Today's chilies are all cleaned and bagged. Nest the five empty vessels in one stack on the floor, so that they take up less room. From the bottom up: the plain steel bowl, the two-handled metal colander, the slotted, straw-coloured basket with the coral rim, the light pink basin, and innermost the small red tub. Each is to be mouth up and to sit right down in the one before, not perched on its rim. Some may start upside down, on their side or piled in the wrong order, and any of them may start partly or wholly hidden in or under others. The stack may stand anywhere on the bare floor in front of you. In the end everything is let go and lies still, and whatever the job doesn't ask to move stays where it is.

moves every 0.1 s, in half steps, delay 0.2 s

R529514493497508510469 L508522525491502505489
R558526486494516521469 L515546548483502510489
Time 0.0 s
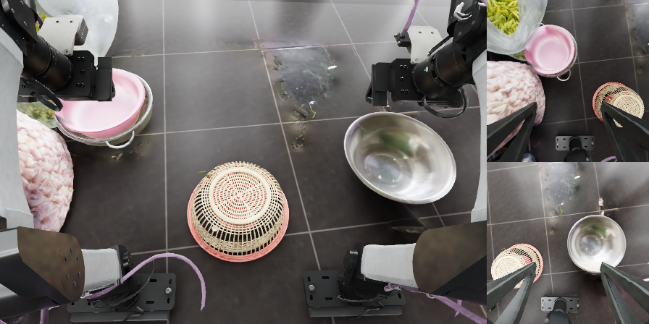C557 R570602353497589546600501505090 L435601349501588547600497504090

R589548477489526533484 L522574579474504516494
R595562475488524543500 L523590597470500521500
R591574475487522549500 L520592604469498525500
R585576476491518551500 L517586608471498527500
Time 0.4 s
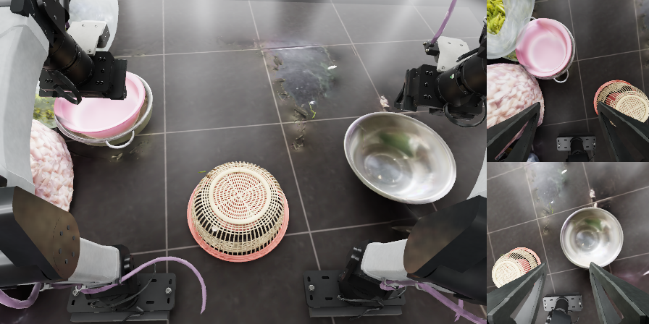C557 R583606351496590543599510489060 L439610357499593536600501499080

R577580478493516550500 L515580608473498529500
R574582479495516548500 L516580604471498529500
R572586481497518546500 L517578590471498529500
R572588483498520544500 L515574576469498527500
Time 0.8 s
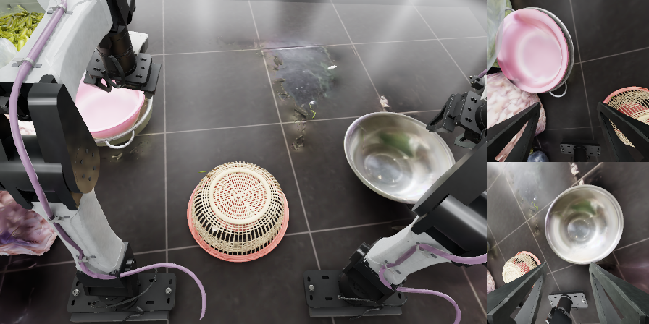C557 R602620346482591537590531469060 L444627375489597519599513494080

R572590485498520542500 L507558547472498523500
R572592487500520540500 L503542528474498520500
R569584491501520534500 L496522500479496514500
R569574495503518528500 L494506483485496511500
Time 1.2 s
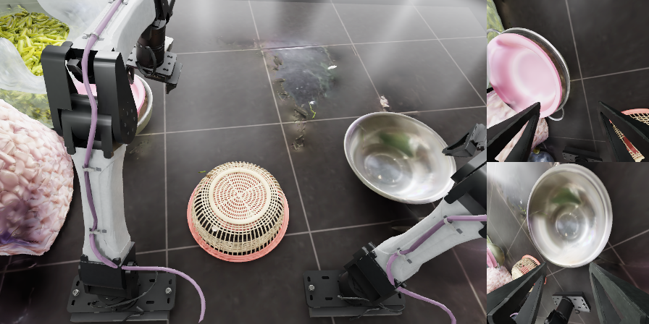C557 R616637342467587536575547454060 L448639392479597509597522490080

R552554501504514520500 L493500471487496509500
R540542504504510517500 L492498475489498507500
R518518506507506513500 L494500477489498505500
R507500507507504509500 L496500480491498505500
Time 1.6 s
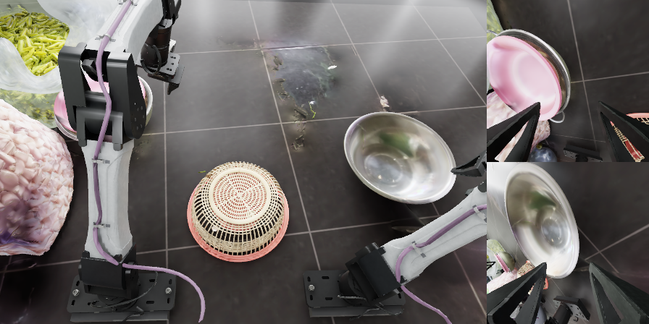C557 R628652339459583537563555445060 L448641394475597505596525490080

R499490506507502507500 L498500484492498503500
R497488506505500507500 L499500490
R495490506505500507500 L499500494
R495490506505500507500
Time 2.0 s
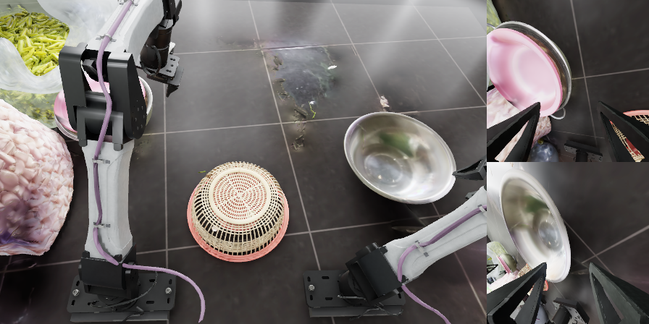C557 R630654339458583538561556444060 L448641392474597502596526490080

R492494503503500506500 L500504502
R492496499501500506500 L500504504
R492498499 L502504504
R496498498 L500504504
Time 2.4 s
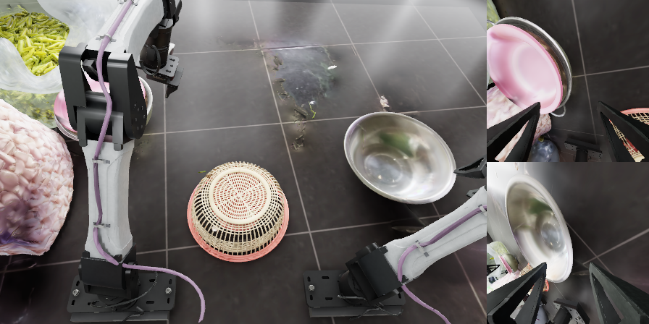C557 R630653340457581540560558446060 L447641391473596501596526490080

L500502502
hold
hold
hold
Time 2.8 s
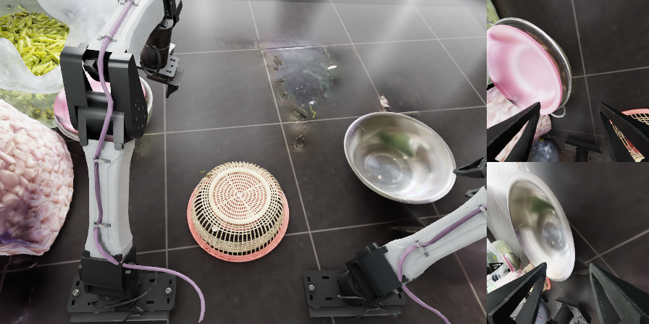C557 R629653340456580540559559446060 L447641391473596500596526490080

L494524501
L486548501
R489522509 L482570500
R478542516 L479570506
R467564525 L474558518512502499500
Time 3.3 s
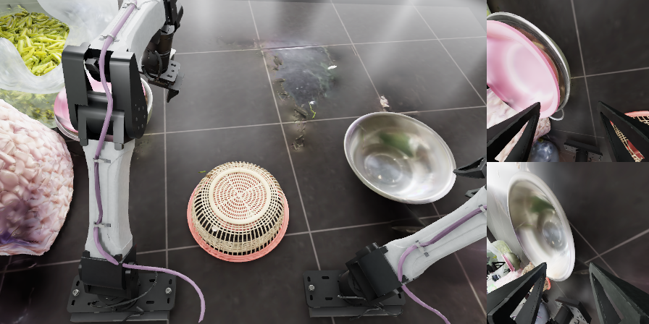C557 R629653340456581540559559446060 L447647390473596497596526489080

R463574532 L472554521514502499500
R472562535503502494500 L476542522514502499500
R483552532505504492500 L480530522514502499500
R493536525505504492500 L484518519512504499500
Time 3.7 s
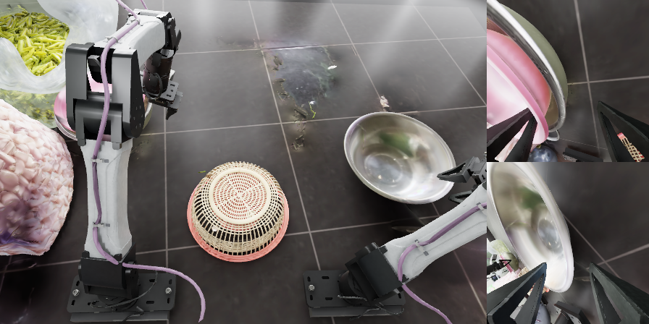C557 R624662342454580538559560445060 L445660389473596495596526489080

R496524522503504494500 L485514513510504499500
R498514518502502496460 L485504509506502501460
R495510512502502498460 L487496507506502501460
R491508507500502500460 L491492505506502501460
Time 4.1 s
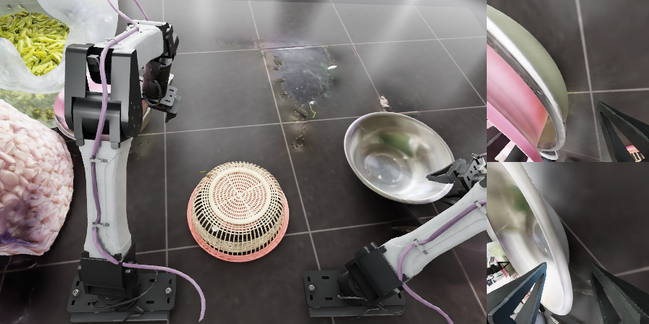C557 R623667344456581540560559446050 L443665391473596499596526490070

R489508505500502500479 L498494504504502498460
R490508503498502500490 L502494502502502496468
R492508503498500500490 L508500499501502490479
R492508501498500500490 L508500499501502490479
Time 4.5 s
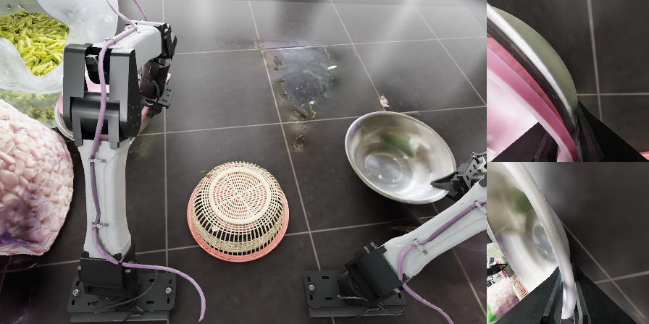C557 R623667345457580541560560446010 L440664392469595500594531489021

R494508499 L508500499503502492479
R494506499 L508500501503500492490
R496506498 L508500501503498492490
R496506498 L508500503501498492490
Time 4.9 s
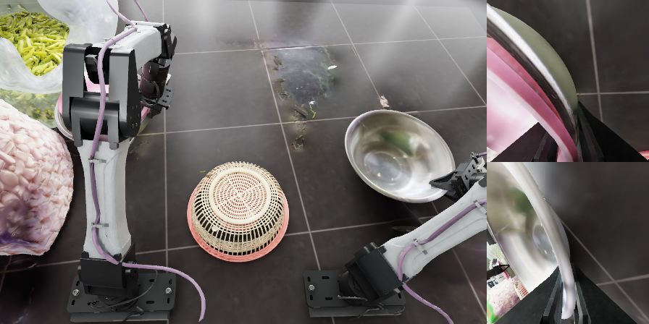C557 R622667346456579542558561446010 L440664391469595500594531488021

R498506498 L508502503501498492490
R498506498 L508502503501500494490
R498506496 L508502503
R498506496 L508504503
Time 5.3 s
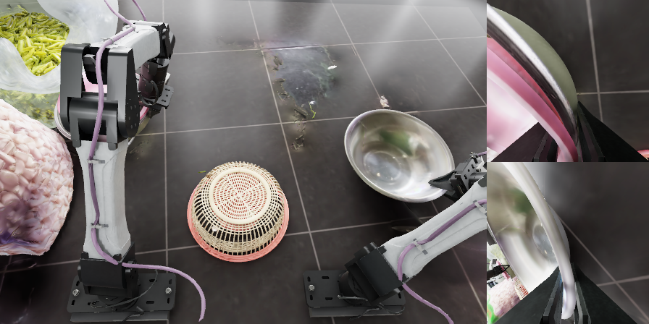C557 R622667346457579542558561446010 L440664391470595501595530489021

R498506496 L508504503
R498506496 L508504503
R498506496 L508504501
R500506496 L508504501
R500506496 L508504501
R500506496 L508504499
R492470501 L521500494
R485434505 L533498487
R445412525498494500490 L550492479500502496490
R409392545500494504490 L565488470500504496490
R370402569505494507490 L578486464498506498490
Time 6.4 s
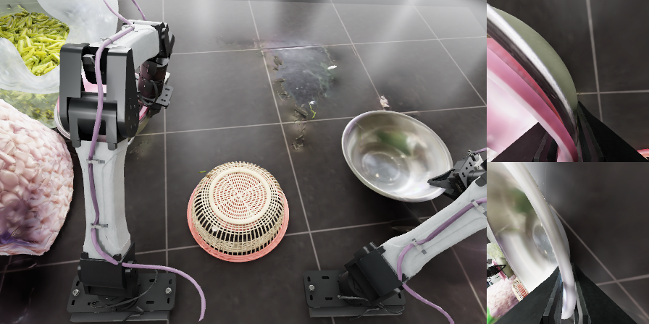C557 R621666347458582538562557446010 L441663391471596501595529489021

R347424581509496511490 L580484462498506500490
R343450587509498513490 L570478463498506502490
R352460596511502513490 L558470460499508506490
R363458605515504510490 L548452459499512508490
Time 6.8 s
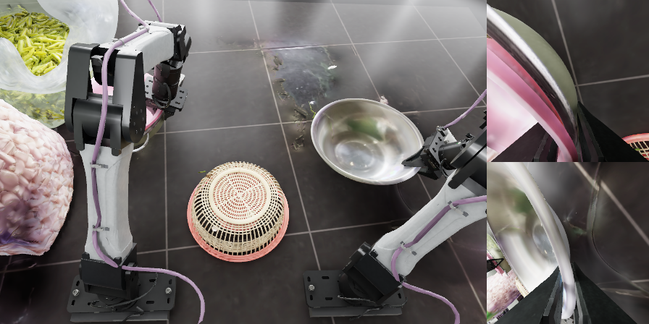C557 R599658355456585529569553450010 L452662388475597503596526485021

R364452611519504510490 L541434456499518510490
R364450615521504510490 L530418459501522514490
R362450615519504512490 L518406462502526520490
R362452617519504512490 L505396466505530527490
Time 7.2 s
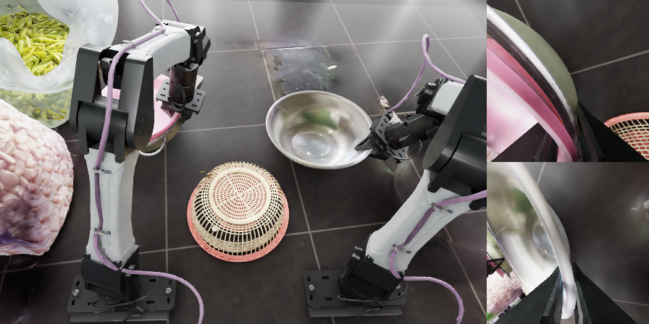C557 R574659367453585522572552454010 L465658383483599503596517479021

R361454621517502512490 L493384473511532533490
R384468619519504512490 L485372484518536538490
R404482613519504514490 L485364490522538538490
R439498590519506514490 L486368495524542539490
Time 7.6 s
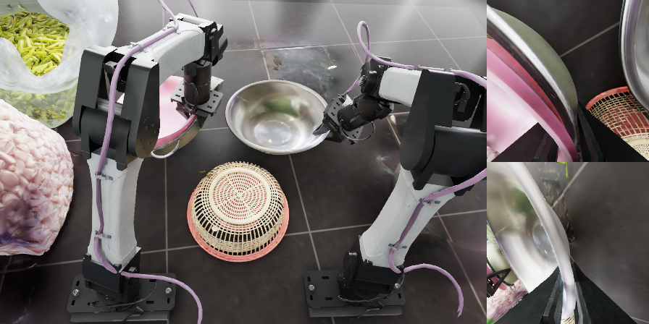C557 R549660378452586519575551459010 L477652376492600499594507466021

R462510579519506512490 L490376495524544541490
R482508564519506510490 L490390497524546541490
R493512548513506507490 L490398501524548539490
R501512534509506507490 L487410507526548539490
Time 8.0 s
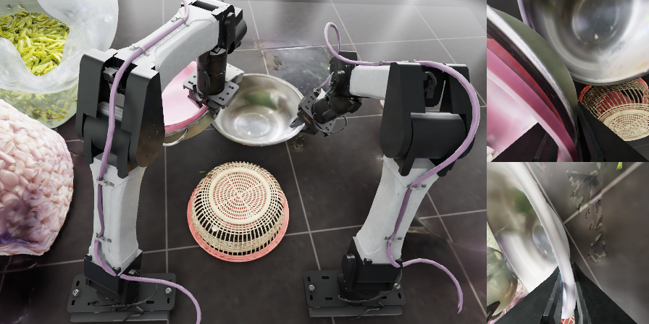C557 R538665386449584521574555461010 L486641374494600503586507449021

R504514522505506507490 L485420513526548537490
R505510515502506504523 L484432519528546537490
R507506511500506504523 L483440524528546537490
R526474499498504504526 L485448531531546535490
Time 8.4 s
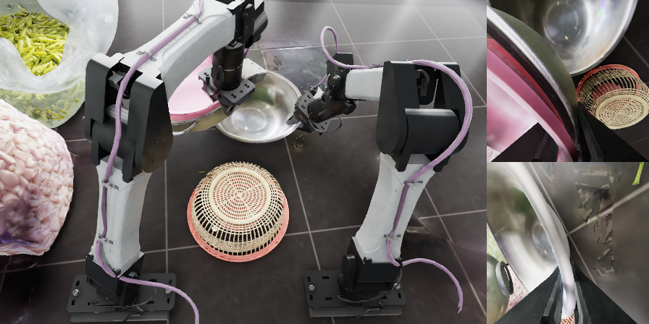C557 R536667390448582526573558464012 L494634371497600506572507431021

R543438494502502504509 L486456535531546535490
R581410476504502504505 L492464539531544533490
R612386467510502505500 L496470542531544531490
R629392457514500505500 L501472546533544531490
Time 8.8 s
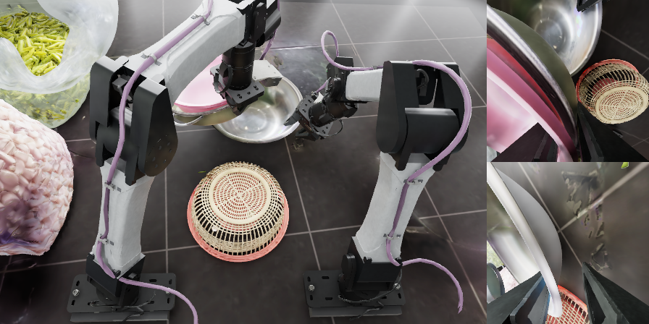C557 R539668387449583521573555459040 L500632370499600508555507417021

R628418446512496505500 L505474551535542530490
R598444449509492507500 L511474555535540528490
R571458455507490507500 L514474558538538526490
R535460475509488507500 L512474558538534526490
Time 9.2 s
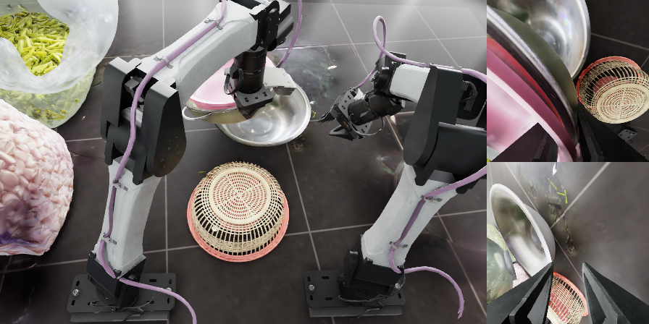C557 R560657380451583526571555457040 L507633369501600508537507407021

R513458491511490507500 L510476557538530524490
R502456504513494507500 L502472557538524524490
R503456510515496508500 L496470556538520524490
R503456514515498508500 L484464555538512524490
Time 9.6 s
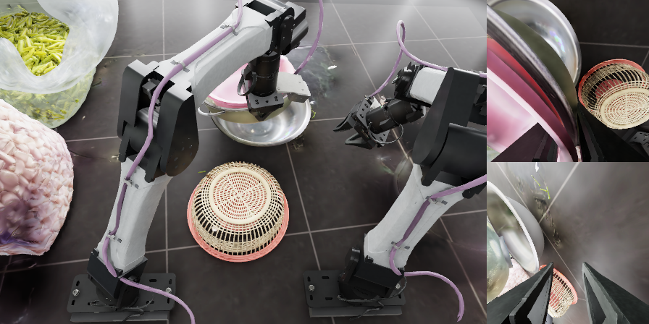C557 R566657374450584522573554458040 L514636370504600508521507402021

R503456514515498508500 L477462554538506524490
R505460515514500505500 L471460551538502524490
R507472513510502503500 L467460551538500524490
R503486508 L467460551538500524490
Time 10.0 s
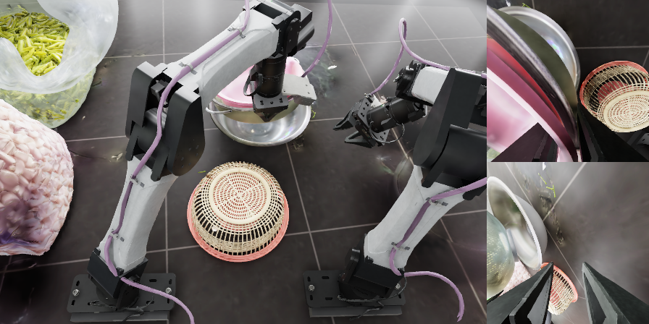C557 R566655374448582523572557461040 L517637371505599509514508401021

R502498504 L467460551538500524490
L467462549538500524490
L463468547534498523490
L462474540530496523490
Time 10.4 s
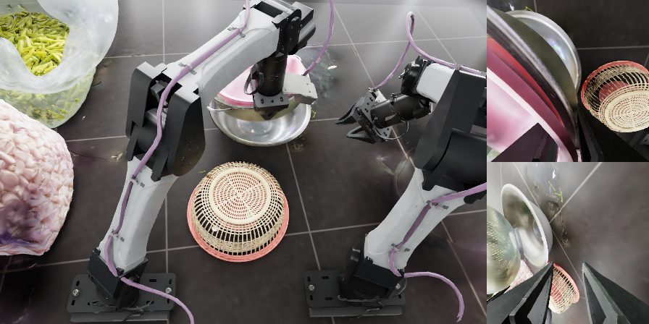C557 R566652376447580526571559463040 L517635371506599511513510401021

L460476534526494523490
L463478530522494520490
L467478525519494516490
L474480520517496514490
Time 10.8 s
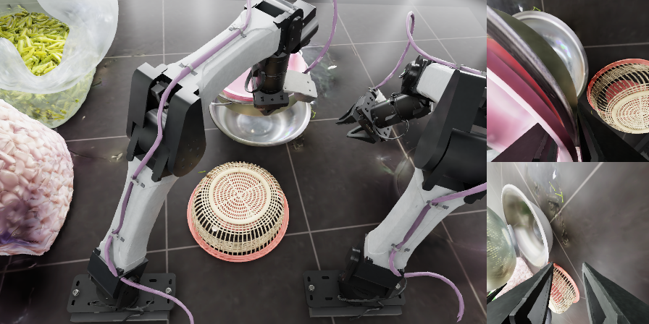C557 R566651376447580527571559463040 L517635374502599517511517402021

L477484514513496511490
L481488510509496509490
L487494507505498507490
L491500505
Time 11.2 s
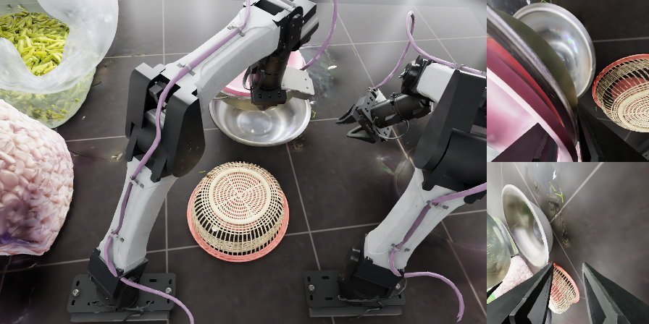C557 R566651376447580527571559463040 L514633376498597523511523403021

L496504502
L498504500
L500504500
L500504500
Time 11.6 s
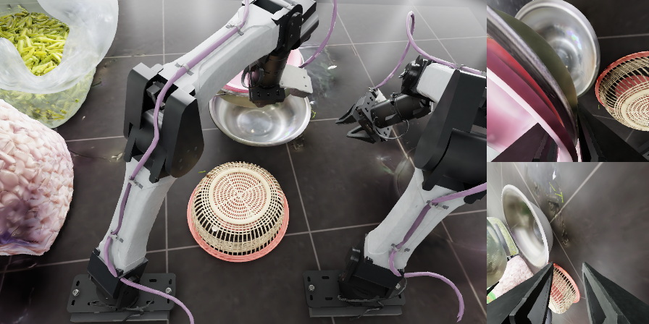C557 R566651376447580527571559462040 L513632377495597525512525404021

L500506500
L498508498
L498510498
L500510498
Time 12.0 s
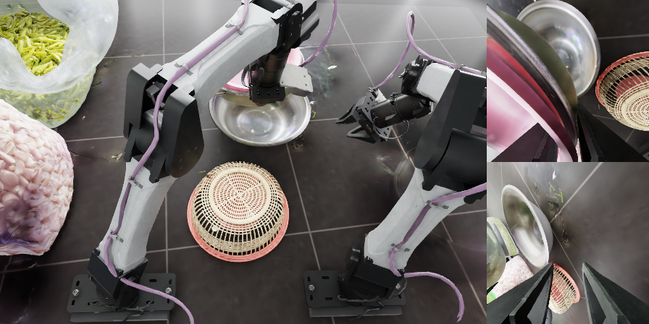C557 R566652376447580526571559462040 L513631377496597525512526404021

L500508498
L500508498
L500508498
L502508500
L502508500
L521538492494500499490
L540570486488500499490
L546608482486500501490
L548636481484498498490
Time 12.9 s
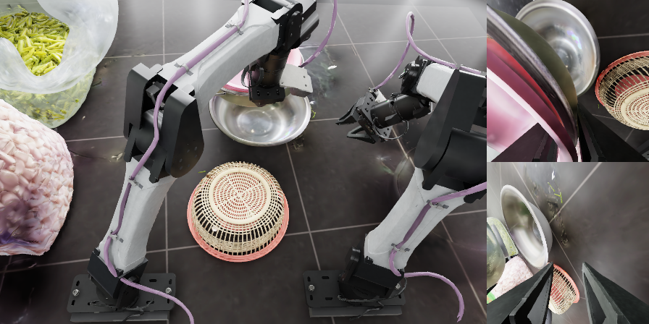C557 R566652376447581526571559462040 L513632377495597525511525404021

L536630485488498497490
L524606496494496495490
L517566508501494492490
L517540512505494490490
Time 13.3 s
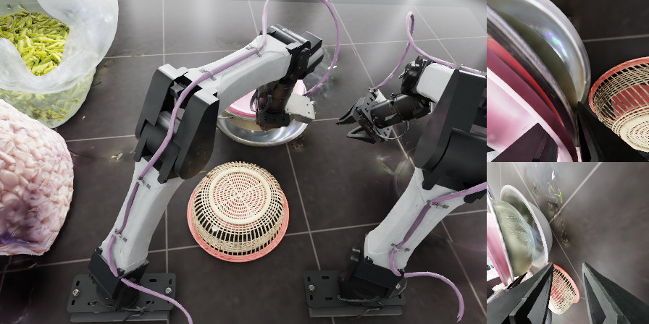C557 R566652376447581526571559462040 L518650373492598517509517402021

L513524507503496492490
L510518501501496494490
L504512496
L502512496
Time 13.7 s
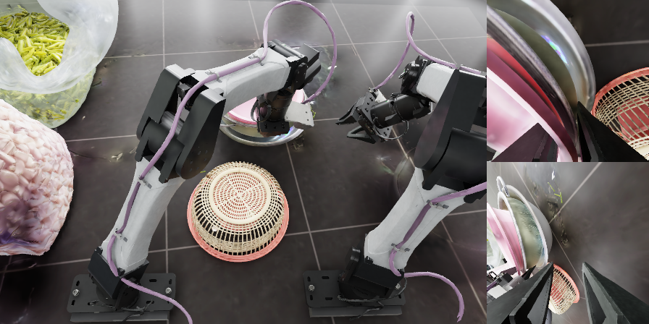C557 R566652376447581526571559462040 L519656374494598519510519402021

L503510494
L503510494
L503508494
L501506494
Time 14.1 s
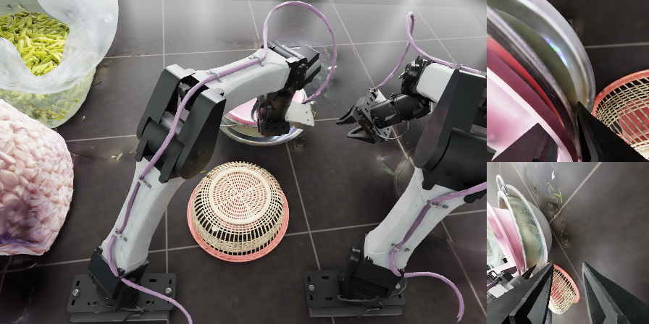C557 R566652376447581526571559462040 L519656375495598519510520402021

hold
hold
hold
hold
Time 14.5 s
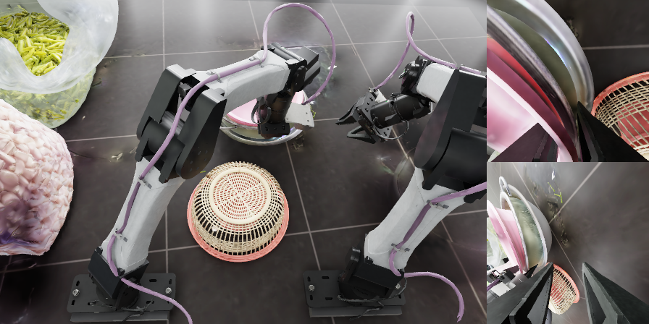C557 R566652376447581526571559462040 L520657374496598519512519403021

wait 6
R495502485512486499460 L498500498498500502516
R493506471524472496460 L498500498498500502516
R487510448541454496482 L499464492498500502524
R480504436555442497500 L501430488500500502511
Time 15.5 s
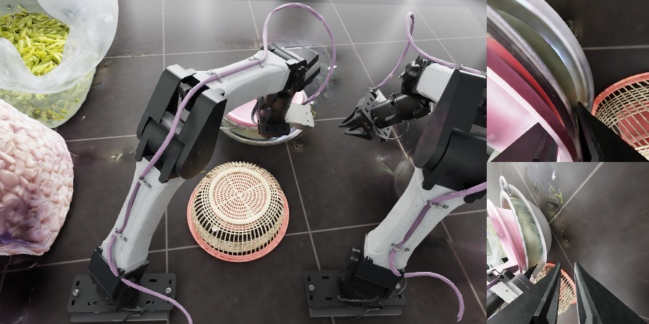C557 R567653375447581527572559465009 L520657374496598519512519403028

R472494437567434497500 L493394473496494498506
R468492441573428495500 L480378456490488495500
R460496440575426495500 L444410434479468488500
R456500437575424497500 L418450419470450479500
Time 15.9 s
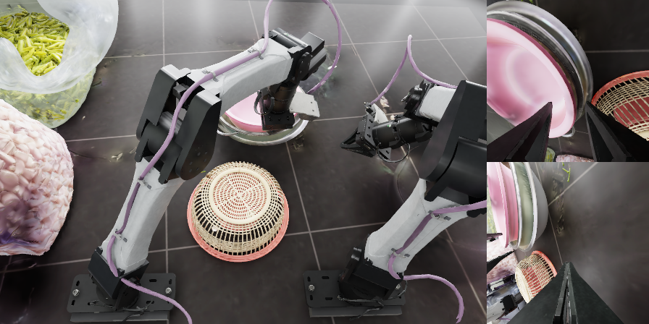C557 R565657365442576528579562494000 L521647375498598522514522403046

R448506433575424497500 L397498405460438474484
R443508430575424497500 L394522413457430470484
R433510425577426498500 L411534425461428464491
R429512425576426500500 L427536430464428460500
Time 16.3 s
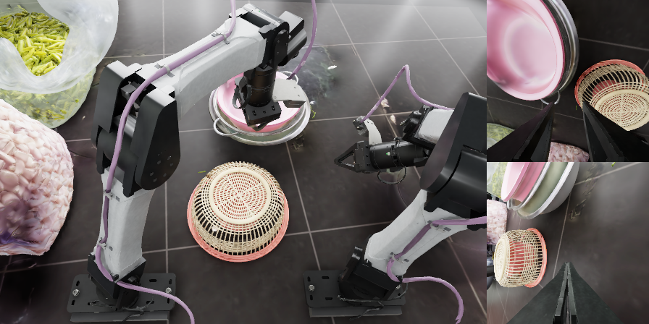C557 R561660354434569529574555539000 L508636363503599513537511408035

R427514428572432499500 L432538433466428458500
R426516432568436501500 L432538435466428456500
R435510445560446500500 L432544435468428457500
R444506456550456503500 L434546435468430457500
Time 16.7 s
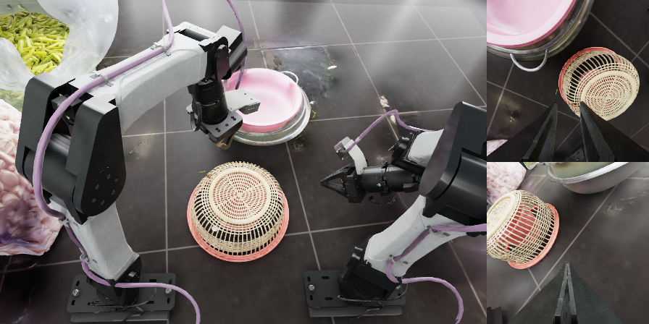C557 R551666340425562524553533578000 L489641351519598500572486432031

R464496476536472504500 L434554435468430457500
R475490485524484504500 L436558437468432455500
R481488490513492507500 L439562442470438457500
R481486488507494509500 L447560446474444459500
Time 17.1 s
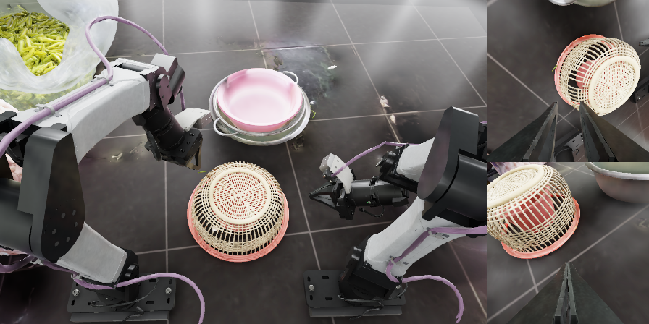C557 R546668336423560522539518590000 L475649341534594498587468463031

R479488486503496508500 L464548458481456464500
R479488486501496510500 L477538466485466468500
R483490486501498508500 L496518481492482475500
R489492491499500506500 L507506491496494481500
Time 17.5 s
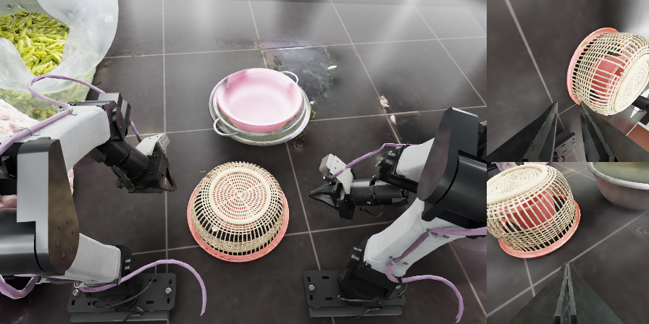C557 R546668336422559522537513592000 L463659332548588500588452497031

R493494493 L515500493497502486500
R496496496 L513502491495502487500
L513502489495502489500
L513502487495502489500
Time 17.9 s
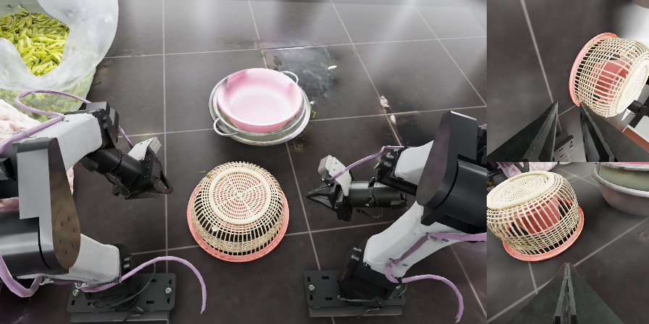C557 R544667335421556523536513592000 L462660332552585503585448503031

L509504487493502491500
L507504489493502493500
L503504490494500495500
L503500492
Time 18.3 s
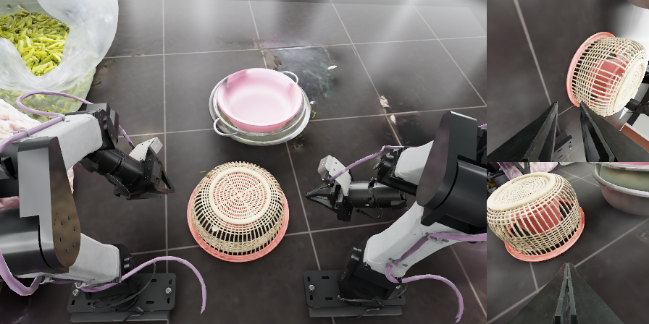C557 R544666335420556522536514592000 L463660332555584503584445502031

L501500494
hold
hold
hold
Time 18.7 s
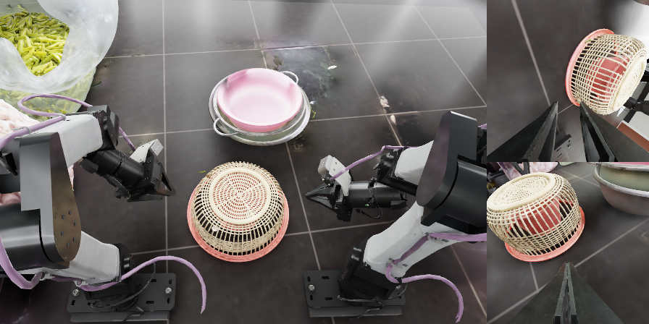C557 R544666335420556522536514592000 L463660331556583501583444503031

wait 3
R491516491506490501500 L508526499
R480530484512482501500 L519554494
R476532481514480501500 L520558496
R474534483518480502500 L527556507
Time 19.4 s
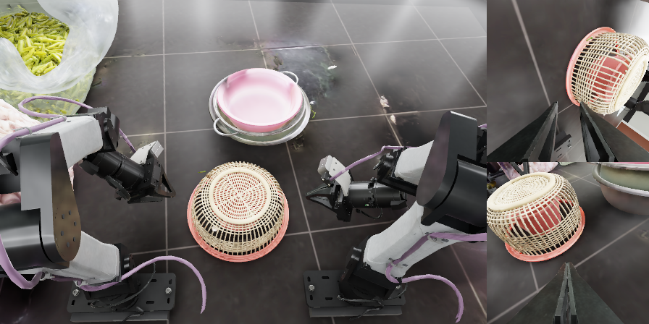C557 R543668334420556520534514593000 L464663329556583500583444504031

R479530494522480500500 L528548521508498501500
R478528496522482500500 L526542521508498501500
R482526502518488502500 L530530521506496501500
R487522507516492502500 L532516523506496501500
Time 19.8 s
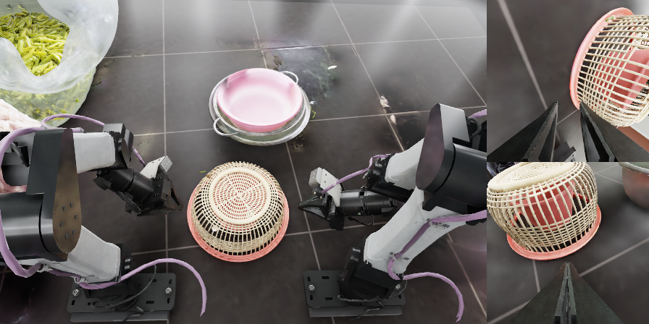C557 R539673330418555515525512596000 L467671326556583498583444504031

R489520509512496501500 L532508521506496501500
R493512507510498501500 L522504518504496500500
R495506506508498503500 L519504516
R497502506 L519502514
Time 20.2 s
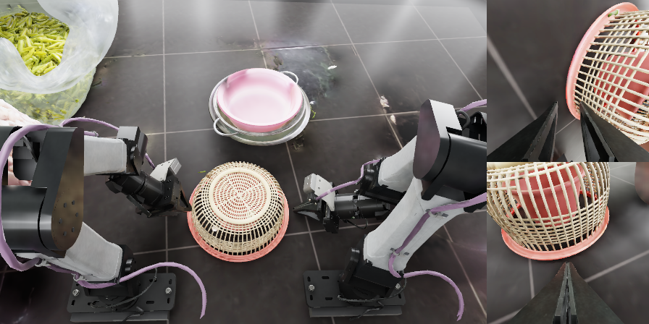C557 R537676330418555514521507597000 L472673327556583499583444503031

R498502504 L521502512
R498502504 L523502510
R498502504 L525502513
R498502504 L525500513504500496500
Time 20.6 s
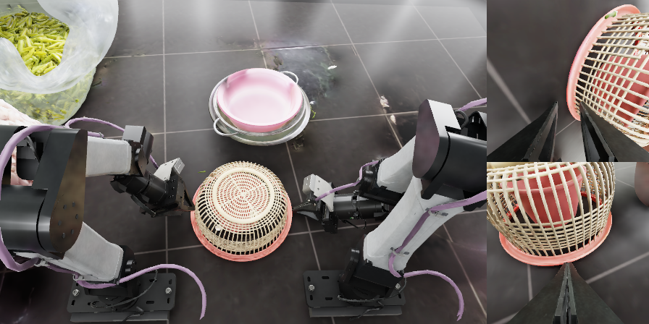C557 R537676330417554515521505598000 L473674328554584499584446505030

L525498511505500494500
L525496511507502493500
L525496513507504491500
L525494513507504491500
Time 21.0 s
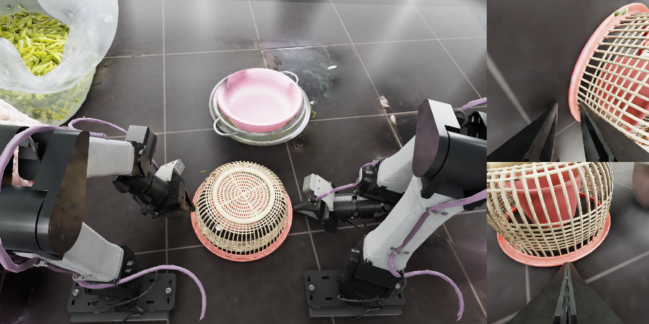C557 R537676331417554516521504598000 L473675327552585499585448507030

L525494513507504491500
L525494513507504491500
R498502496 L525494513507504491500
R498504496 L523494510507504489500
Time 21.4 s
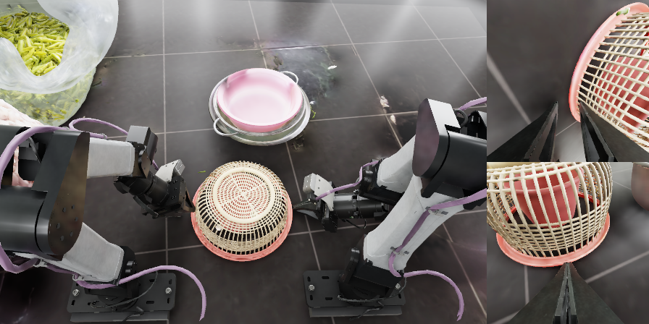C557 R537676331417553516521504598000 L473675327552586499585449507030

R498504496 L523494510507504489500
R497504494 L523494510507504489500
R497504494 L523492510507504489500
R497504494 L523492510507504489500
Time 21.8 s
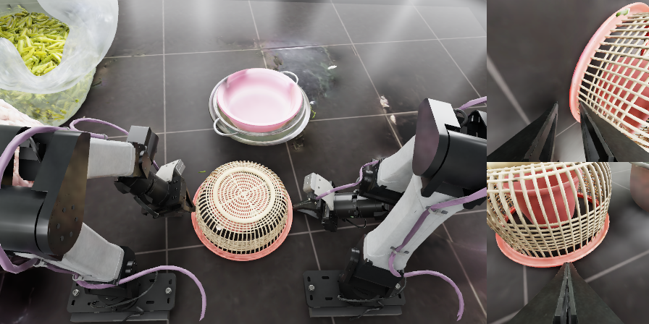C557 R537676331417553516522504598000 L473675328552586499585449507030

R497502494 L523492510507504489500
R497502494 L523492510507504489500
R497502494 L523492510505504488500
R497502494 L523492510507504489500
R497502494 L523488510505504488500
R497502494 L521484510505504488500
R497502494 L523472510505504486514
R497502494 L523458510506504484514
R497502492 L527446511506504479523
R497502492 L537434512505506468515
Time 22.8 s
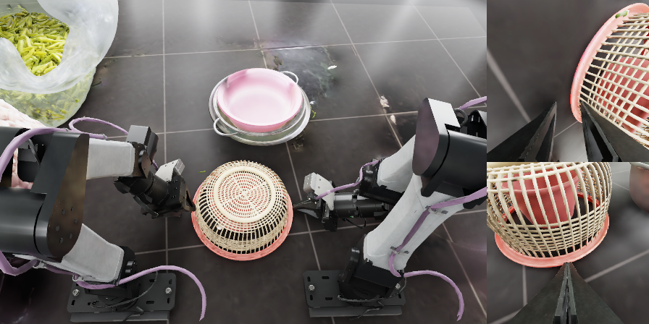C557 R537676332417553517522503598000 L473675328550586500586450507038

R497502490 L549426513509506453516
R497502490 L563420514510508439509
R497502490 L575418510509508427506
R495502489 L586410509508510420500
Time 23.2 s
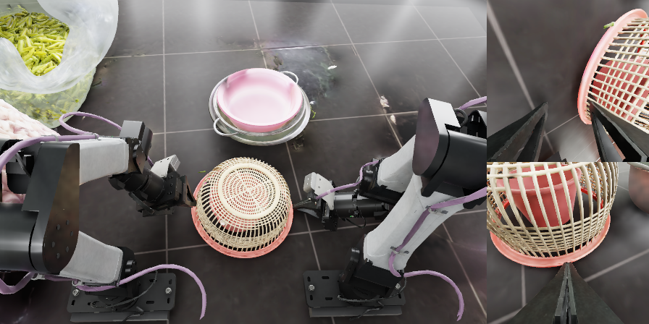C557 R537676332417553517522503598000 L471670328553585502585447509063

R495502489 L596404506509512414500
R495502489 L604400500507514410500
R493502487 L611396491505514408495
R491504485494496499500 L614394481503516406495
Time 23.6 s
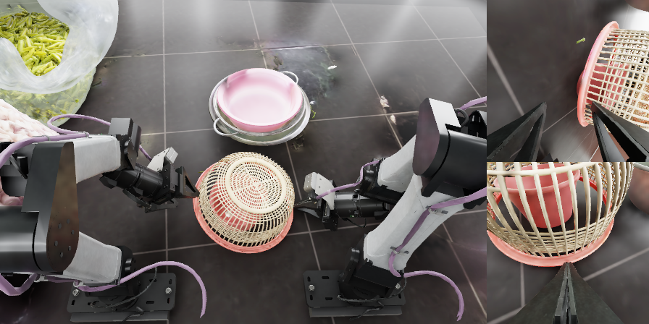C557 R538676333417553518523502597000 L475664332568573508573432508063

R488504481494496499500 L500500500500500500500
R492502483494498499500 L500500500500500500500
R501502492 L469516513500494518500
R504502496 L487506509501500510500
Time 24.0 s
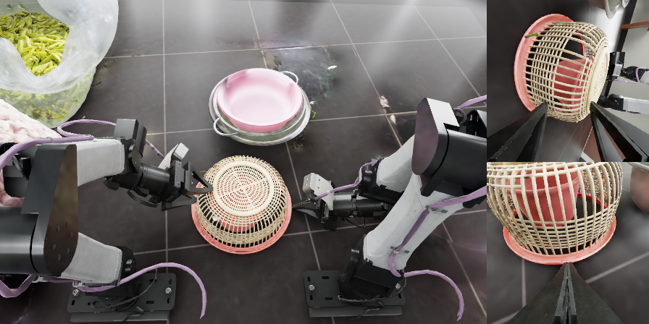C557 R537676331416552516520503598000 L482659331579561506560420505059

R504502498 L489504509503500508500
R504502498 L489504509503500508500
R504502498 L489504509503500508500
R506502501 L489504509503500508500
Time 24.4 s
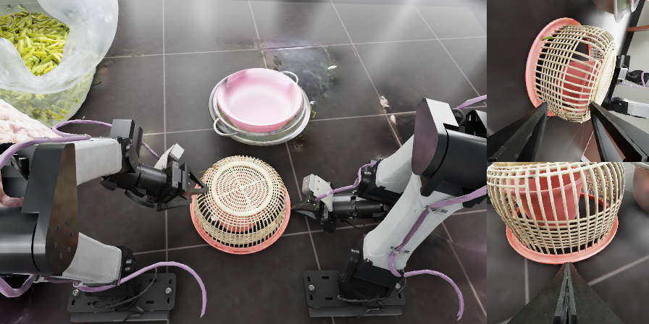C557 R536676331416552515520504598000 L480660331578563507562422506059

R506502501 L491502509503500506500
R506502503 L493500509
R504502502 L495500506
R502502502
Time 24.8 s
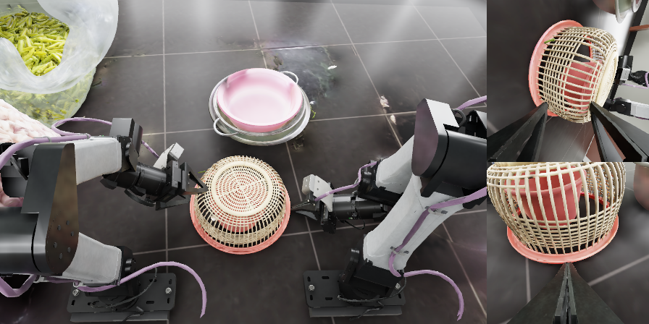C557 R536676330416553515521505598000 L479661332576565508565424505059

R502502502
R502502502
R504502502
hold
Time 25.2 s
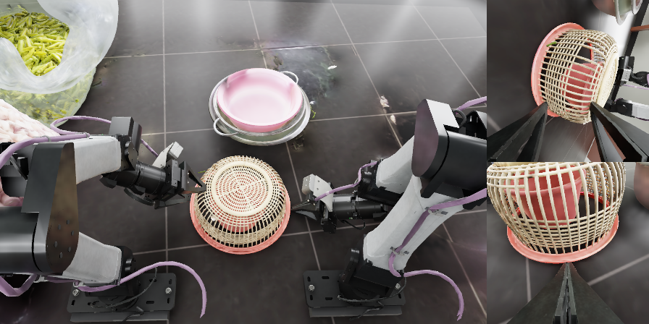C557 R536676330417553515521505598000 L479661332575565508565424505059

L479506508498508498475
L458514516498518498475
L453528523498524498487
L464538515500532500500
L481544504500534498500
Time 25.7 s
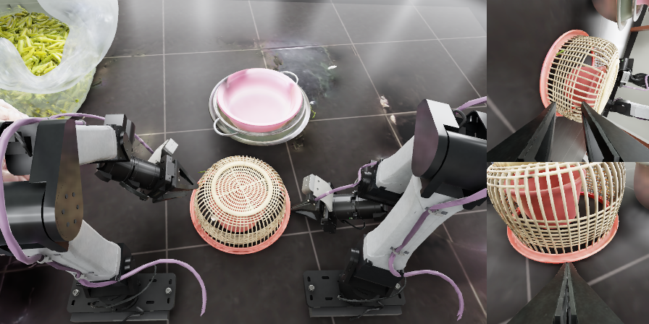C557 R536676330417553515521505598000 L474662336576565505565424505035

L487548505500532498500
L506536497500522498500
L521520488500514500500
L534504481500508498500
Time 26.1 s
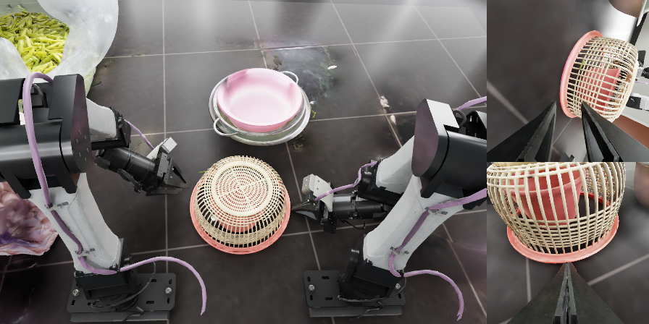C557 R536676330417553515521505598000 L470670340576565494564424497035

L542502480498504496500
L542498478495502493500
L540490484495498489500
L535484487497498488500
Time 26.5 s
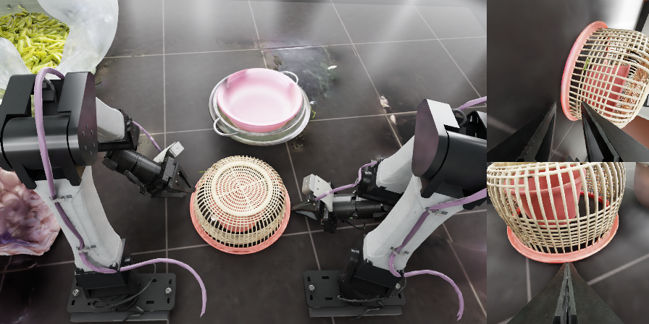C557 R536676330417553515521505598000 L473673339576565490564424493035

L534480485495498487500
R496502500 L532476483495500487508
L530472481495502489508
L529464475493500491515
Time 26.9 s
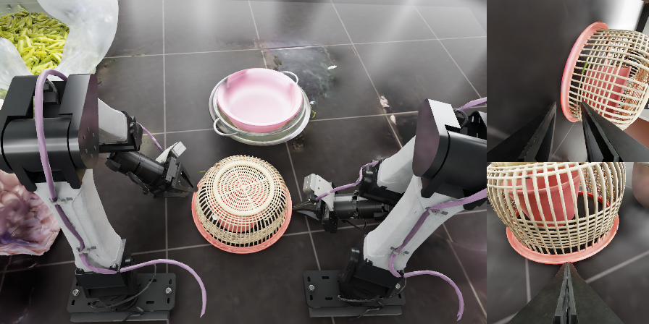C557 R537676331417553516522505597000 L474673340575566492565425493037

R496502500 L529460469493498491510
R496502500 L532458461489496489514
R496502500 L533462453487496487509
R496502500 L533466451483496484512
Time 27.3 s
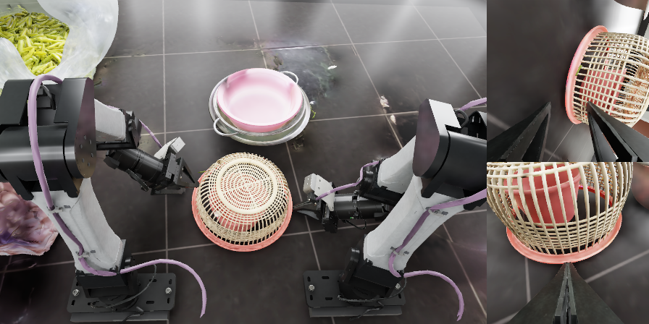C557 R537676331417553516522505597000 L474670341573568496567427491052

R496502500 L535468447482496480507
R496502500 L537474449480498480500
R496502500 L537478451480500480500
R496502498 L537482455482500480500
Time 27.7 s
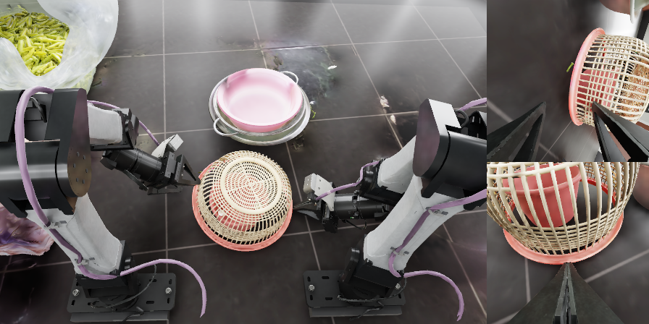C557 R537676331417553516522505597000 L474667340573569500568427491064

R496502498 L536482457482502480500
R496502498 L536482459482502480500
R494502497 L536482461484502480500
R494502497 L536482461484502480500
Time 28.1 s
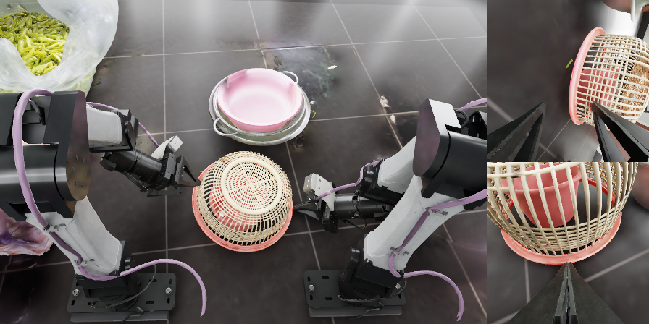C557 R537676331417553516522505597000 L474666339573568499568427493064

R494502497 L536482461484502480500
R494502497 L536482461484502480500
R494502497 L536482461484502480500
R494502497 L536482461484502480500
R494502497 L536482461484502480500
R494502497 L536482461484502480500
R494502497 L536482461484502480500
R494502497 L536482461484502480500
R494502497 L500500500500500500500
R494502497
R494502497
R494502497 L504498496
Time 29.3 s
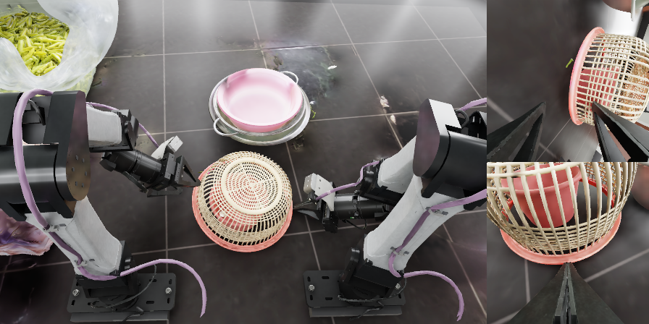C557 R537676331417553516522505597000 L474666339573568499568427493065

R496502498 L506498497
R496502498 L504498496
R498502496
R498502496
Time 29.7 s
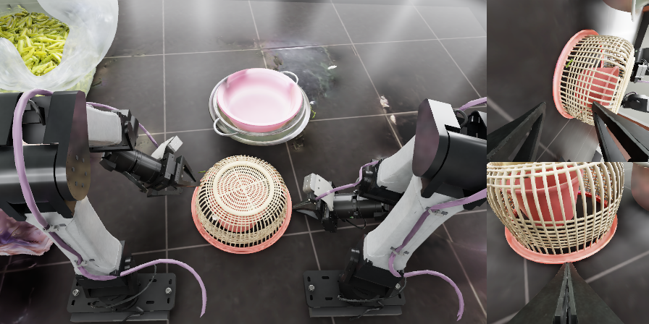C557 R537676331417553516522504598000 L474666339573569499568427493065

R498502496
R498502496
R498502496 L499508494496502496469
R498500496 L497518490493504491469
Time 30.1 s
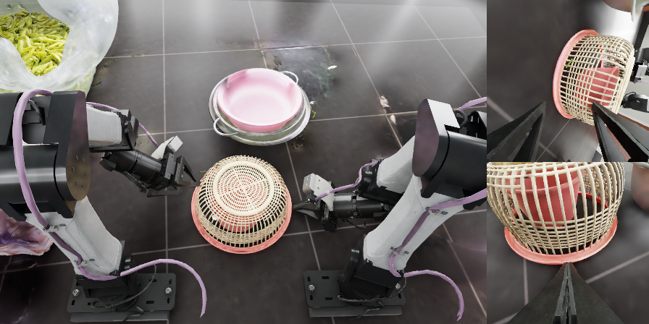C557 R537676331417553516521503598000 L474666339573569499568427493065

R498500496 L497528488489506487483
R498500496 L499530488487508485500
L509516491493506487500
R498500496 L519502494497504490500
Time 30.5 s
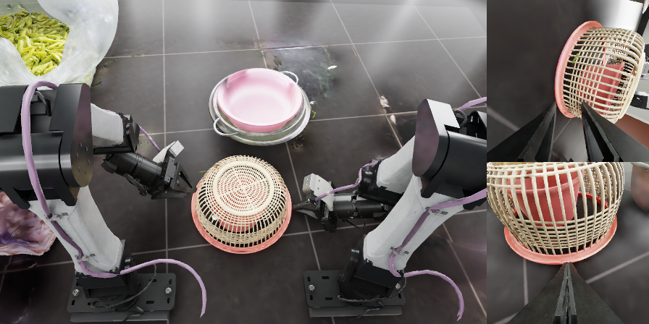C557 R537676331417553517521503598000 L474671337575566493565424495035

L525492492497502490500
L527490489497500488500
R498500496 L525492488497500488500
L525492490497500488500
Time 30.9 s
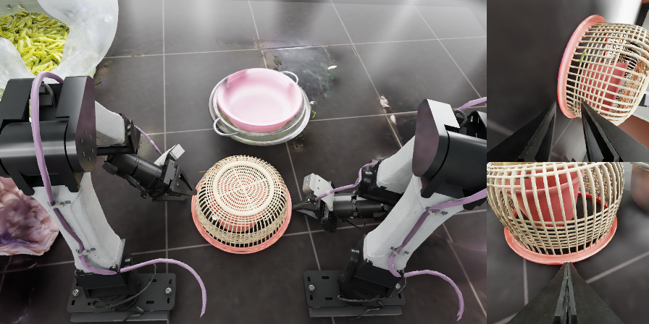C557 R537676331417553517522503598000 L474672337576564491564423495035

L525492488497500488500
L525492488495500489500
R498500496 L525492488495500489500
R498500496 L525492488497500488500
L525492488497500488500
L525492488497500488500
L525492488497500488500
L525492488497500488500
L525492488497500488500
L525492488497500488500
L525492488497502488500
L527486487497500488500
L529482487495500485500
L527478487495500487509
L528472485495500489509
L528466485495502489515
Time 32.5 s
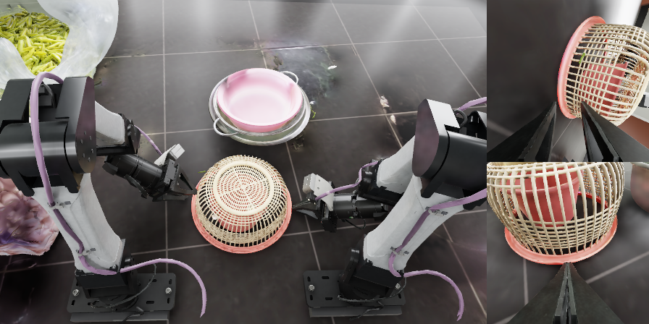C557 R537676331417553517522504598000 L474672337576564492564423495036

R498500496 L528462481493502487510
L529460475489502487514
R498500496 L529458467487500485509
R498500496 L534456463486500482510
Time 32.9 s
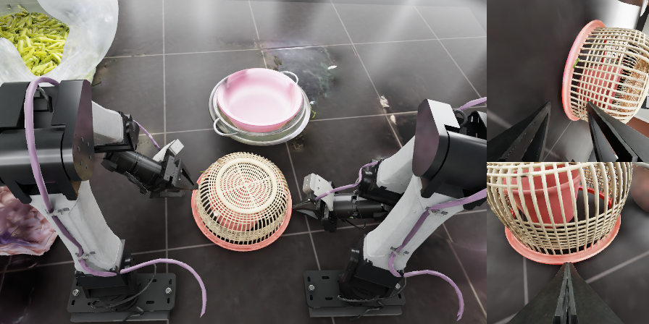C557 R537676331417553517522504598000 L474669339575566495565425492052

R498500496 L536456461486498480506
L540454460484498478500
R498500496 L544452458484498476500
R498500496 L548454459483498472500
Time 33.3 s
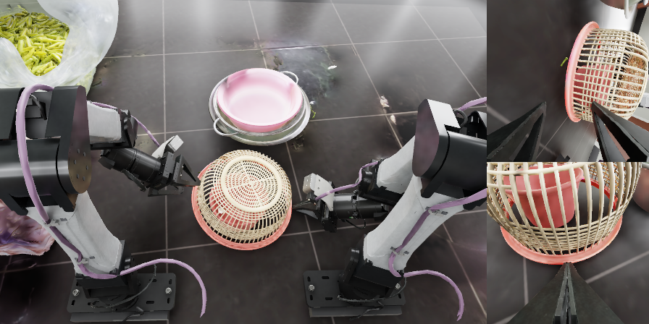C557 R537676331417553517522504598000 L475664338576565496564424492063

R498500496 L549456457483498470500
R498500496 L551460457481498468500
R498500496 L551464455481500468500
R498500496 L553466457483500470500
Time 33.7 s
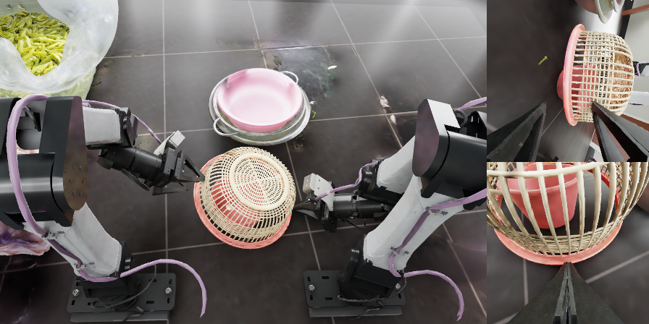C557 R537676331417553517522504598000 L479658337582557499557418493064

R498500496 L550472459483500472500
R498500496 L548476463484502474500
R498500496 L545484470486502477500
R498500496 L539492476488502483500
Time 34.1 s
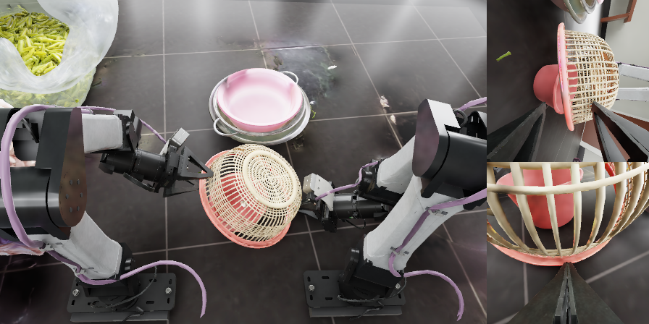C557 R537676331417553517522504598000 L485650335591542499542409496064

R498500496 L532496481489502489500
R498500496 L522506484492502499500
R498500496 L511516487491502505500
R498500496 L507520489493502507500
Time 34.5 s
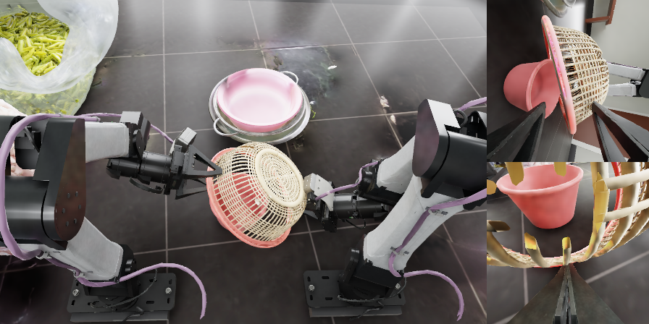C557 R537676331417553517522504598000 L491645333596529498529404499064

R498500496 L505520488493502507500
R498500496 L505520486495504508500
R498500496 L505520486495504508500
R498500496 L505520486495504508500
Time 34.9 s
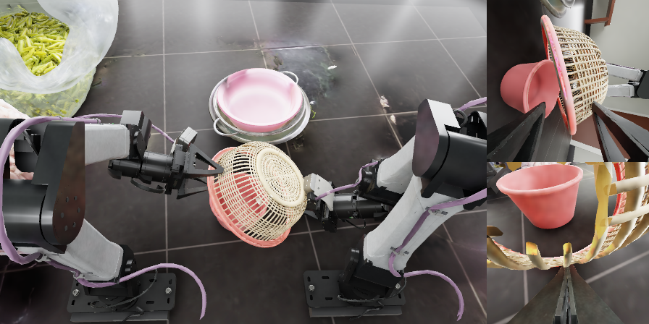C557 R537676331417553517522504597000 L491645333596528499528404500064

R498500496 L505520486495504508500
R498500496 L505520486495504508500
R498500496 L505520486495504508500
R498500496 L505520486495504508500
R498500496 L505520486495504508500
R498500496 L505520486495504508500
R498500496 L509512487494500499484
R498500496 L513504487495496491484
R524486498492508501500 L513500487495494491482
R550472499484518502500 L513502491496494496490
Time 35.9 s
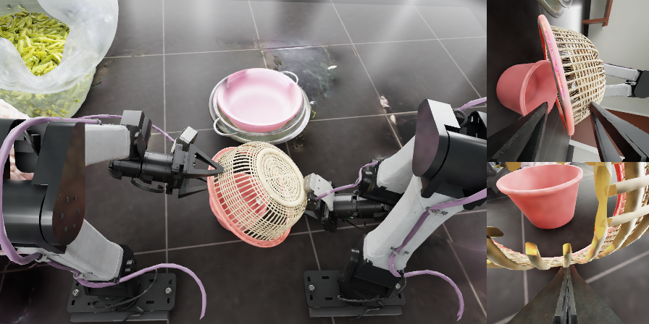C557 R537676331417553517522504597000 L491643333597525499525403500054

R564462498480522504500 L512502497496494498494
R572452505479526506518 L507490509501490492500
R569442511479528510518 L504476517505488488500
R547448509485522513513 L504474519507490489500
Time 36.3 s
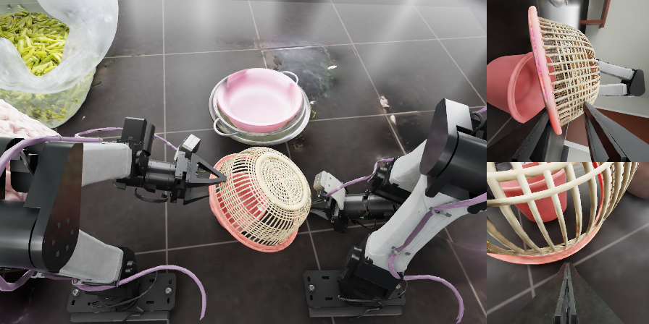C557 R545675331420557520532512594002 L494644330598522500522403505040

R549446511483526512500 L514462518509492489500
R553444513479532514500 L522452516509494489500
R565436529475540514515 L529444513509494489500
R568432539473546513515 L530438519511492489500
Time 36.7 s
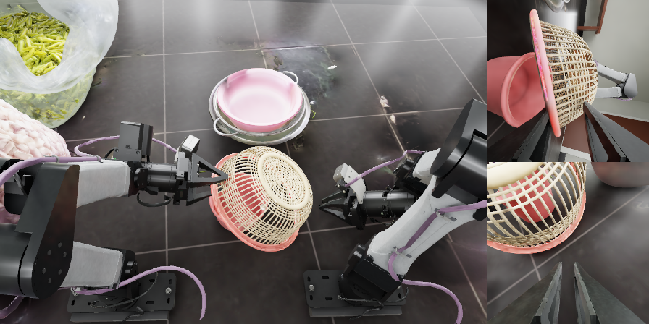C557 R554671332422558523543523587017 L495643330598519504518402507040

R558430546471546513508 L542434518509492487490
R549430551468548515500 L555430518510494485490
R542430560468550515500 L565428517510496483490
R536432562472550515500 L562430520512496483494
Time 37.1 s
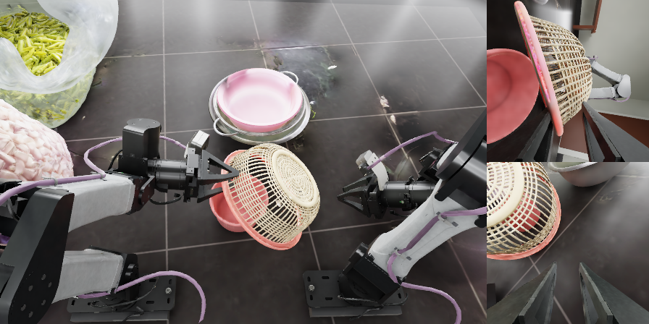C557 R565665338427562529558534574032 L502637329599515503515401507033

R525440551479542514500 L548440525509494487500
R519444548482536514500 L539446528511492487494
R516446546487530513500 L533450527511492489495
R518448546491528511500 L530454525511494489500
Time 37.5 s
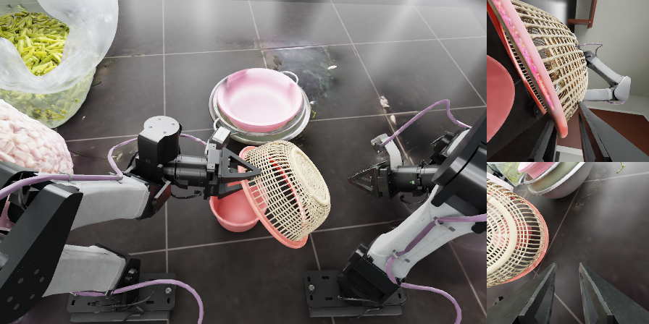C557 R571659345432565534571547552032 L512631328599510500510401507024

R516450540493524509500 L526460523511494491500
R513452535497520508500 L520464522511494491500
R511456531501516506500 L516466520511494491500
R508460525506512505500 L514468520513494491478
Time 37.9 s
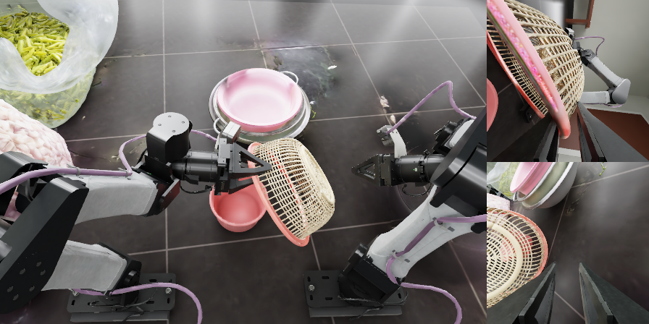C557 R573657349434566535575553541032 L516628329600509500509401507021

R506462521510508505500 L516468520513496491478
R506462519512504503500 L516482518507496495483
R506462521514504501500 L515494516500496498486
R506462521514502501500 L511492513502496498486
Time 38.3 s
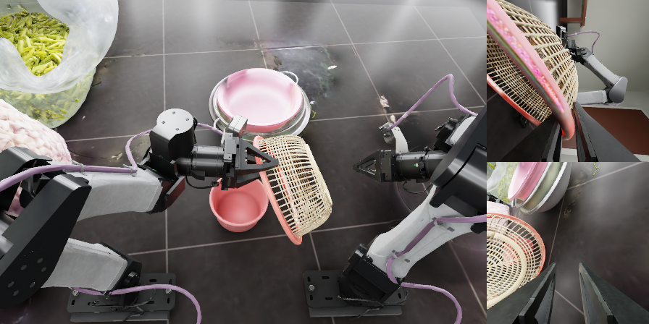C557 R573657350435567535576555535032 L519624329600505499505400502015

R502466516514502503500 L505494513502496498486
R499476512510502505500 L501494512
R495486506505502507500 L501494512
R498492504 L501494512
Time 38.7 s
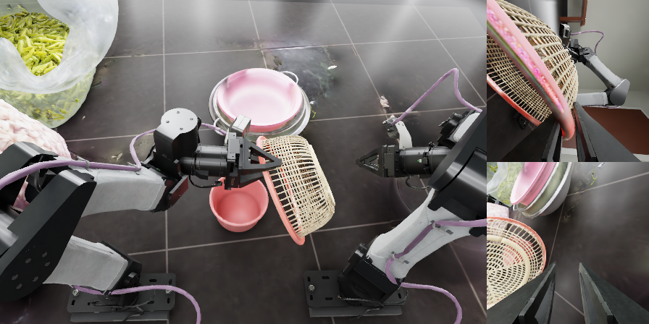C557 R574653352436566539577553537032 L520624330600505499505400503015

R500496502 L501494512
L501494512
L501494510
L499494508
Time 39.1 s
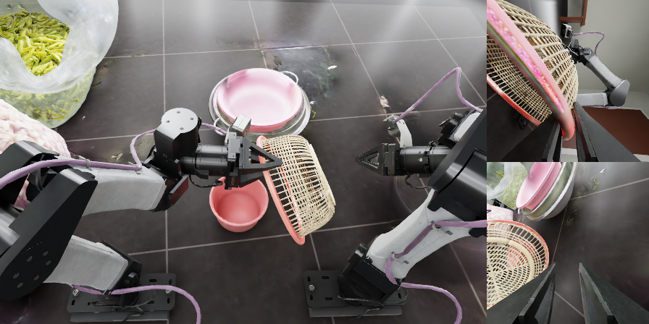C557 R573652353434564539575554537032 L520624330600505499505400503014

L499494508
L499494506
L499494506
L500494504
L500494502
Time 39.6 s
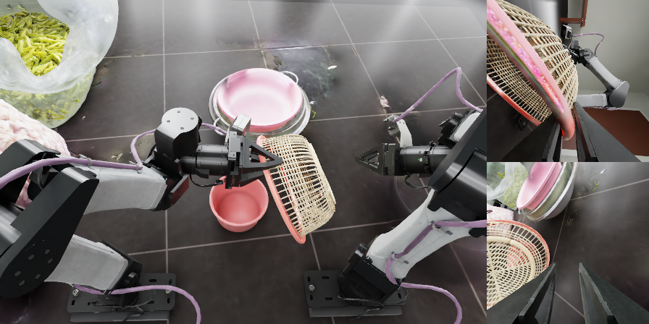C557 R573652353434564540575554537032 L521624330600505500505400504014

L500494500
L500494498
L500494498
L500494496
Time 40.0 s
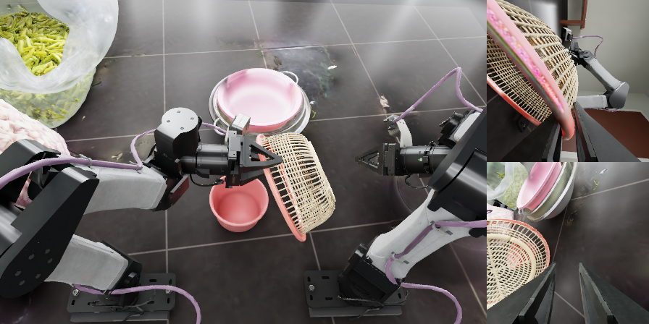C557 R573652353434564540575554537032 L521624331600505501505400503014

L500494496
L500494496
L500494498
L500496498
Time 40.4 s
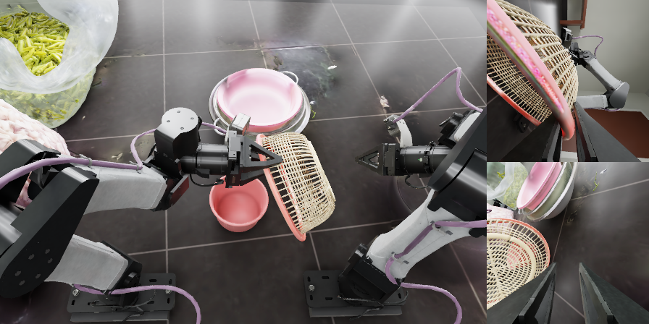C557 R573652353434564540575554537032 L521624331600505501505400502014

L500496498
L505460494506504505490
L509426489511508511490
L510406485515510514490
L508418479512512517490
L506456477502512524490
L506478477495512530490
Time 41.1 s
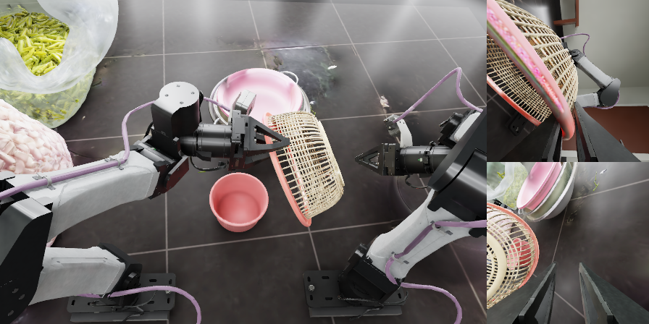C557 R573652353434564540575554537032 L522608332600505500505401490014

L501482474499514532490
L494476475507516531490
L490476477513516531490
L488482477515518534490
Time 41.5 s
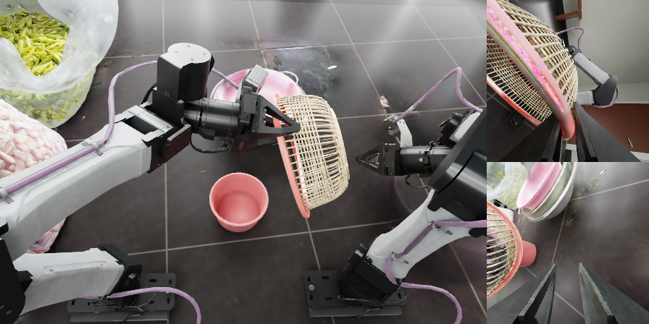C557 R573652353434564540575554537032 L524598331599516495515402484014

L476506481524524545490
L463526486535528556490
R487496511492508499493 L447546489544532563490
R474490520486518501493 L435560485548534567490
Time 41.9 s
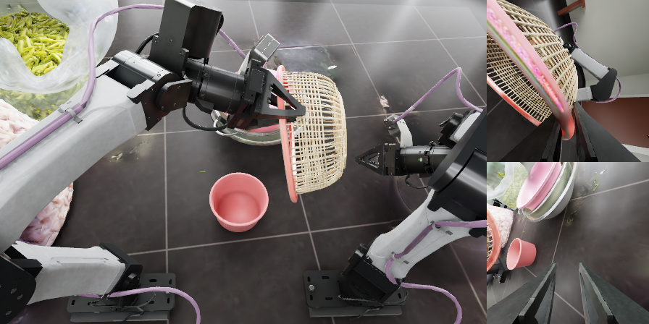C557 R573652353434564540575554537032 L523588330595530492526409467014

R454482534476530504500 L423568486548536567490
R440480538467538509500 L417568488549538569490
R436486540461548512500 L410566495549538569490
R440490540457554512500 L405564501549538569490
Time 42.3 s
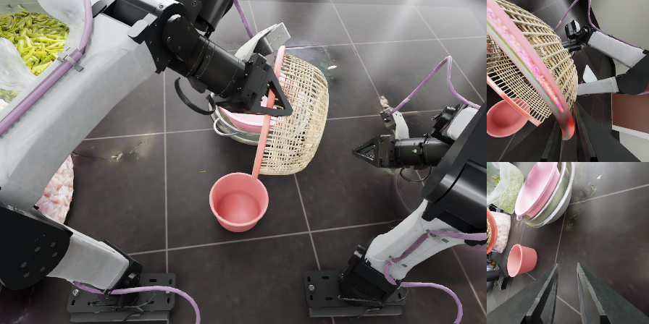C557 R570649357438567541579554530025 L517591332581558492542433439014

R443490543457556512500 L399566508547538571490
R447488547457558510500 L394568516545538573490
R451486551457560508500 L385574527543536575490
R452476558461560506500 L378576534543536577490
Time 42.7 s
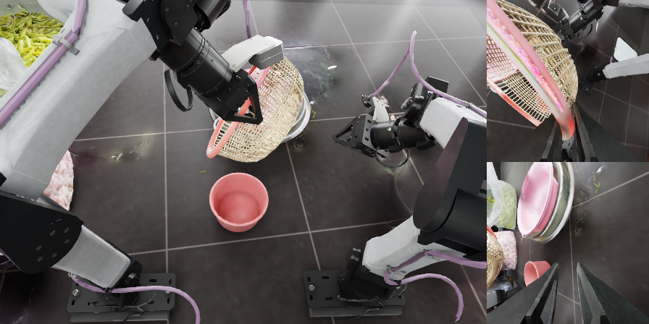C557 R558646362443572539579561504025 L506597334559581501545468416014

R454474560463560506500 L369582539542534579490
R454480558463560506500 L361586538540534580490
R456488554463556506500 L361576544544534579490
R457494546461554504500 L362566553547534577490
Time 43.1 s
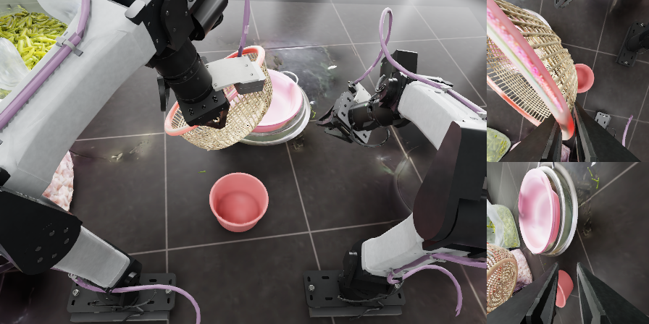C557 R548641370449578538575561475025 L490608340529595513534503406014

R468498535468546503500 L372560554547534573490
R476502524472538503500 L382554555543530569490
R489510511480528502500 L405540549537524556490
R495514506486518501500 L423526545532520545490
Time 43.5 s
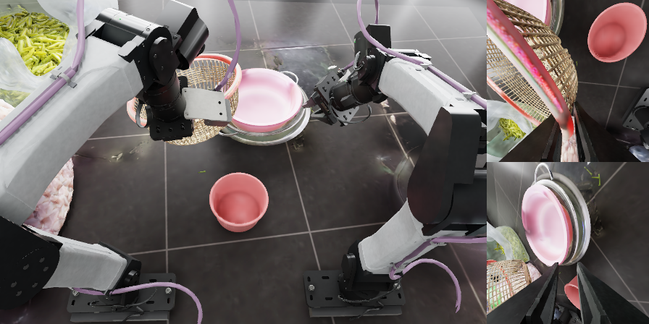C557 R541637377455582536566558452025 L472620345499595531511531406014

R498514504492510499500 L451510531523512530490
R495512506494506497500 L470504519514506520490
R495510506 L483500510507500511490
R495510506 L486504503503496506490
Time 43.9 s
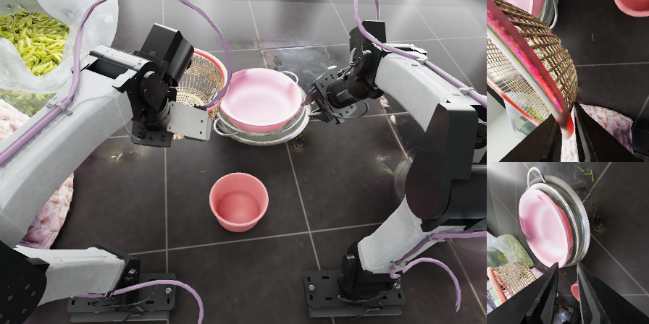C557 R541637377457583534561555443025 L462624350486588545493545411014

R495508506 L484508496499494506490
R499504506 L485510492499494506490
R499500506 L487510493498494504490
R500498504 L491508493
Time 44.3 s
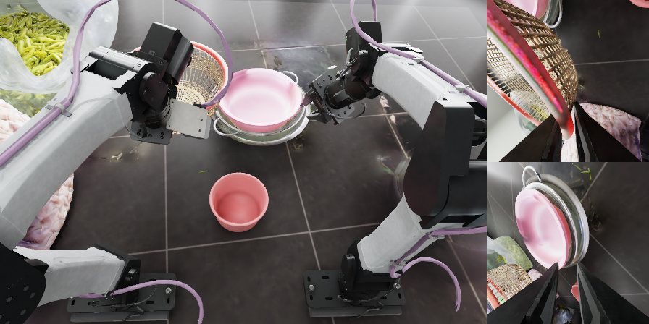C557 R540639378458585533561553441025 L461623352484586548490547412014

R500496504 L494502495
L496500496
L498502496
L498502496
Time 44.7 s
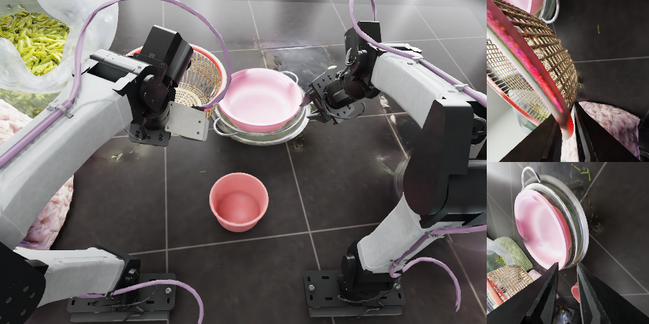C557 R540639378459585533561553440025 L460624352482586548491547412014

L498502496
hold
hold
hold
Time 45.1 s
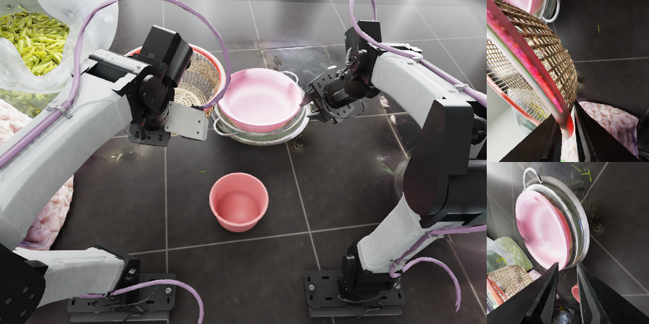C557 R540639378459585533561553441025 L460624351482586547492547412014

hold
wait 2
R487522509
R474544520500500498500
R465562527
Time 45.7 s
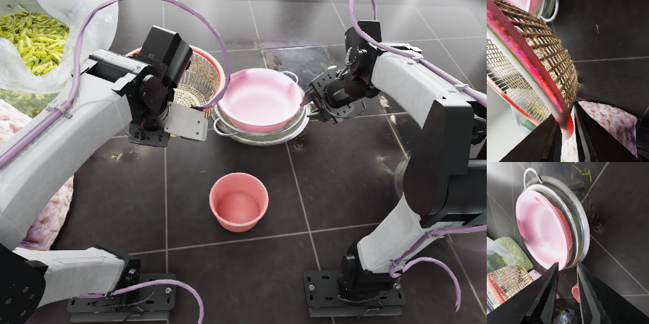C557 R540639378458584534561553441025 L460624351482586547492546412014

R465574527496502496500
R476570522496504496500
R482562520498506498500
R489548513498506498500
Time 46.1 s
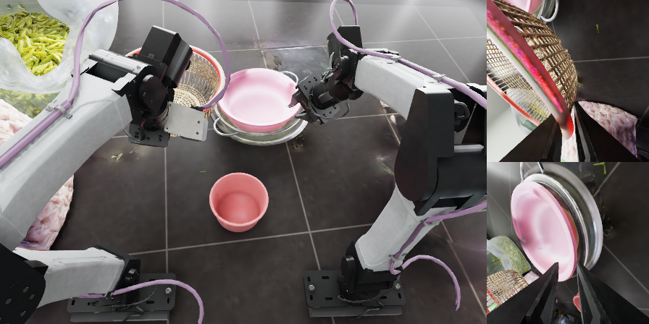C557 R534645383458585533563553443025 L460624351482586547492546412014

R493538505498506498500
R498528500496504500475
R503522494496504500475
R503522492494504499491
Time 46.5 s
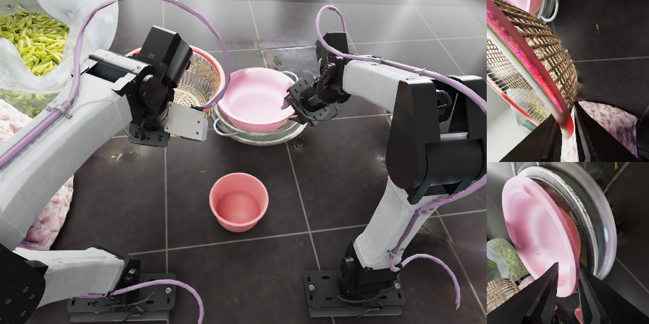C557 R531650386459585535563553443017 L460624351482586547492546412014

R503520490496504500492
R503520490496504500492
R503520490496502500492
R503518490494502499492
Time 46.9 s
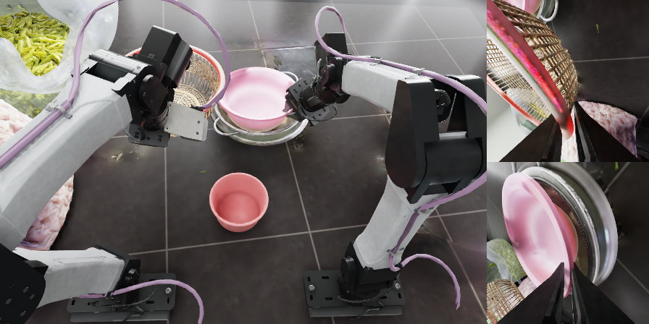C557 R531651386459584535562554443009 L460624351482586547492546412014

R503516488494502499492
R503514488492502499492
R503514488492502497492
R505512486492502497492
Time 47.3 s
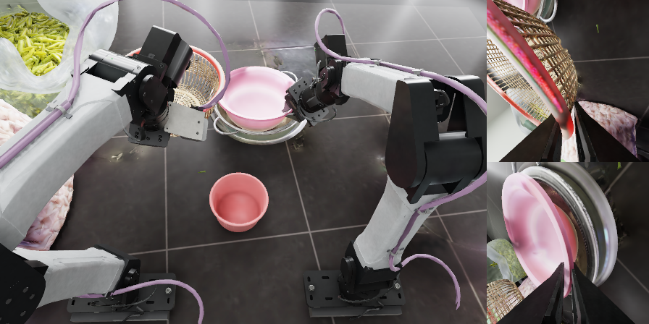C557 R531651387459584536562555444009 L460624351482586547492546412014

R505512486492502497492
R505512486492500497492
R505512486492500497492
R505512488492500497492
R505512488494500497492
R505510490494500497492
R505510490
R503510490
R503510490
R503510490
R503510490
R503510490
R503510490
R503510492
R503508492
R503508492
R503508492
R503508492
R503508492
R503508492
R503508492
R503506492
R503506492
R503506494
R503506494
R503506494
R503506494
R503506494
R509472493500502500492
R515436491504502500492
R525388490510502503492
R527342493518500506492
R546312505531502511492
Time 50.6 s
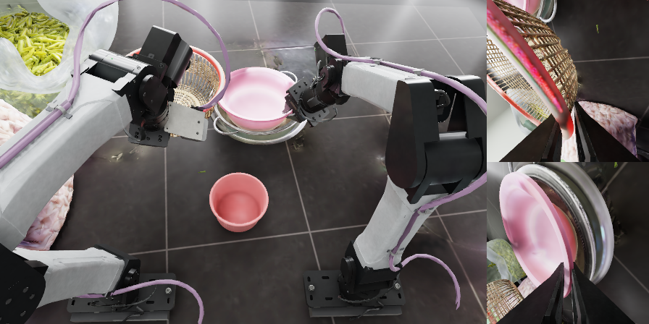C557 R532651385460585533562552442009 L460624351482587547492546412014

R556288524545500515492
R589310537557504516492 L529500515500504500490
R614338544561504516492 L558500528500506500490
R633374539559504512492 L592498549500508500490
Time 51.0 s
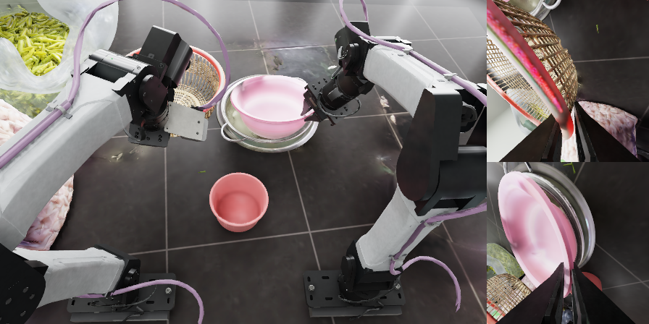C557 R542640376464590524560542432009 L460624351482587547492546412014

R649396539556506506492 L616492562502510498490
R655404542556506500492 L622488568506506499490
R663408542557504494492 L622488566508504499490
R658414550557502490492 L620488566508504499490
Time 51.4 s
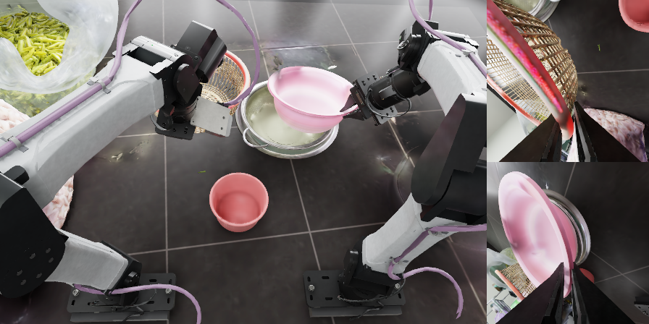C557 R564634372460587529549547427009 L474625357485588546484543411014

R654420552558502484492 L620490566506504501490
R631424555556500479492 L610492561504504500490
R615426558555498477492 L601496552502504502490
R586428563553498473492 L577500536502502504490
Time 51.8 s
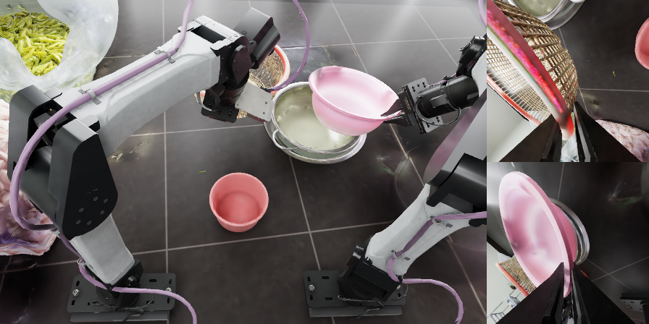C557 R584632368457584533541551424009 L494624368490587548480546414014

R566428567551496473492 L558502526500502504490
R556428568551498471492 L531502511
R556428568551500471492 L514502503
R553428570551500471492 L504504498499496506490
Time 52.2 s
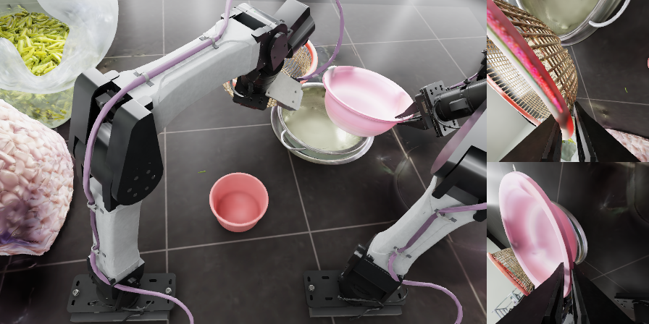C557 R590632367456583534540553425009 L508624376492586550477547415014

R554428568551500471492 L504504496499496506490
R552430567549500473492 L506504499
R538438562547498477492 L506504501
R523448555540496482492 L502504500
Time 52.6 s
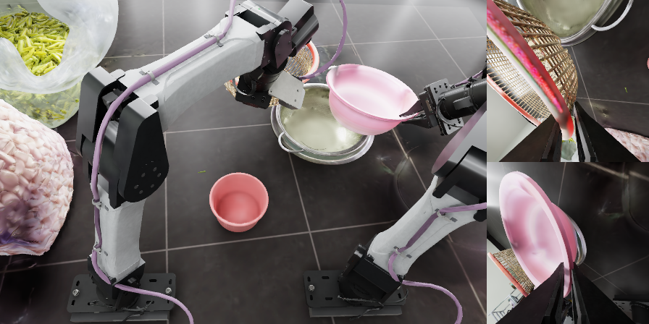C557 R593630368459583537541553426009 L508624376491587549477546414014

R515460548533496487492
R510472543527496493492
R508484537521496494492
R507490529515498495492
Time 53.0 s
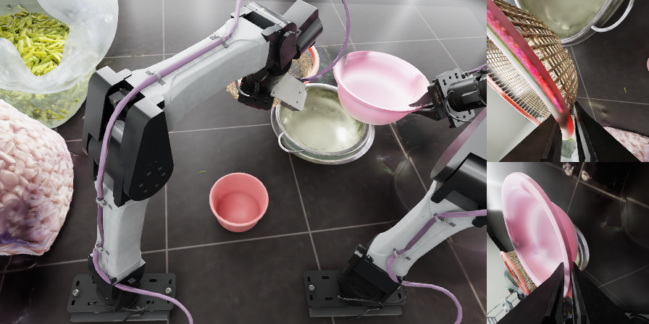C557 R596625371465582546545558432009 L509624376489587549477546414014

R508494519510500497492
R505498513506500499492
R501500506
hold
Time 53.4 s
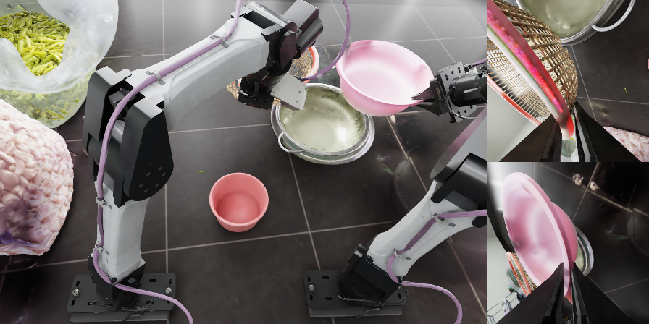C557 R597623375466579552547562437009 L509624376489586549477546414014

R500504498
R498504498
R498504498
R498504498
R500504498
R498504498
R498504498
R500504498
R534504477498512500492 L533500491500512498490
R569506457498522500492 L564500484500522498490
R611506431498534500492 L607500473500536498490
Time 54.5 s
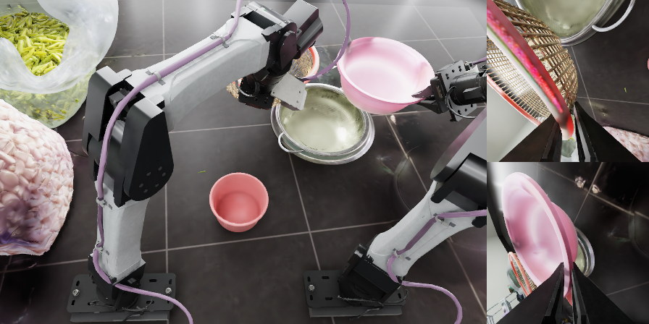C557 R598623375466578553547563438009 L509624376489586549477546414014

R637508413498542500492 L632502467500546500490
R632510411498540500492 L632502465498546500490
R619510419498536500492 L622504468498544500490
R590510441498526502492 L589504475496536502490
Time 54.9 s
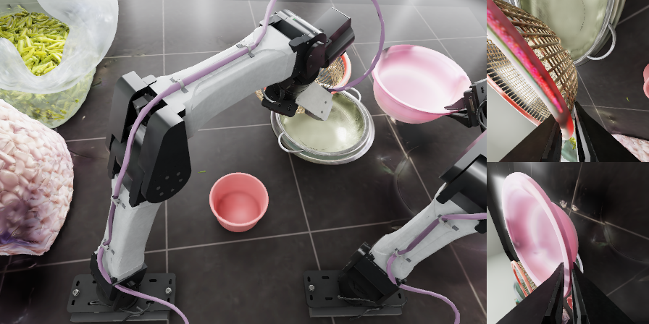C557 R616623365478578559533562429009 L526624372498586552463547420014

R575510457498520502492 L564504478496530504490
R545508476498508500492 L532504485496520504490
R521506488 L513504491496512504490
R507504495 L501504492496506502490
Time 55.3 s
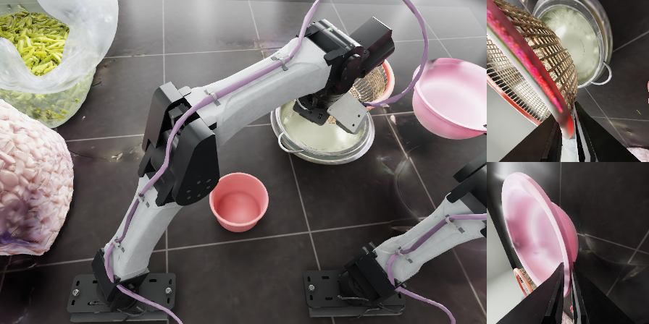C557 R631624355488578561521562424009 L541624368508585551450548428014

R504506496 L498504496
R504506496 L500504496
R506506497 L500504496
R506506497 L500504496
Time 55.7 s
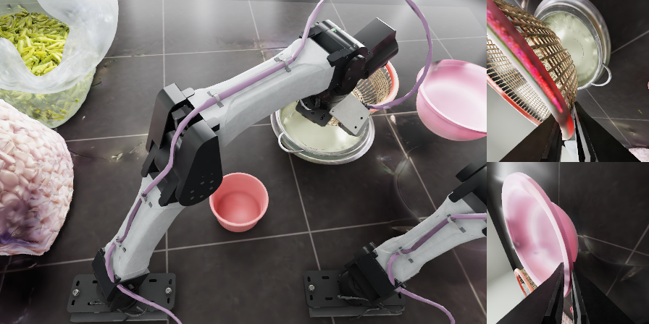C557 R632624355489578561520562424009 L542624367509586551448547429014

R504504496 L498502498
R502502498
L496502500
hold
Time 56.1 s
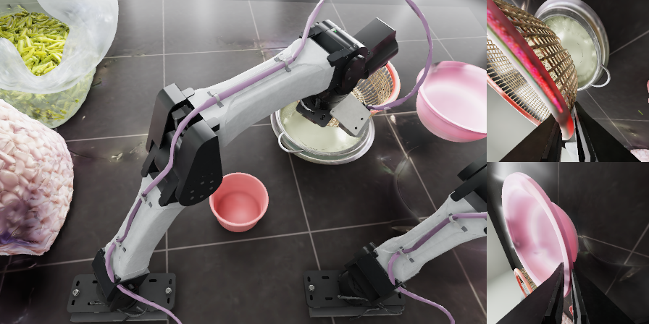C557 R633624355488579561521562424009 L543624367510586550447547429014

hold
L500496500
L500494500
L500494502
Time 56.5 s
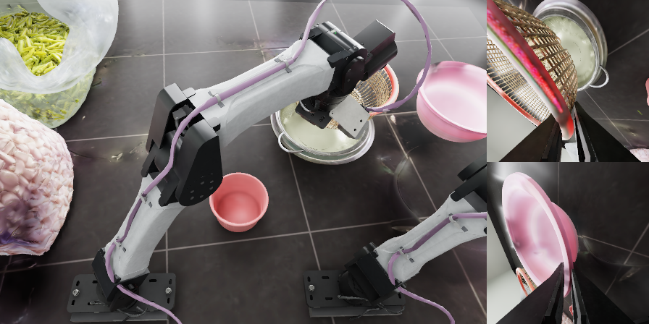C557 R633624355488579561521562424009 L542625367509587549446546429014

L500532504
L501568508
L501596508
L511592513505500494490
L518562518509500487490
L522540522512500485490
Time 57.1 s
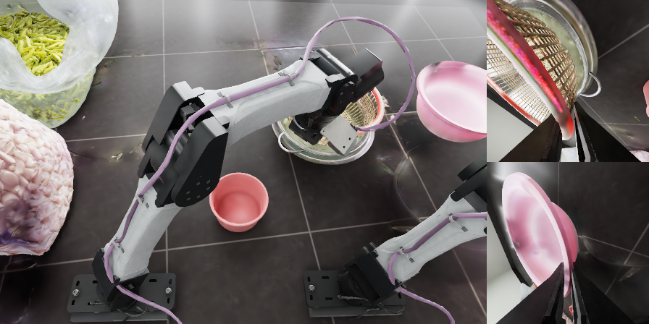C557 R633624355488579561521562424009 L540641365504589545443539428014

L519522516509500487490
L515510512507500489490
L515498510507500491490
L511490507505502492490
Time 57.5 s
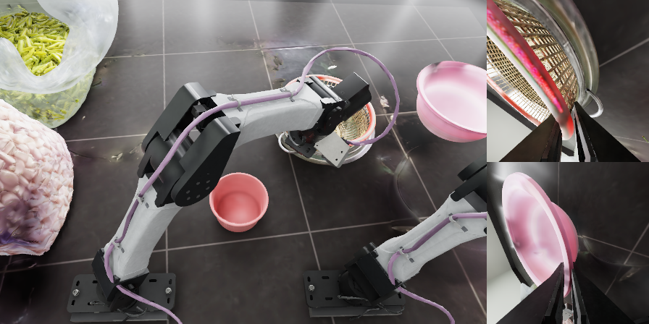C557 R633624355488579561521562424009 L541651366506588548445542428014

L512486505505502492490
L510486505503502494490
L510486505503502494490
L510484505503502494490
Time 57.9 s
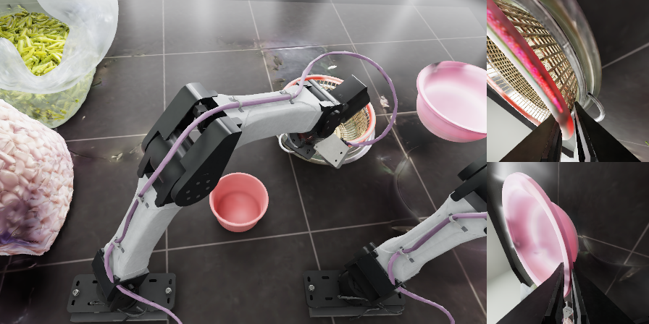C557 R633624355488579561521562424009 L541652367506587549446544428014

L510484503503502494490
L510486503503502494490
L510486505503502494490
L508486505503500494490
L508488503
L506490503
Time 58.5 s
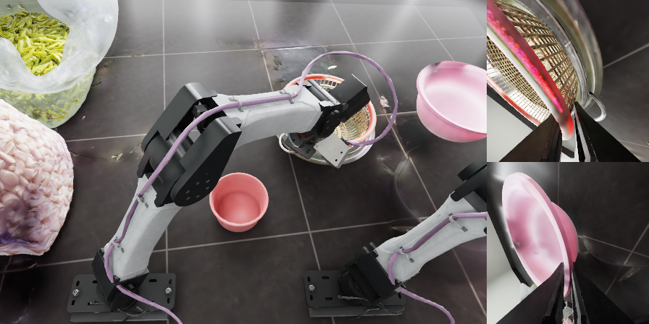C557 R633624355488579561521562424009 L541652367507587549445544429014

L504494502
L504496502
hold
hold
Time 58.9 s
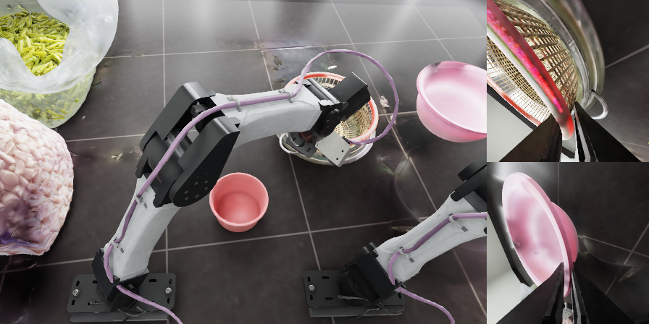C557 R633624355488579561521562424009 L542651367508587549446546429014

hold
hold
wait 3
L498504500
hold
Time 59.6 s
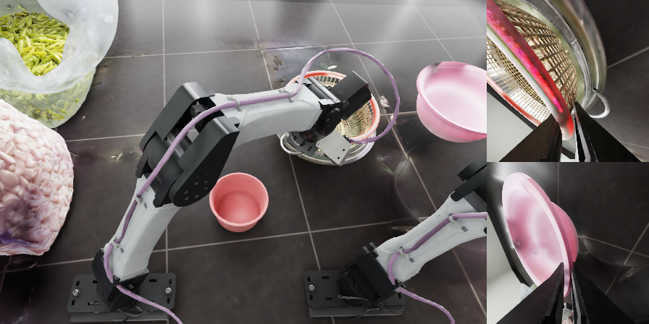C557 R633624355488579561521562424009 L542650368509586550446546430014

L498502500500500502515
L498502500500500502515
L498504500500500502513
L492510495
L490510495
L490510495
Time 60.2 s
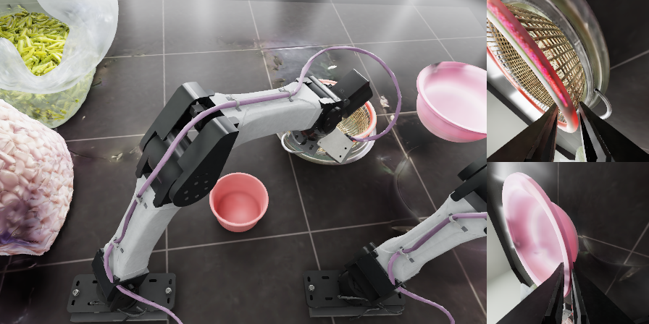C557 R633624355488579561521562424009 L543649368511586550447548430028

L488480483498500504512
L485448468498500504512
R480474504500494502492 L471416445494496501516
R459446510500488502492 L461394426492494499510
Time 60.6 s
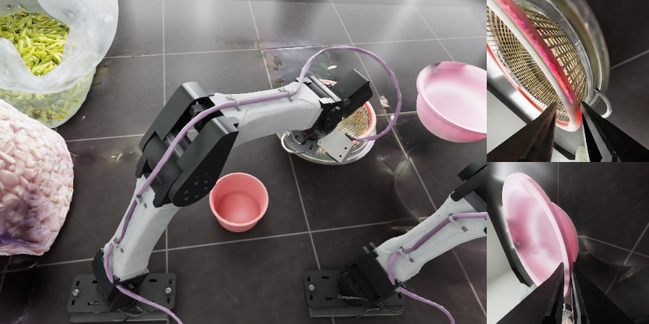C557 R633624355488579561521562424009 L543648368511586550447548430036

R411448521502474502492 L434440401481486492505
R364468531500460502492 L407500386467478487500
R328488533499450506492 L384560378453472485500
R318492532500448504492 L390584378449470483500
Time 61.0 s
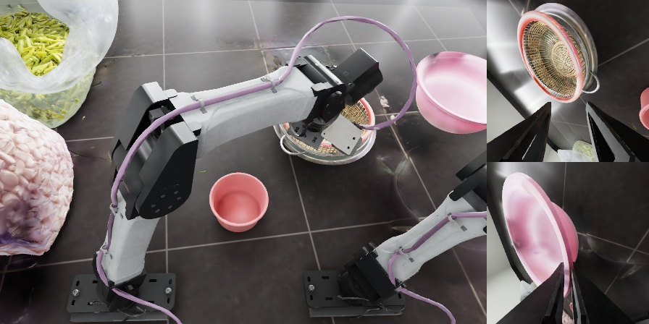C557 R628619358485579560526562426009 L539631359516585550454552428049

R326492531502450504492 L403580384450468475500
R332494533504452504492 L406568390453464469500
R346496531504456504492 L408560392453464467500
R358498530504460504492 L410558391453464467500
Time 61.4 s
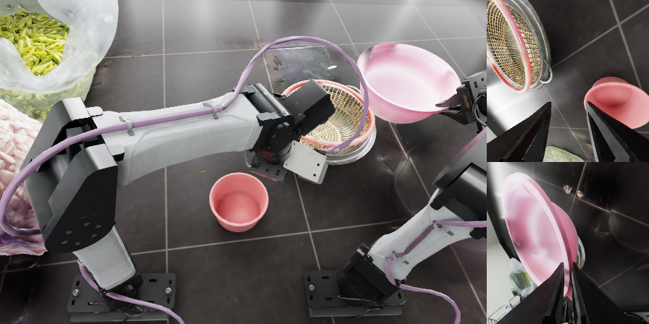C557 R601618365469579552545561434009 L520640340519592534469539413049

R391506521506472505492 L418558393455468471500
R418514516506480503492 L422558398454472473500
R453510505506490503492 L440550416460478480500
R478498502506496503492 L451546431465482484500
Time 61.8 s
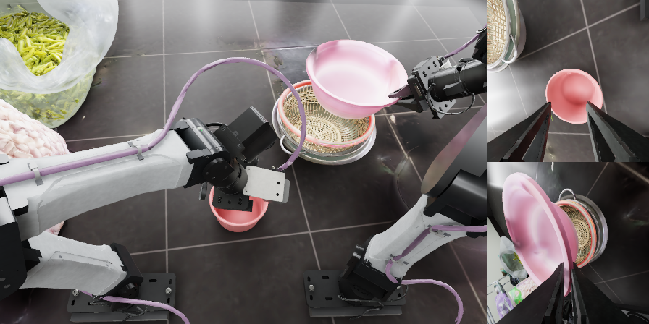C557 R580620371457579544557561445009 L505646324531592522491526404049

R488490499506498503492 L473534451473490493500
R488490495506498503492 L483530466480494500500
R488492495 L490526477483498504500
R488492495 L488526481485500507500
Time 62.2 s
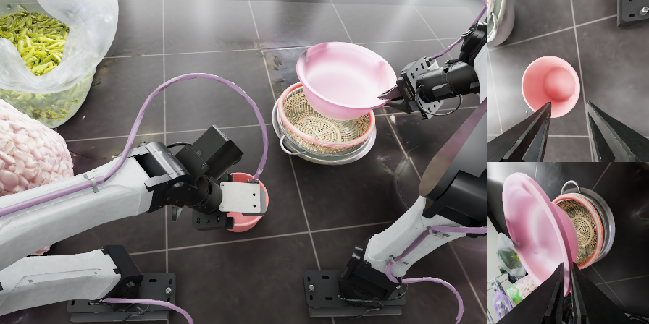C557 R577621372456579543559561447009 L499649316539591516502516401049

R488492495 L486528480487500507500
R490492495 L486528482487500507500
R492496499 L485526484489500507500
R494500499 L491516489491500505500
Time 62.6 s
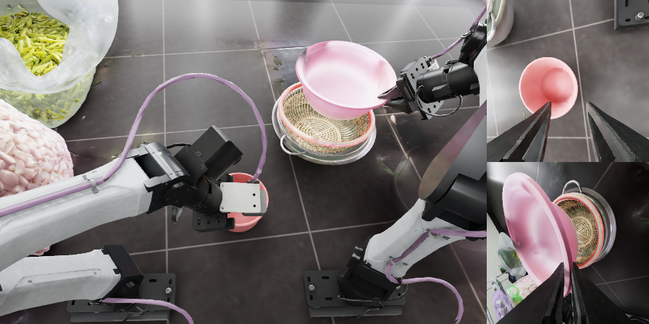C557 R577621371456578544559562448009 L499649315540591514503514401049

L493508493495500506500
L494504495
L496502498
hold
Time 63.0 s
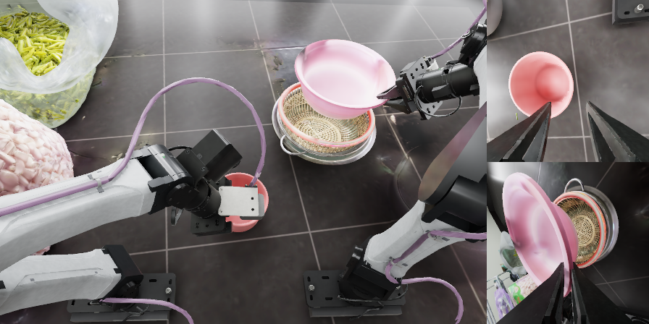C557 R576620371455577544558563449009 L498652314538592510503510401049

hold
hold
hold
L512520505
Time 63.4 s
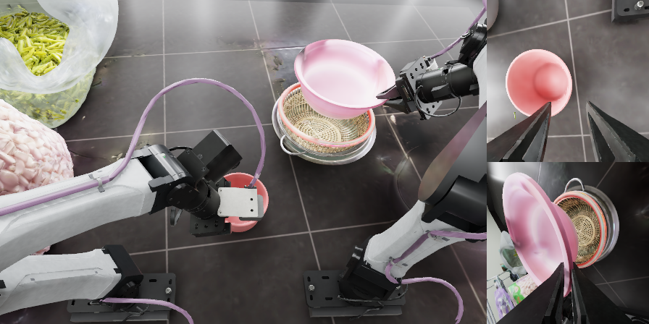C557 R576620371455577544558563449009 L497652314537592510503509400049

L523542506500500498500
R498534498494500497492 L531560509
R494568497488502497492 L535562510
R494600495486502497492 L539546516507500491500
R502614500488502495492 L538534520509500489500
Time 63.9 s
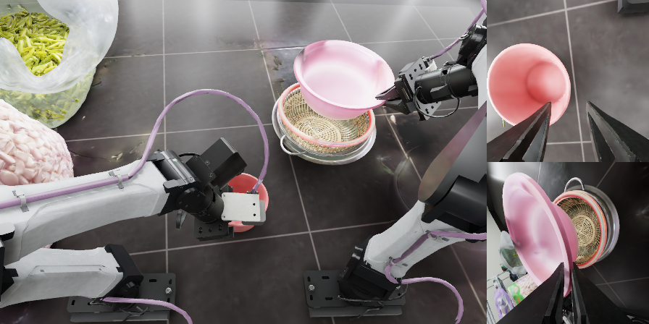C557 R575622371454578543558563449009 L498660313534594507503506400049

R513598507495504491492 L534522518509500491500
R517582512499504492492 L529516515509500493500
R519562516501504492492 L519506510507500493460
R517550514499502492492 L511502507507500495460
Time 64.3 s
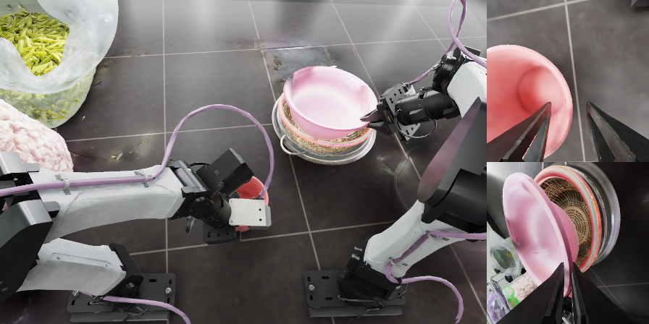C557 R572637369453579539557561445009 L502666314536593507503507400049

R515536512499502494492 L508500505504500496470
R513526507497502494492 L502502502502500498491
R512524501494502495492 L502504498502500500494
R510522499492502495492 L500504496502502500494
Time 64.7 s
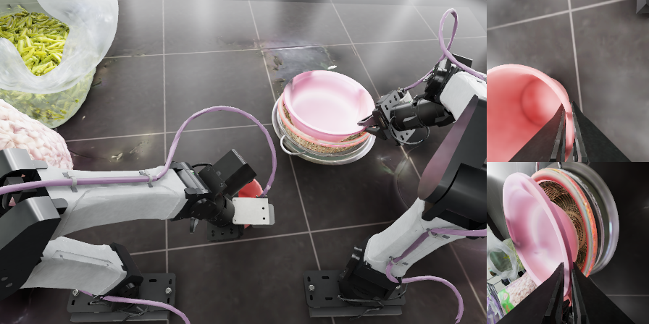C557 R573642370454579541558562447009 L504666316538592510504509400006

R510522497492502497492 L500504498500500500494
R510522497492502497492
R508520497492502497492
R506514497494502497492
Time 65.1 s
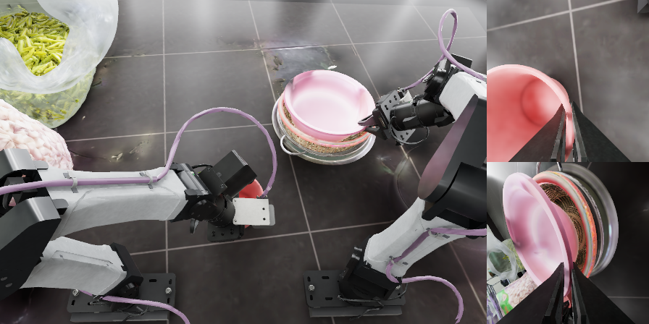C557 R574642371455579541559561447009 L504667316538592511504510401006

R504506498
hold
hold
hold
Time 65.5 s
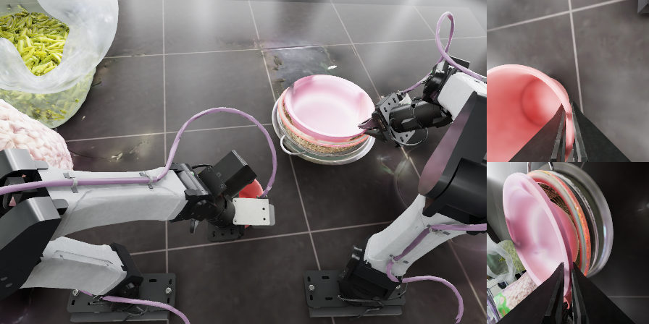C557 R574644371456581539559559445009 L504667316538592511504510401006

hold
R500500500500500500514 L500468498
R500500500500500500513 L500434500
R511472491500500500511 L515388514
R520444480 L531354531503498494494
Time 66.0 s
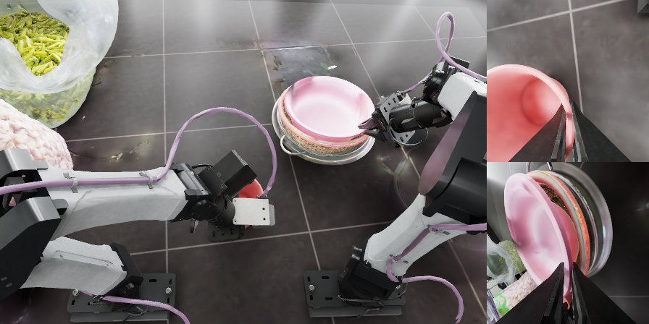C557 R575645371456581539559559445015 L504666315537592510504509400006

R544414464503490490540 L546344547503496492494
R565394452510482479540 L543352551501494494494
R579402438514466463540 L542374559496490498494
R580420428513456451530 L548386565494490499494
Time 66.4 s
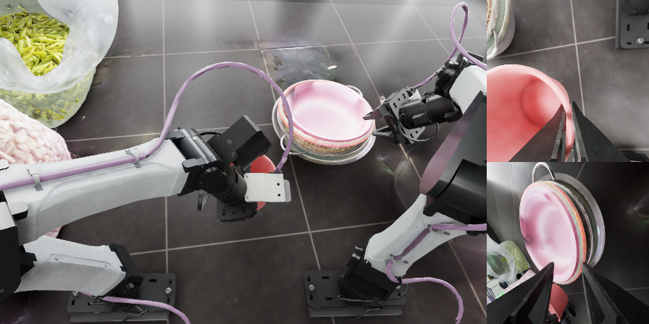C557 R579638369457581540560558445049 L511645320541590510504510401006

R584438422512448443520 L561408576494488497494
R586446422510444437506 L572424588494488495494
R584446428510444437500 L581450597495486493494
R579446434512446439500 L588466605495486491494
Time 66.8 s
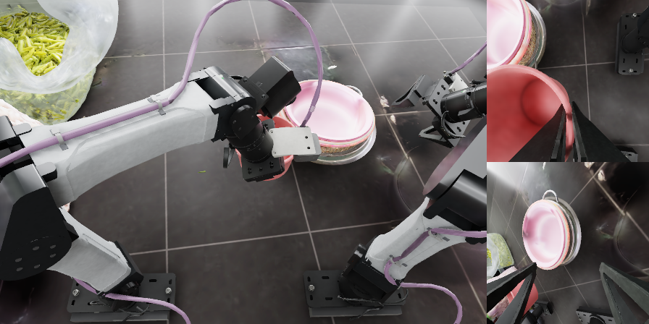C557 R594626362469585542578548461089 L521629332542590510510506401006

R562452446509454449500 L592472610497484488494
R547460452506462458500 L595470612499484486494
R523470468503472470500 L595466614502484482494
R510478477502482480500 L597466614504484478494
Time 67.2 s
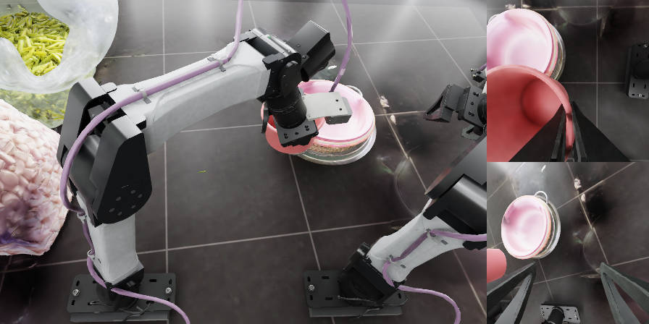C557 R606620355483589543594528481089 L537627348544590509517501401006

R502480484499488488500 L588470607506486477494
R501482486499494492500 L578476600508486477494
R501482486499496492500 L561484578508488481494
R501484486499498494500 L546490563506490484494
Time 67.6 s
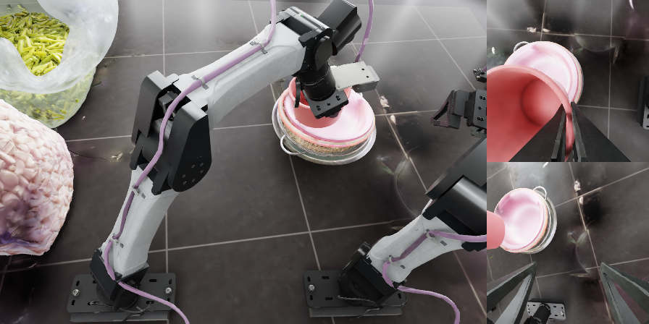C557 R608619353485589543597521490089 L553626366551585513524500403006

R501486488 L524488541505494488495
R501488492 L511480527505496492495
R498494496 L500476518507498495495
L500472518509498493494
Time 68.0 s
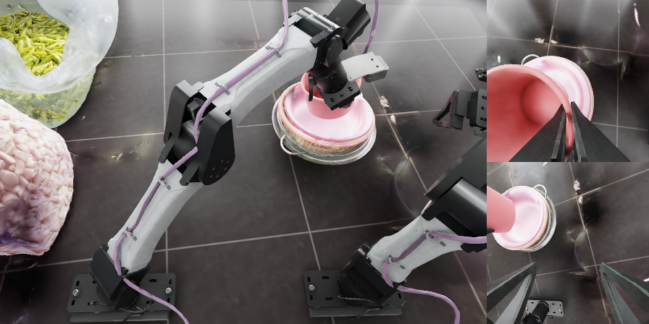C557 R609618352487590542598518492089 L561628373555582515528498404006

L500476516509498495495
L500478516509498495495
L500472516509498493495
L501474514509498495495
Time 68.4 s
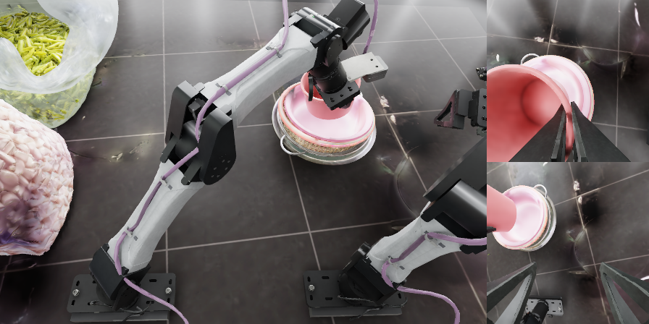C557 R608617351488590542598517492089 L561628374555582514528498404006

L501476510507500495495
L501478506506500497495
L502484502
L500492500
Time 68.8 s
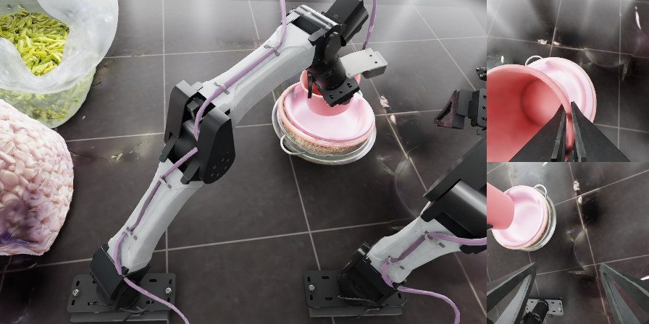C557 R608617351488590542598517492089 L561627375556581516529499404006

L500494500
L500496500
L500496498
hold
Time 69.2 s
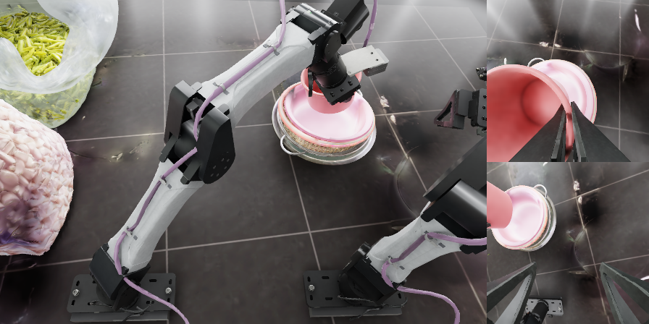C557 R608617351488590542598517492089 L561625376557580518529500404006

hold
hold
L500500496
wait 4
L510536497496500502495
L523572494493498505495
L524604496493498505495
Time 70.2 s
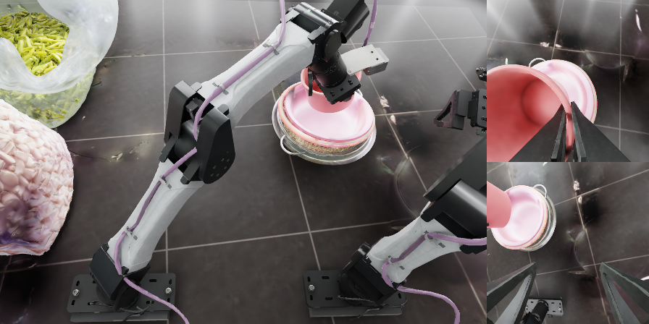C557 R609617351488590542598517492089 L561625376557580518530500404006

L524614496495498506495
L520604498
L520578506503498494495
L517546510505496490495
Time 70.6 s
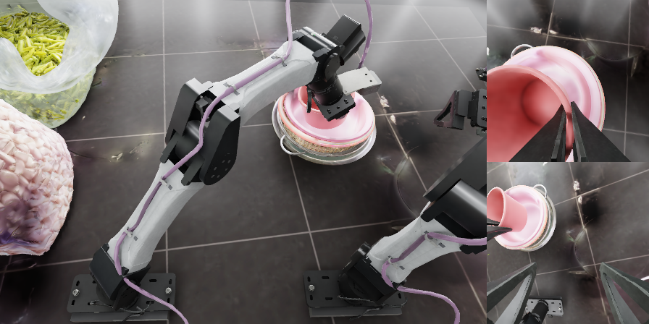C557 R609617351488590542598517492089 L561641374552584514529498404006

L517520512507496491495
L517496510507496491495
L513486507505498490495
L508490501503498494495
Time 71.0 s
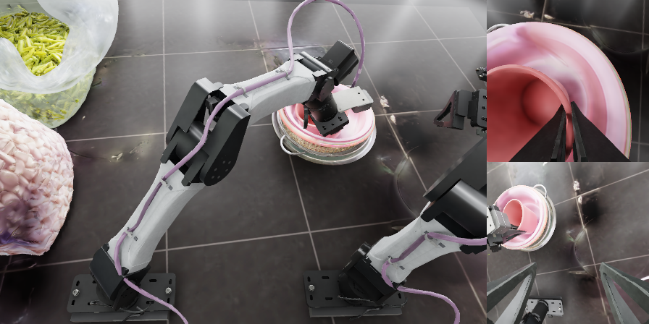C557 R609617351488590542598518492089 L562652375551585514530498405006

L504494498
L502496496
L502498496
L502498496
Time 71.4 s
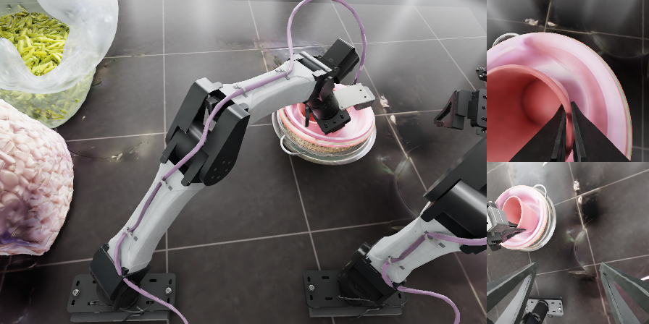C557 R609617351488590542598518492089 L563651376553583516530499405006

L504498496
L502498496
L502500498
hold
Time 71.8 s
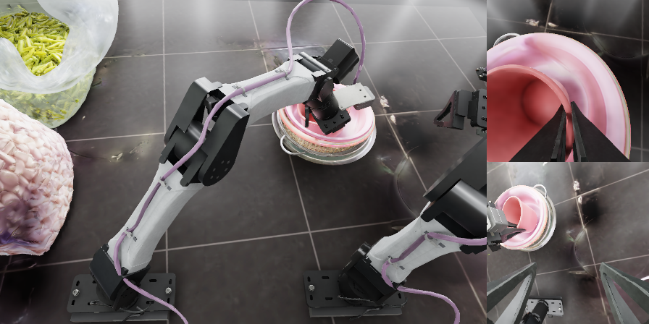C557 R609617351488590542598518492089 L563650375554583516531499405006

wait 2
L500502500500500500514
L500500500500500500513
L500502500500500500511
hold
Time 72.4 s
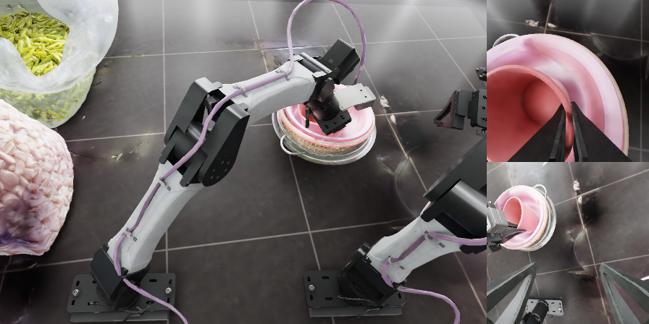C557 R609617351488590542598518492089 L564650375554583516531499405012

hold
hold
L482472494
L469440489
L446400481498494502540
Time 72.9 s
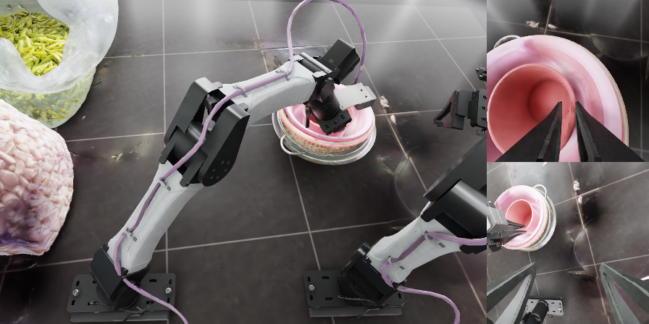C557 R609617351488590542598518492089 L564650375554582517531499405018

L430376473498488502540
L417386464493462505540
L407414463487438509532
L405442460483420512523
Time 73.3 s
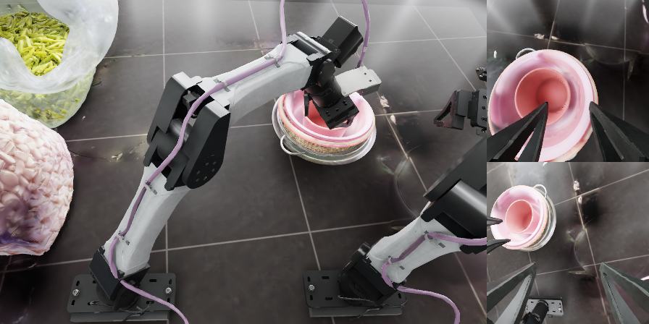C557 R609617351488590542598518492089 L559632371556580520533500406062

L407458463481412512507
L417466462481414512500
L419468466483416512500
L426478477487428513500
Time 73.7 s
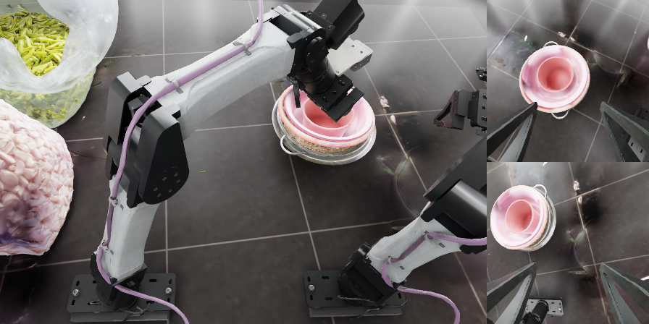C557 R609617351488590542598518492089 L547615365548581534562496422088

L435478483491440511500
L452490493493458509500
L466498499495474510500
L478504502497484508500
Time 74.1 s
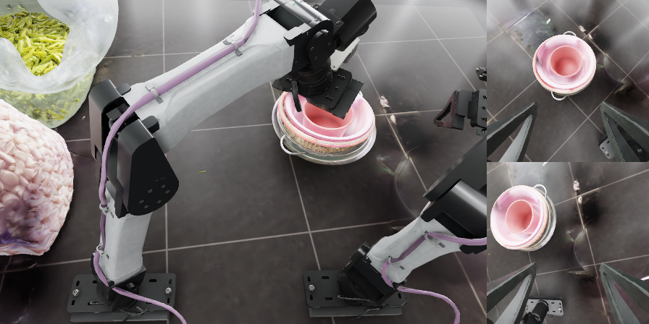C557 R609617351488590542598518492089 L538609360533585542585494447088

L484508502499490508500
L488508503499494508500
L490508503499496508500
L494506503499496506500
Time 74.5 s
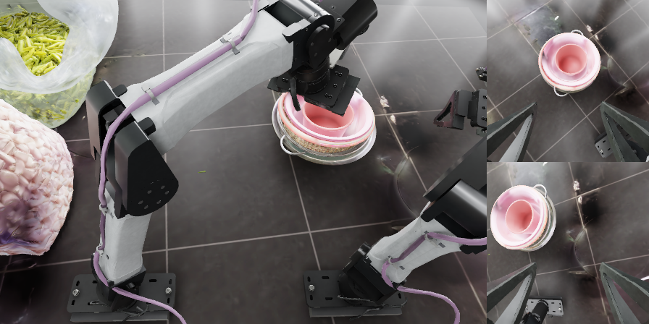C557 R609617351488590542598518492089 L537609360530585543587494452088

L498508504
L502512504
L502514502
L504514502
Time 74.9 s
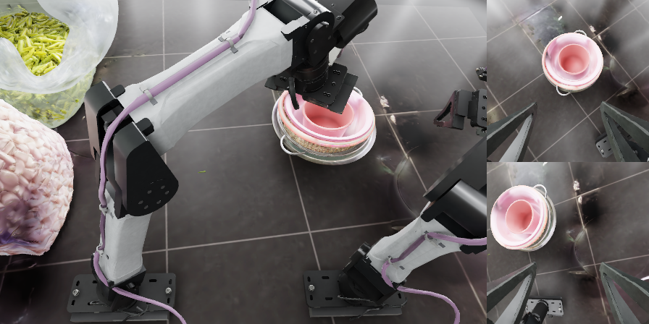C557 R609617351488590542598518492089 L535608360528585544588495453088

L506512503
L504508500
L502504500
hold
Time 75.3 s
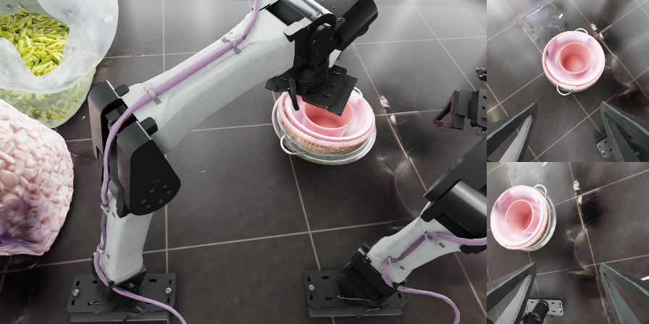C557 R608617351487590542598518492089 L535609360526586543589496454088

hold
hold
hold
hold
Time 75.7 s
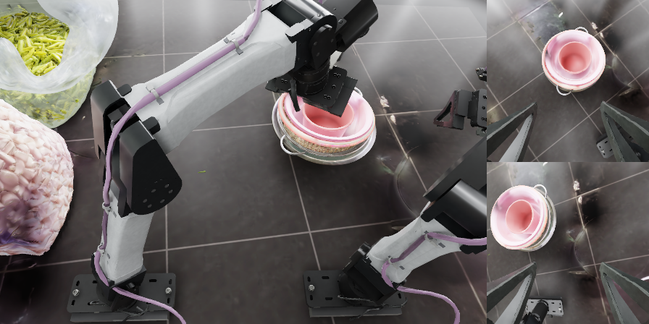C557 R608617351487590542598518492089 L535610360526586543588496454088

hold
hold
hold
hold
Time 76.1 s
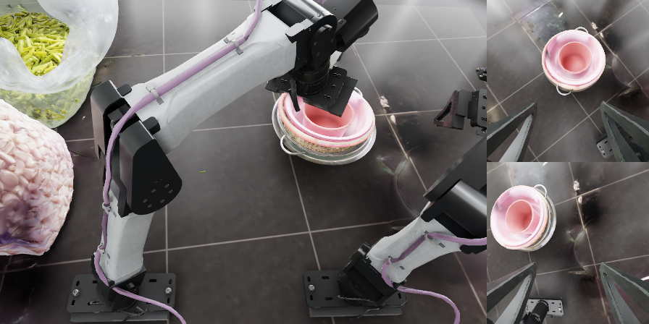C557 R608617351487590542598518492089 L535610360526586543588496454088

hold
hold
hold
hold
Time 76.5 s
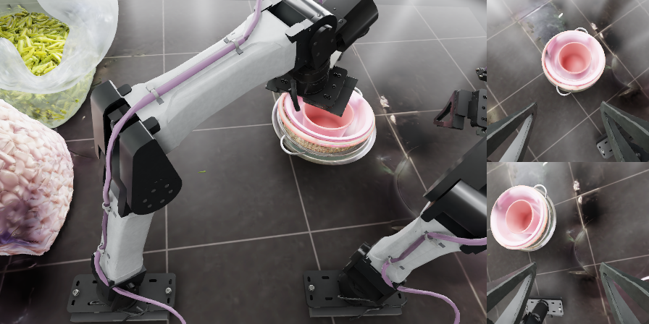C557 R608617351487590542598518492089 L536610360526586543588496454088

done
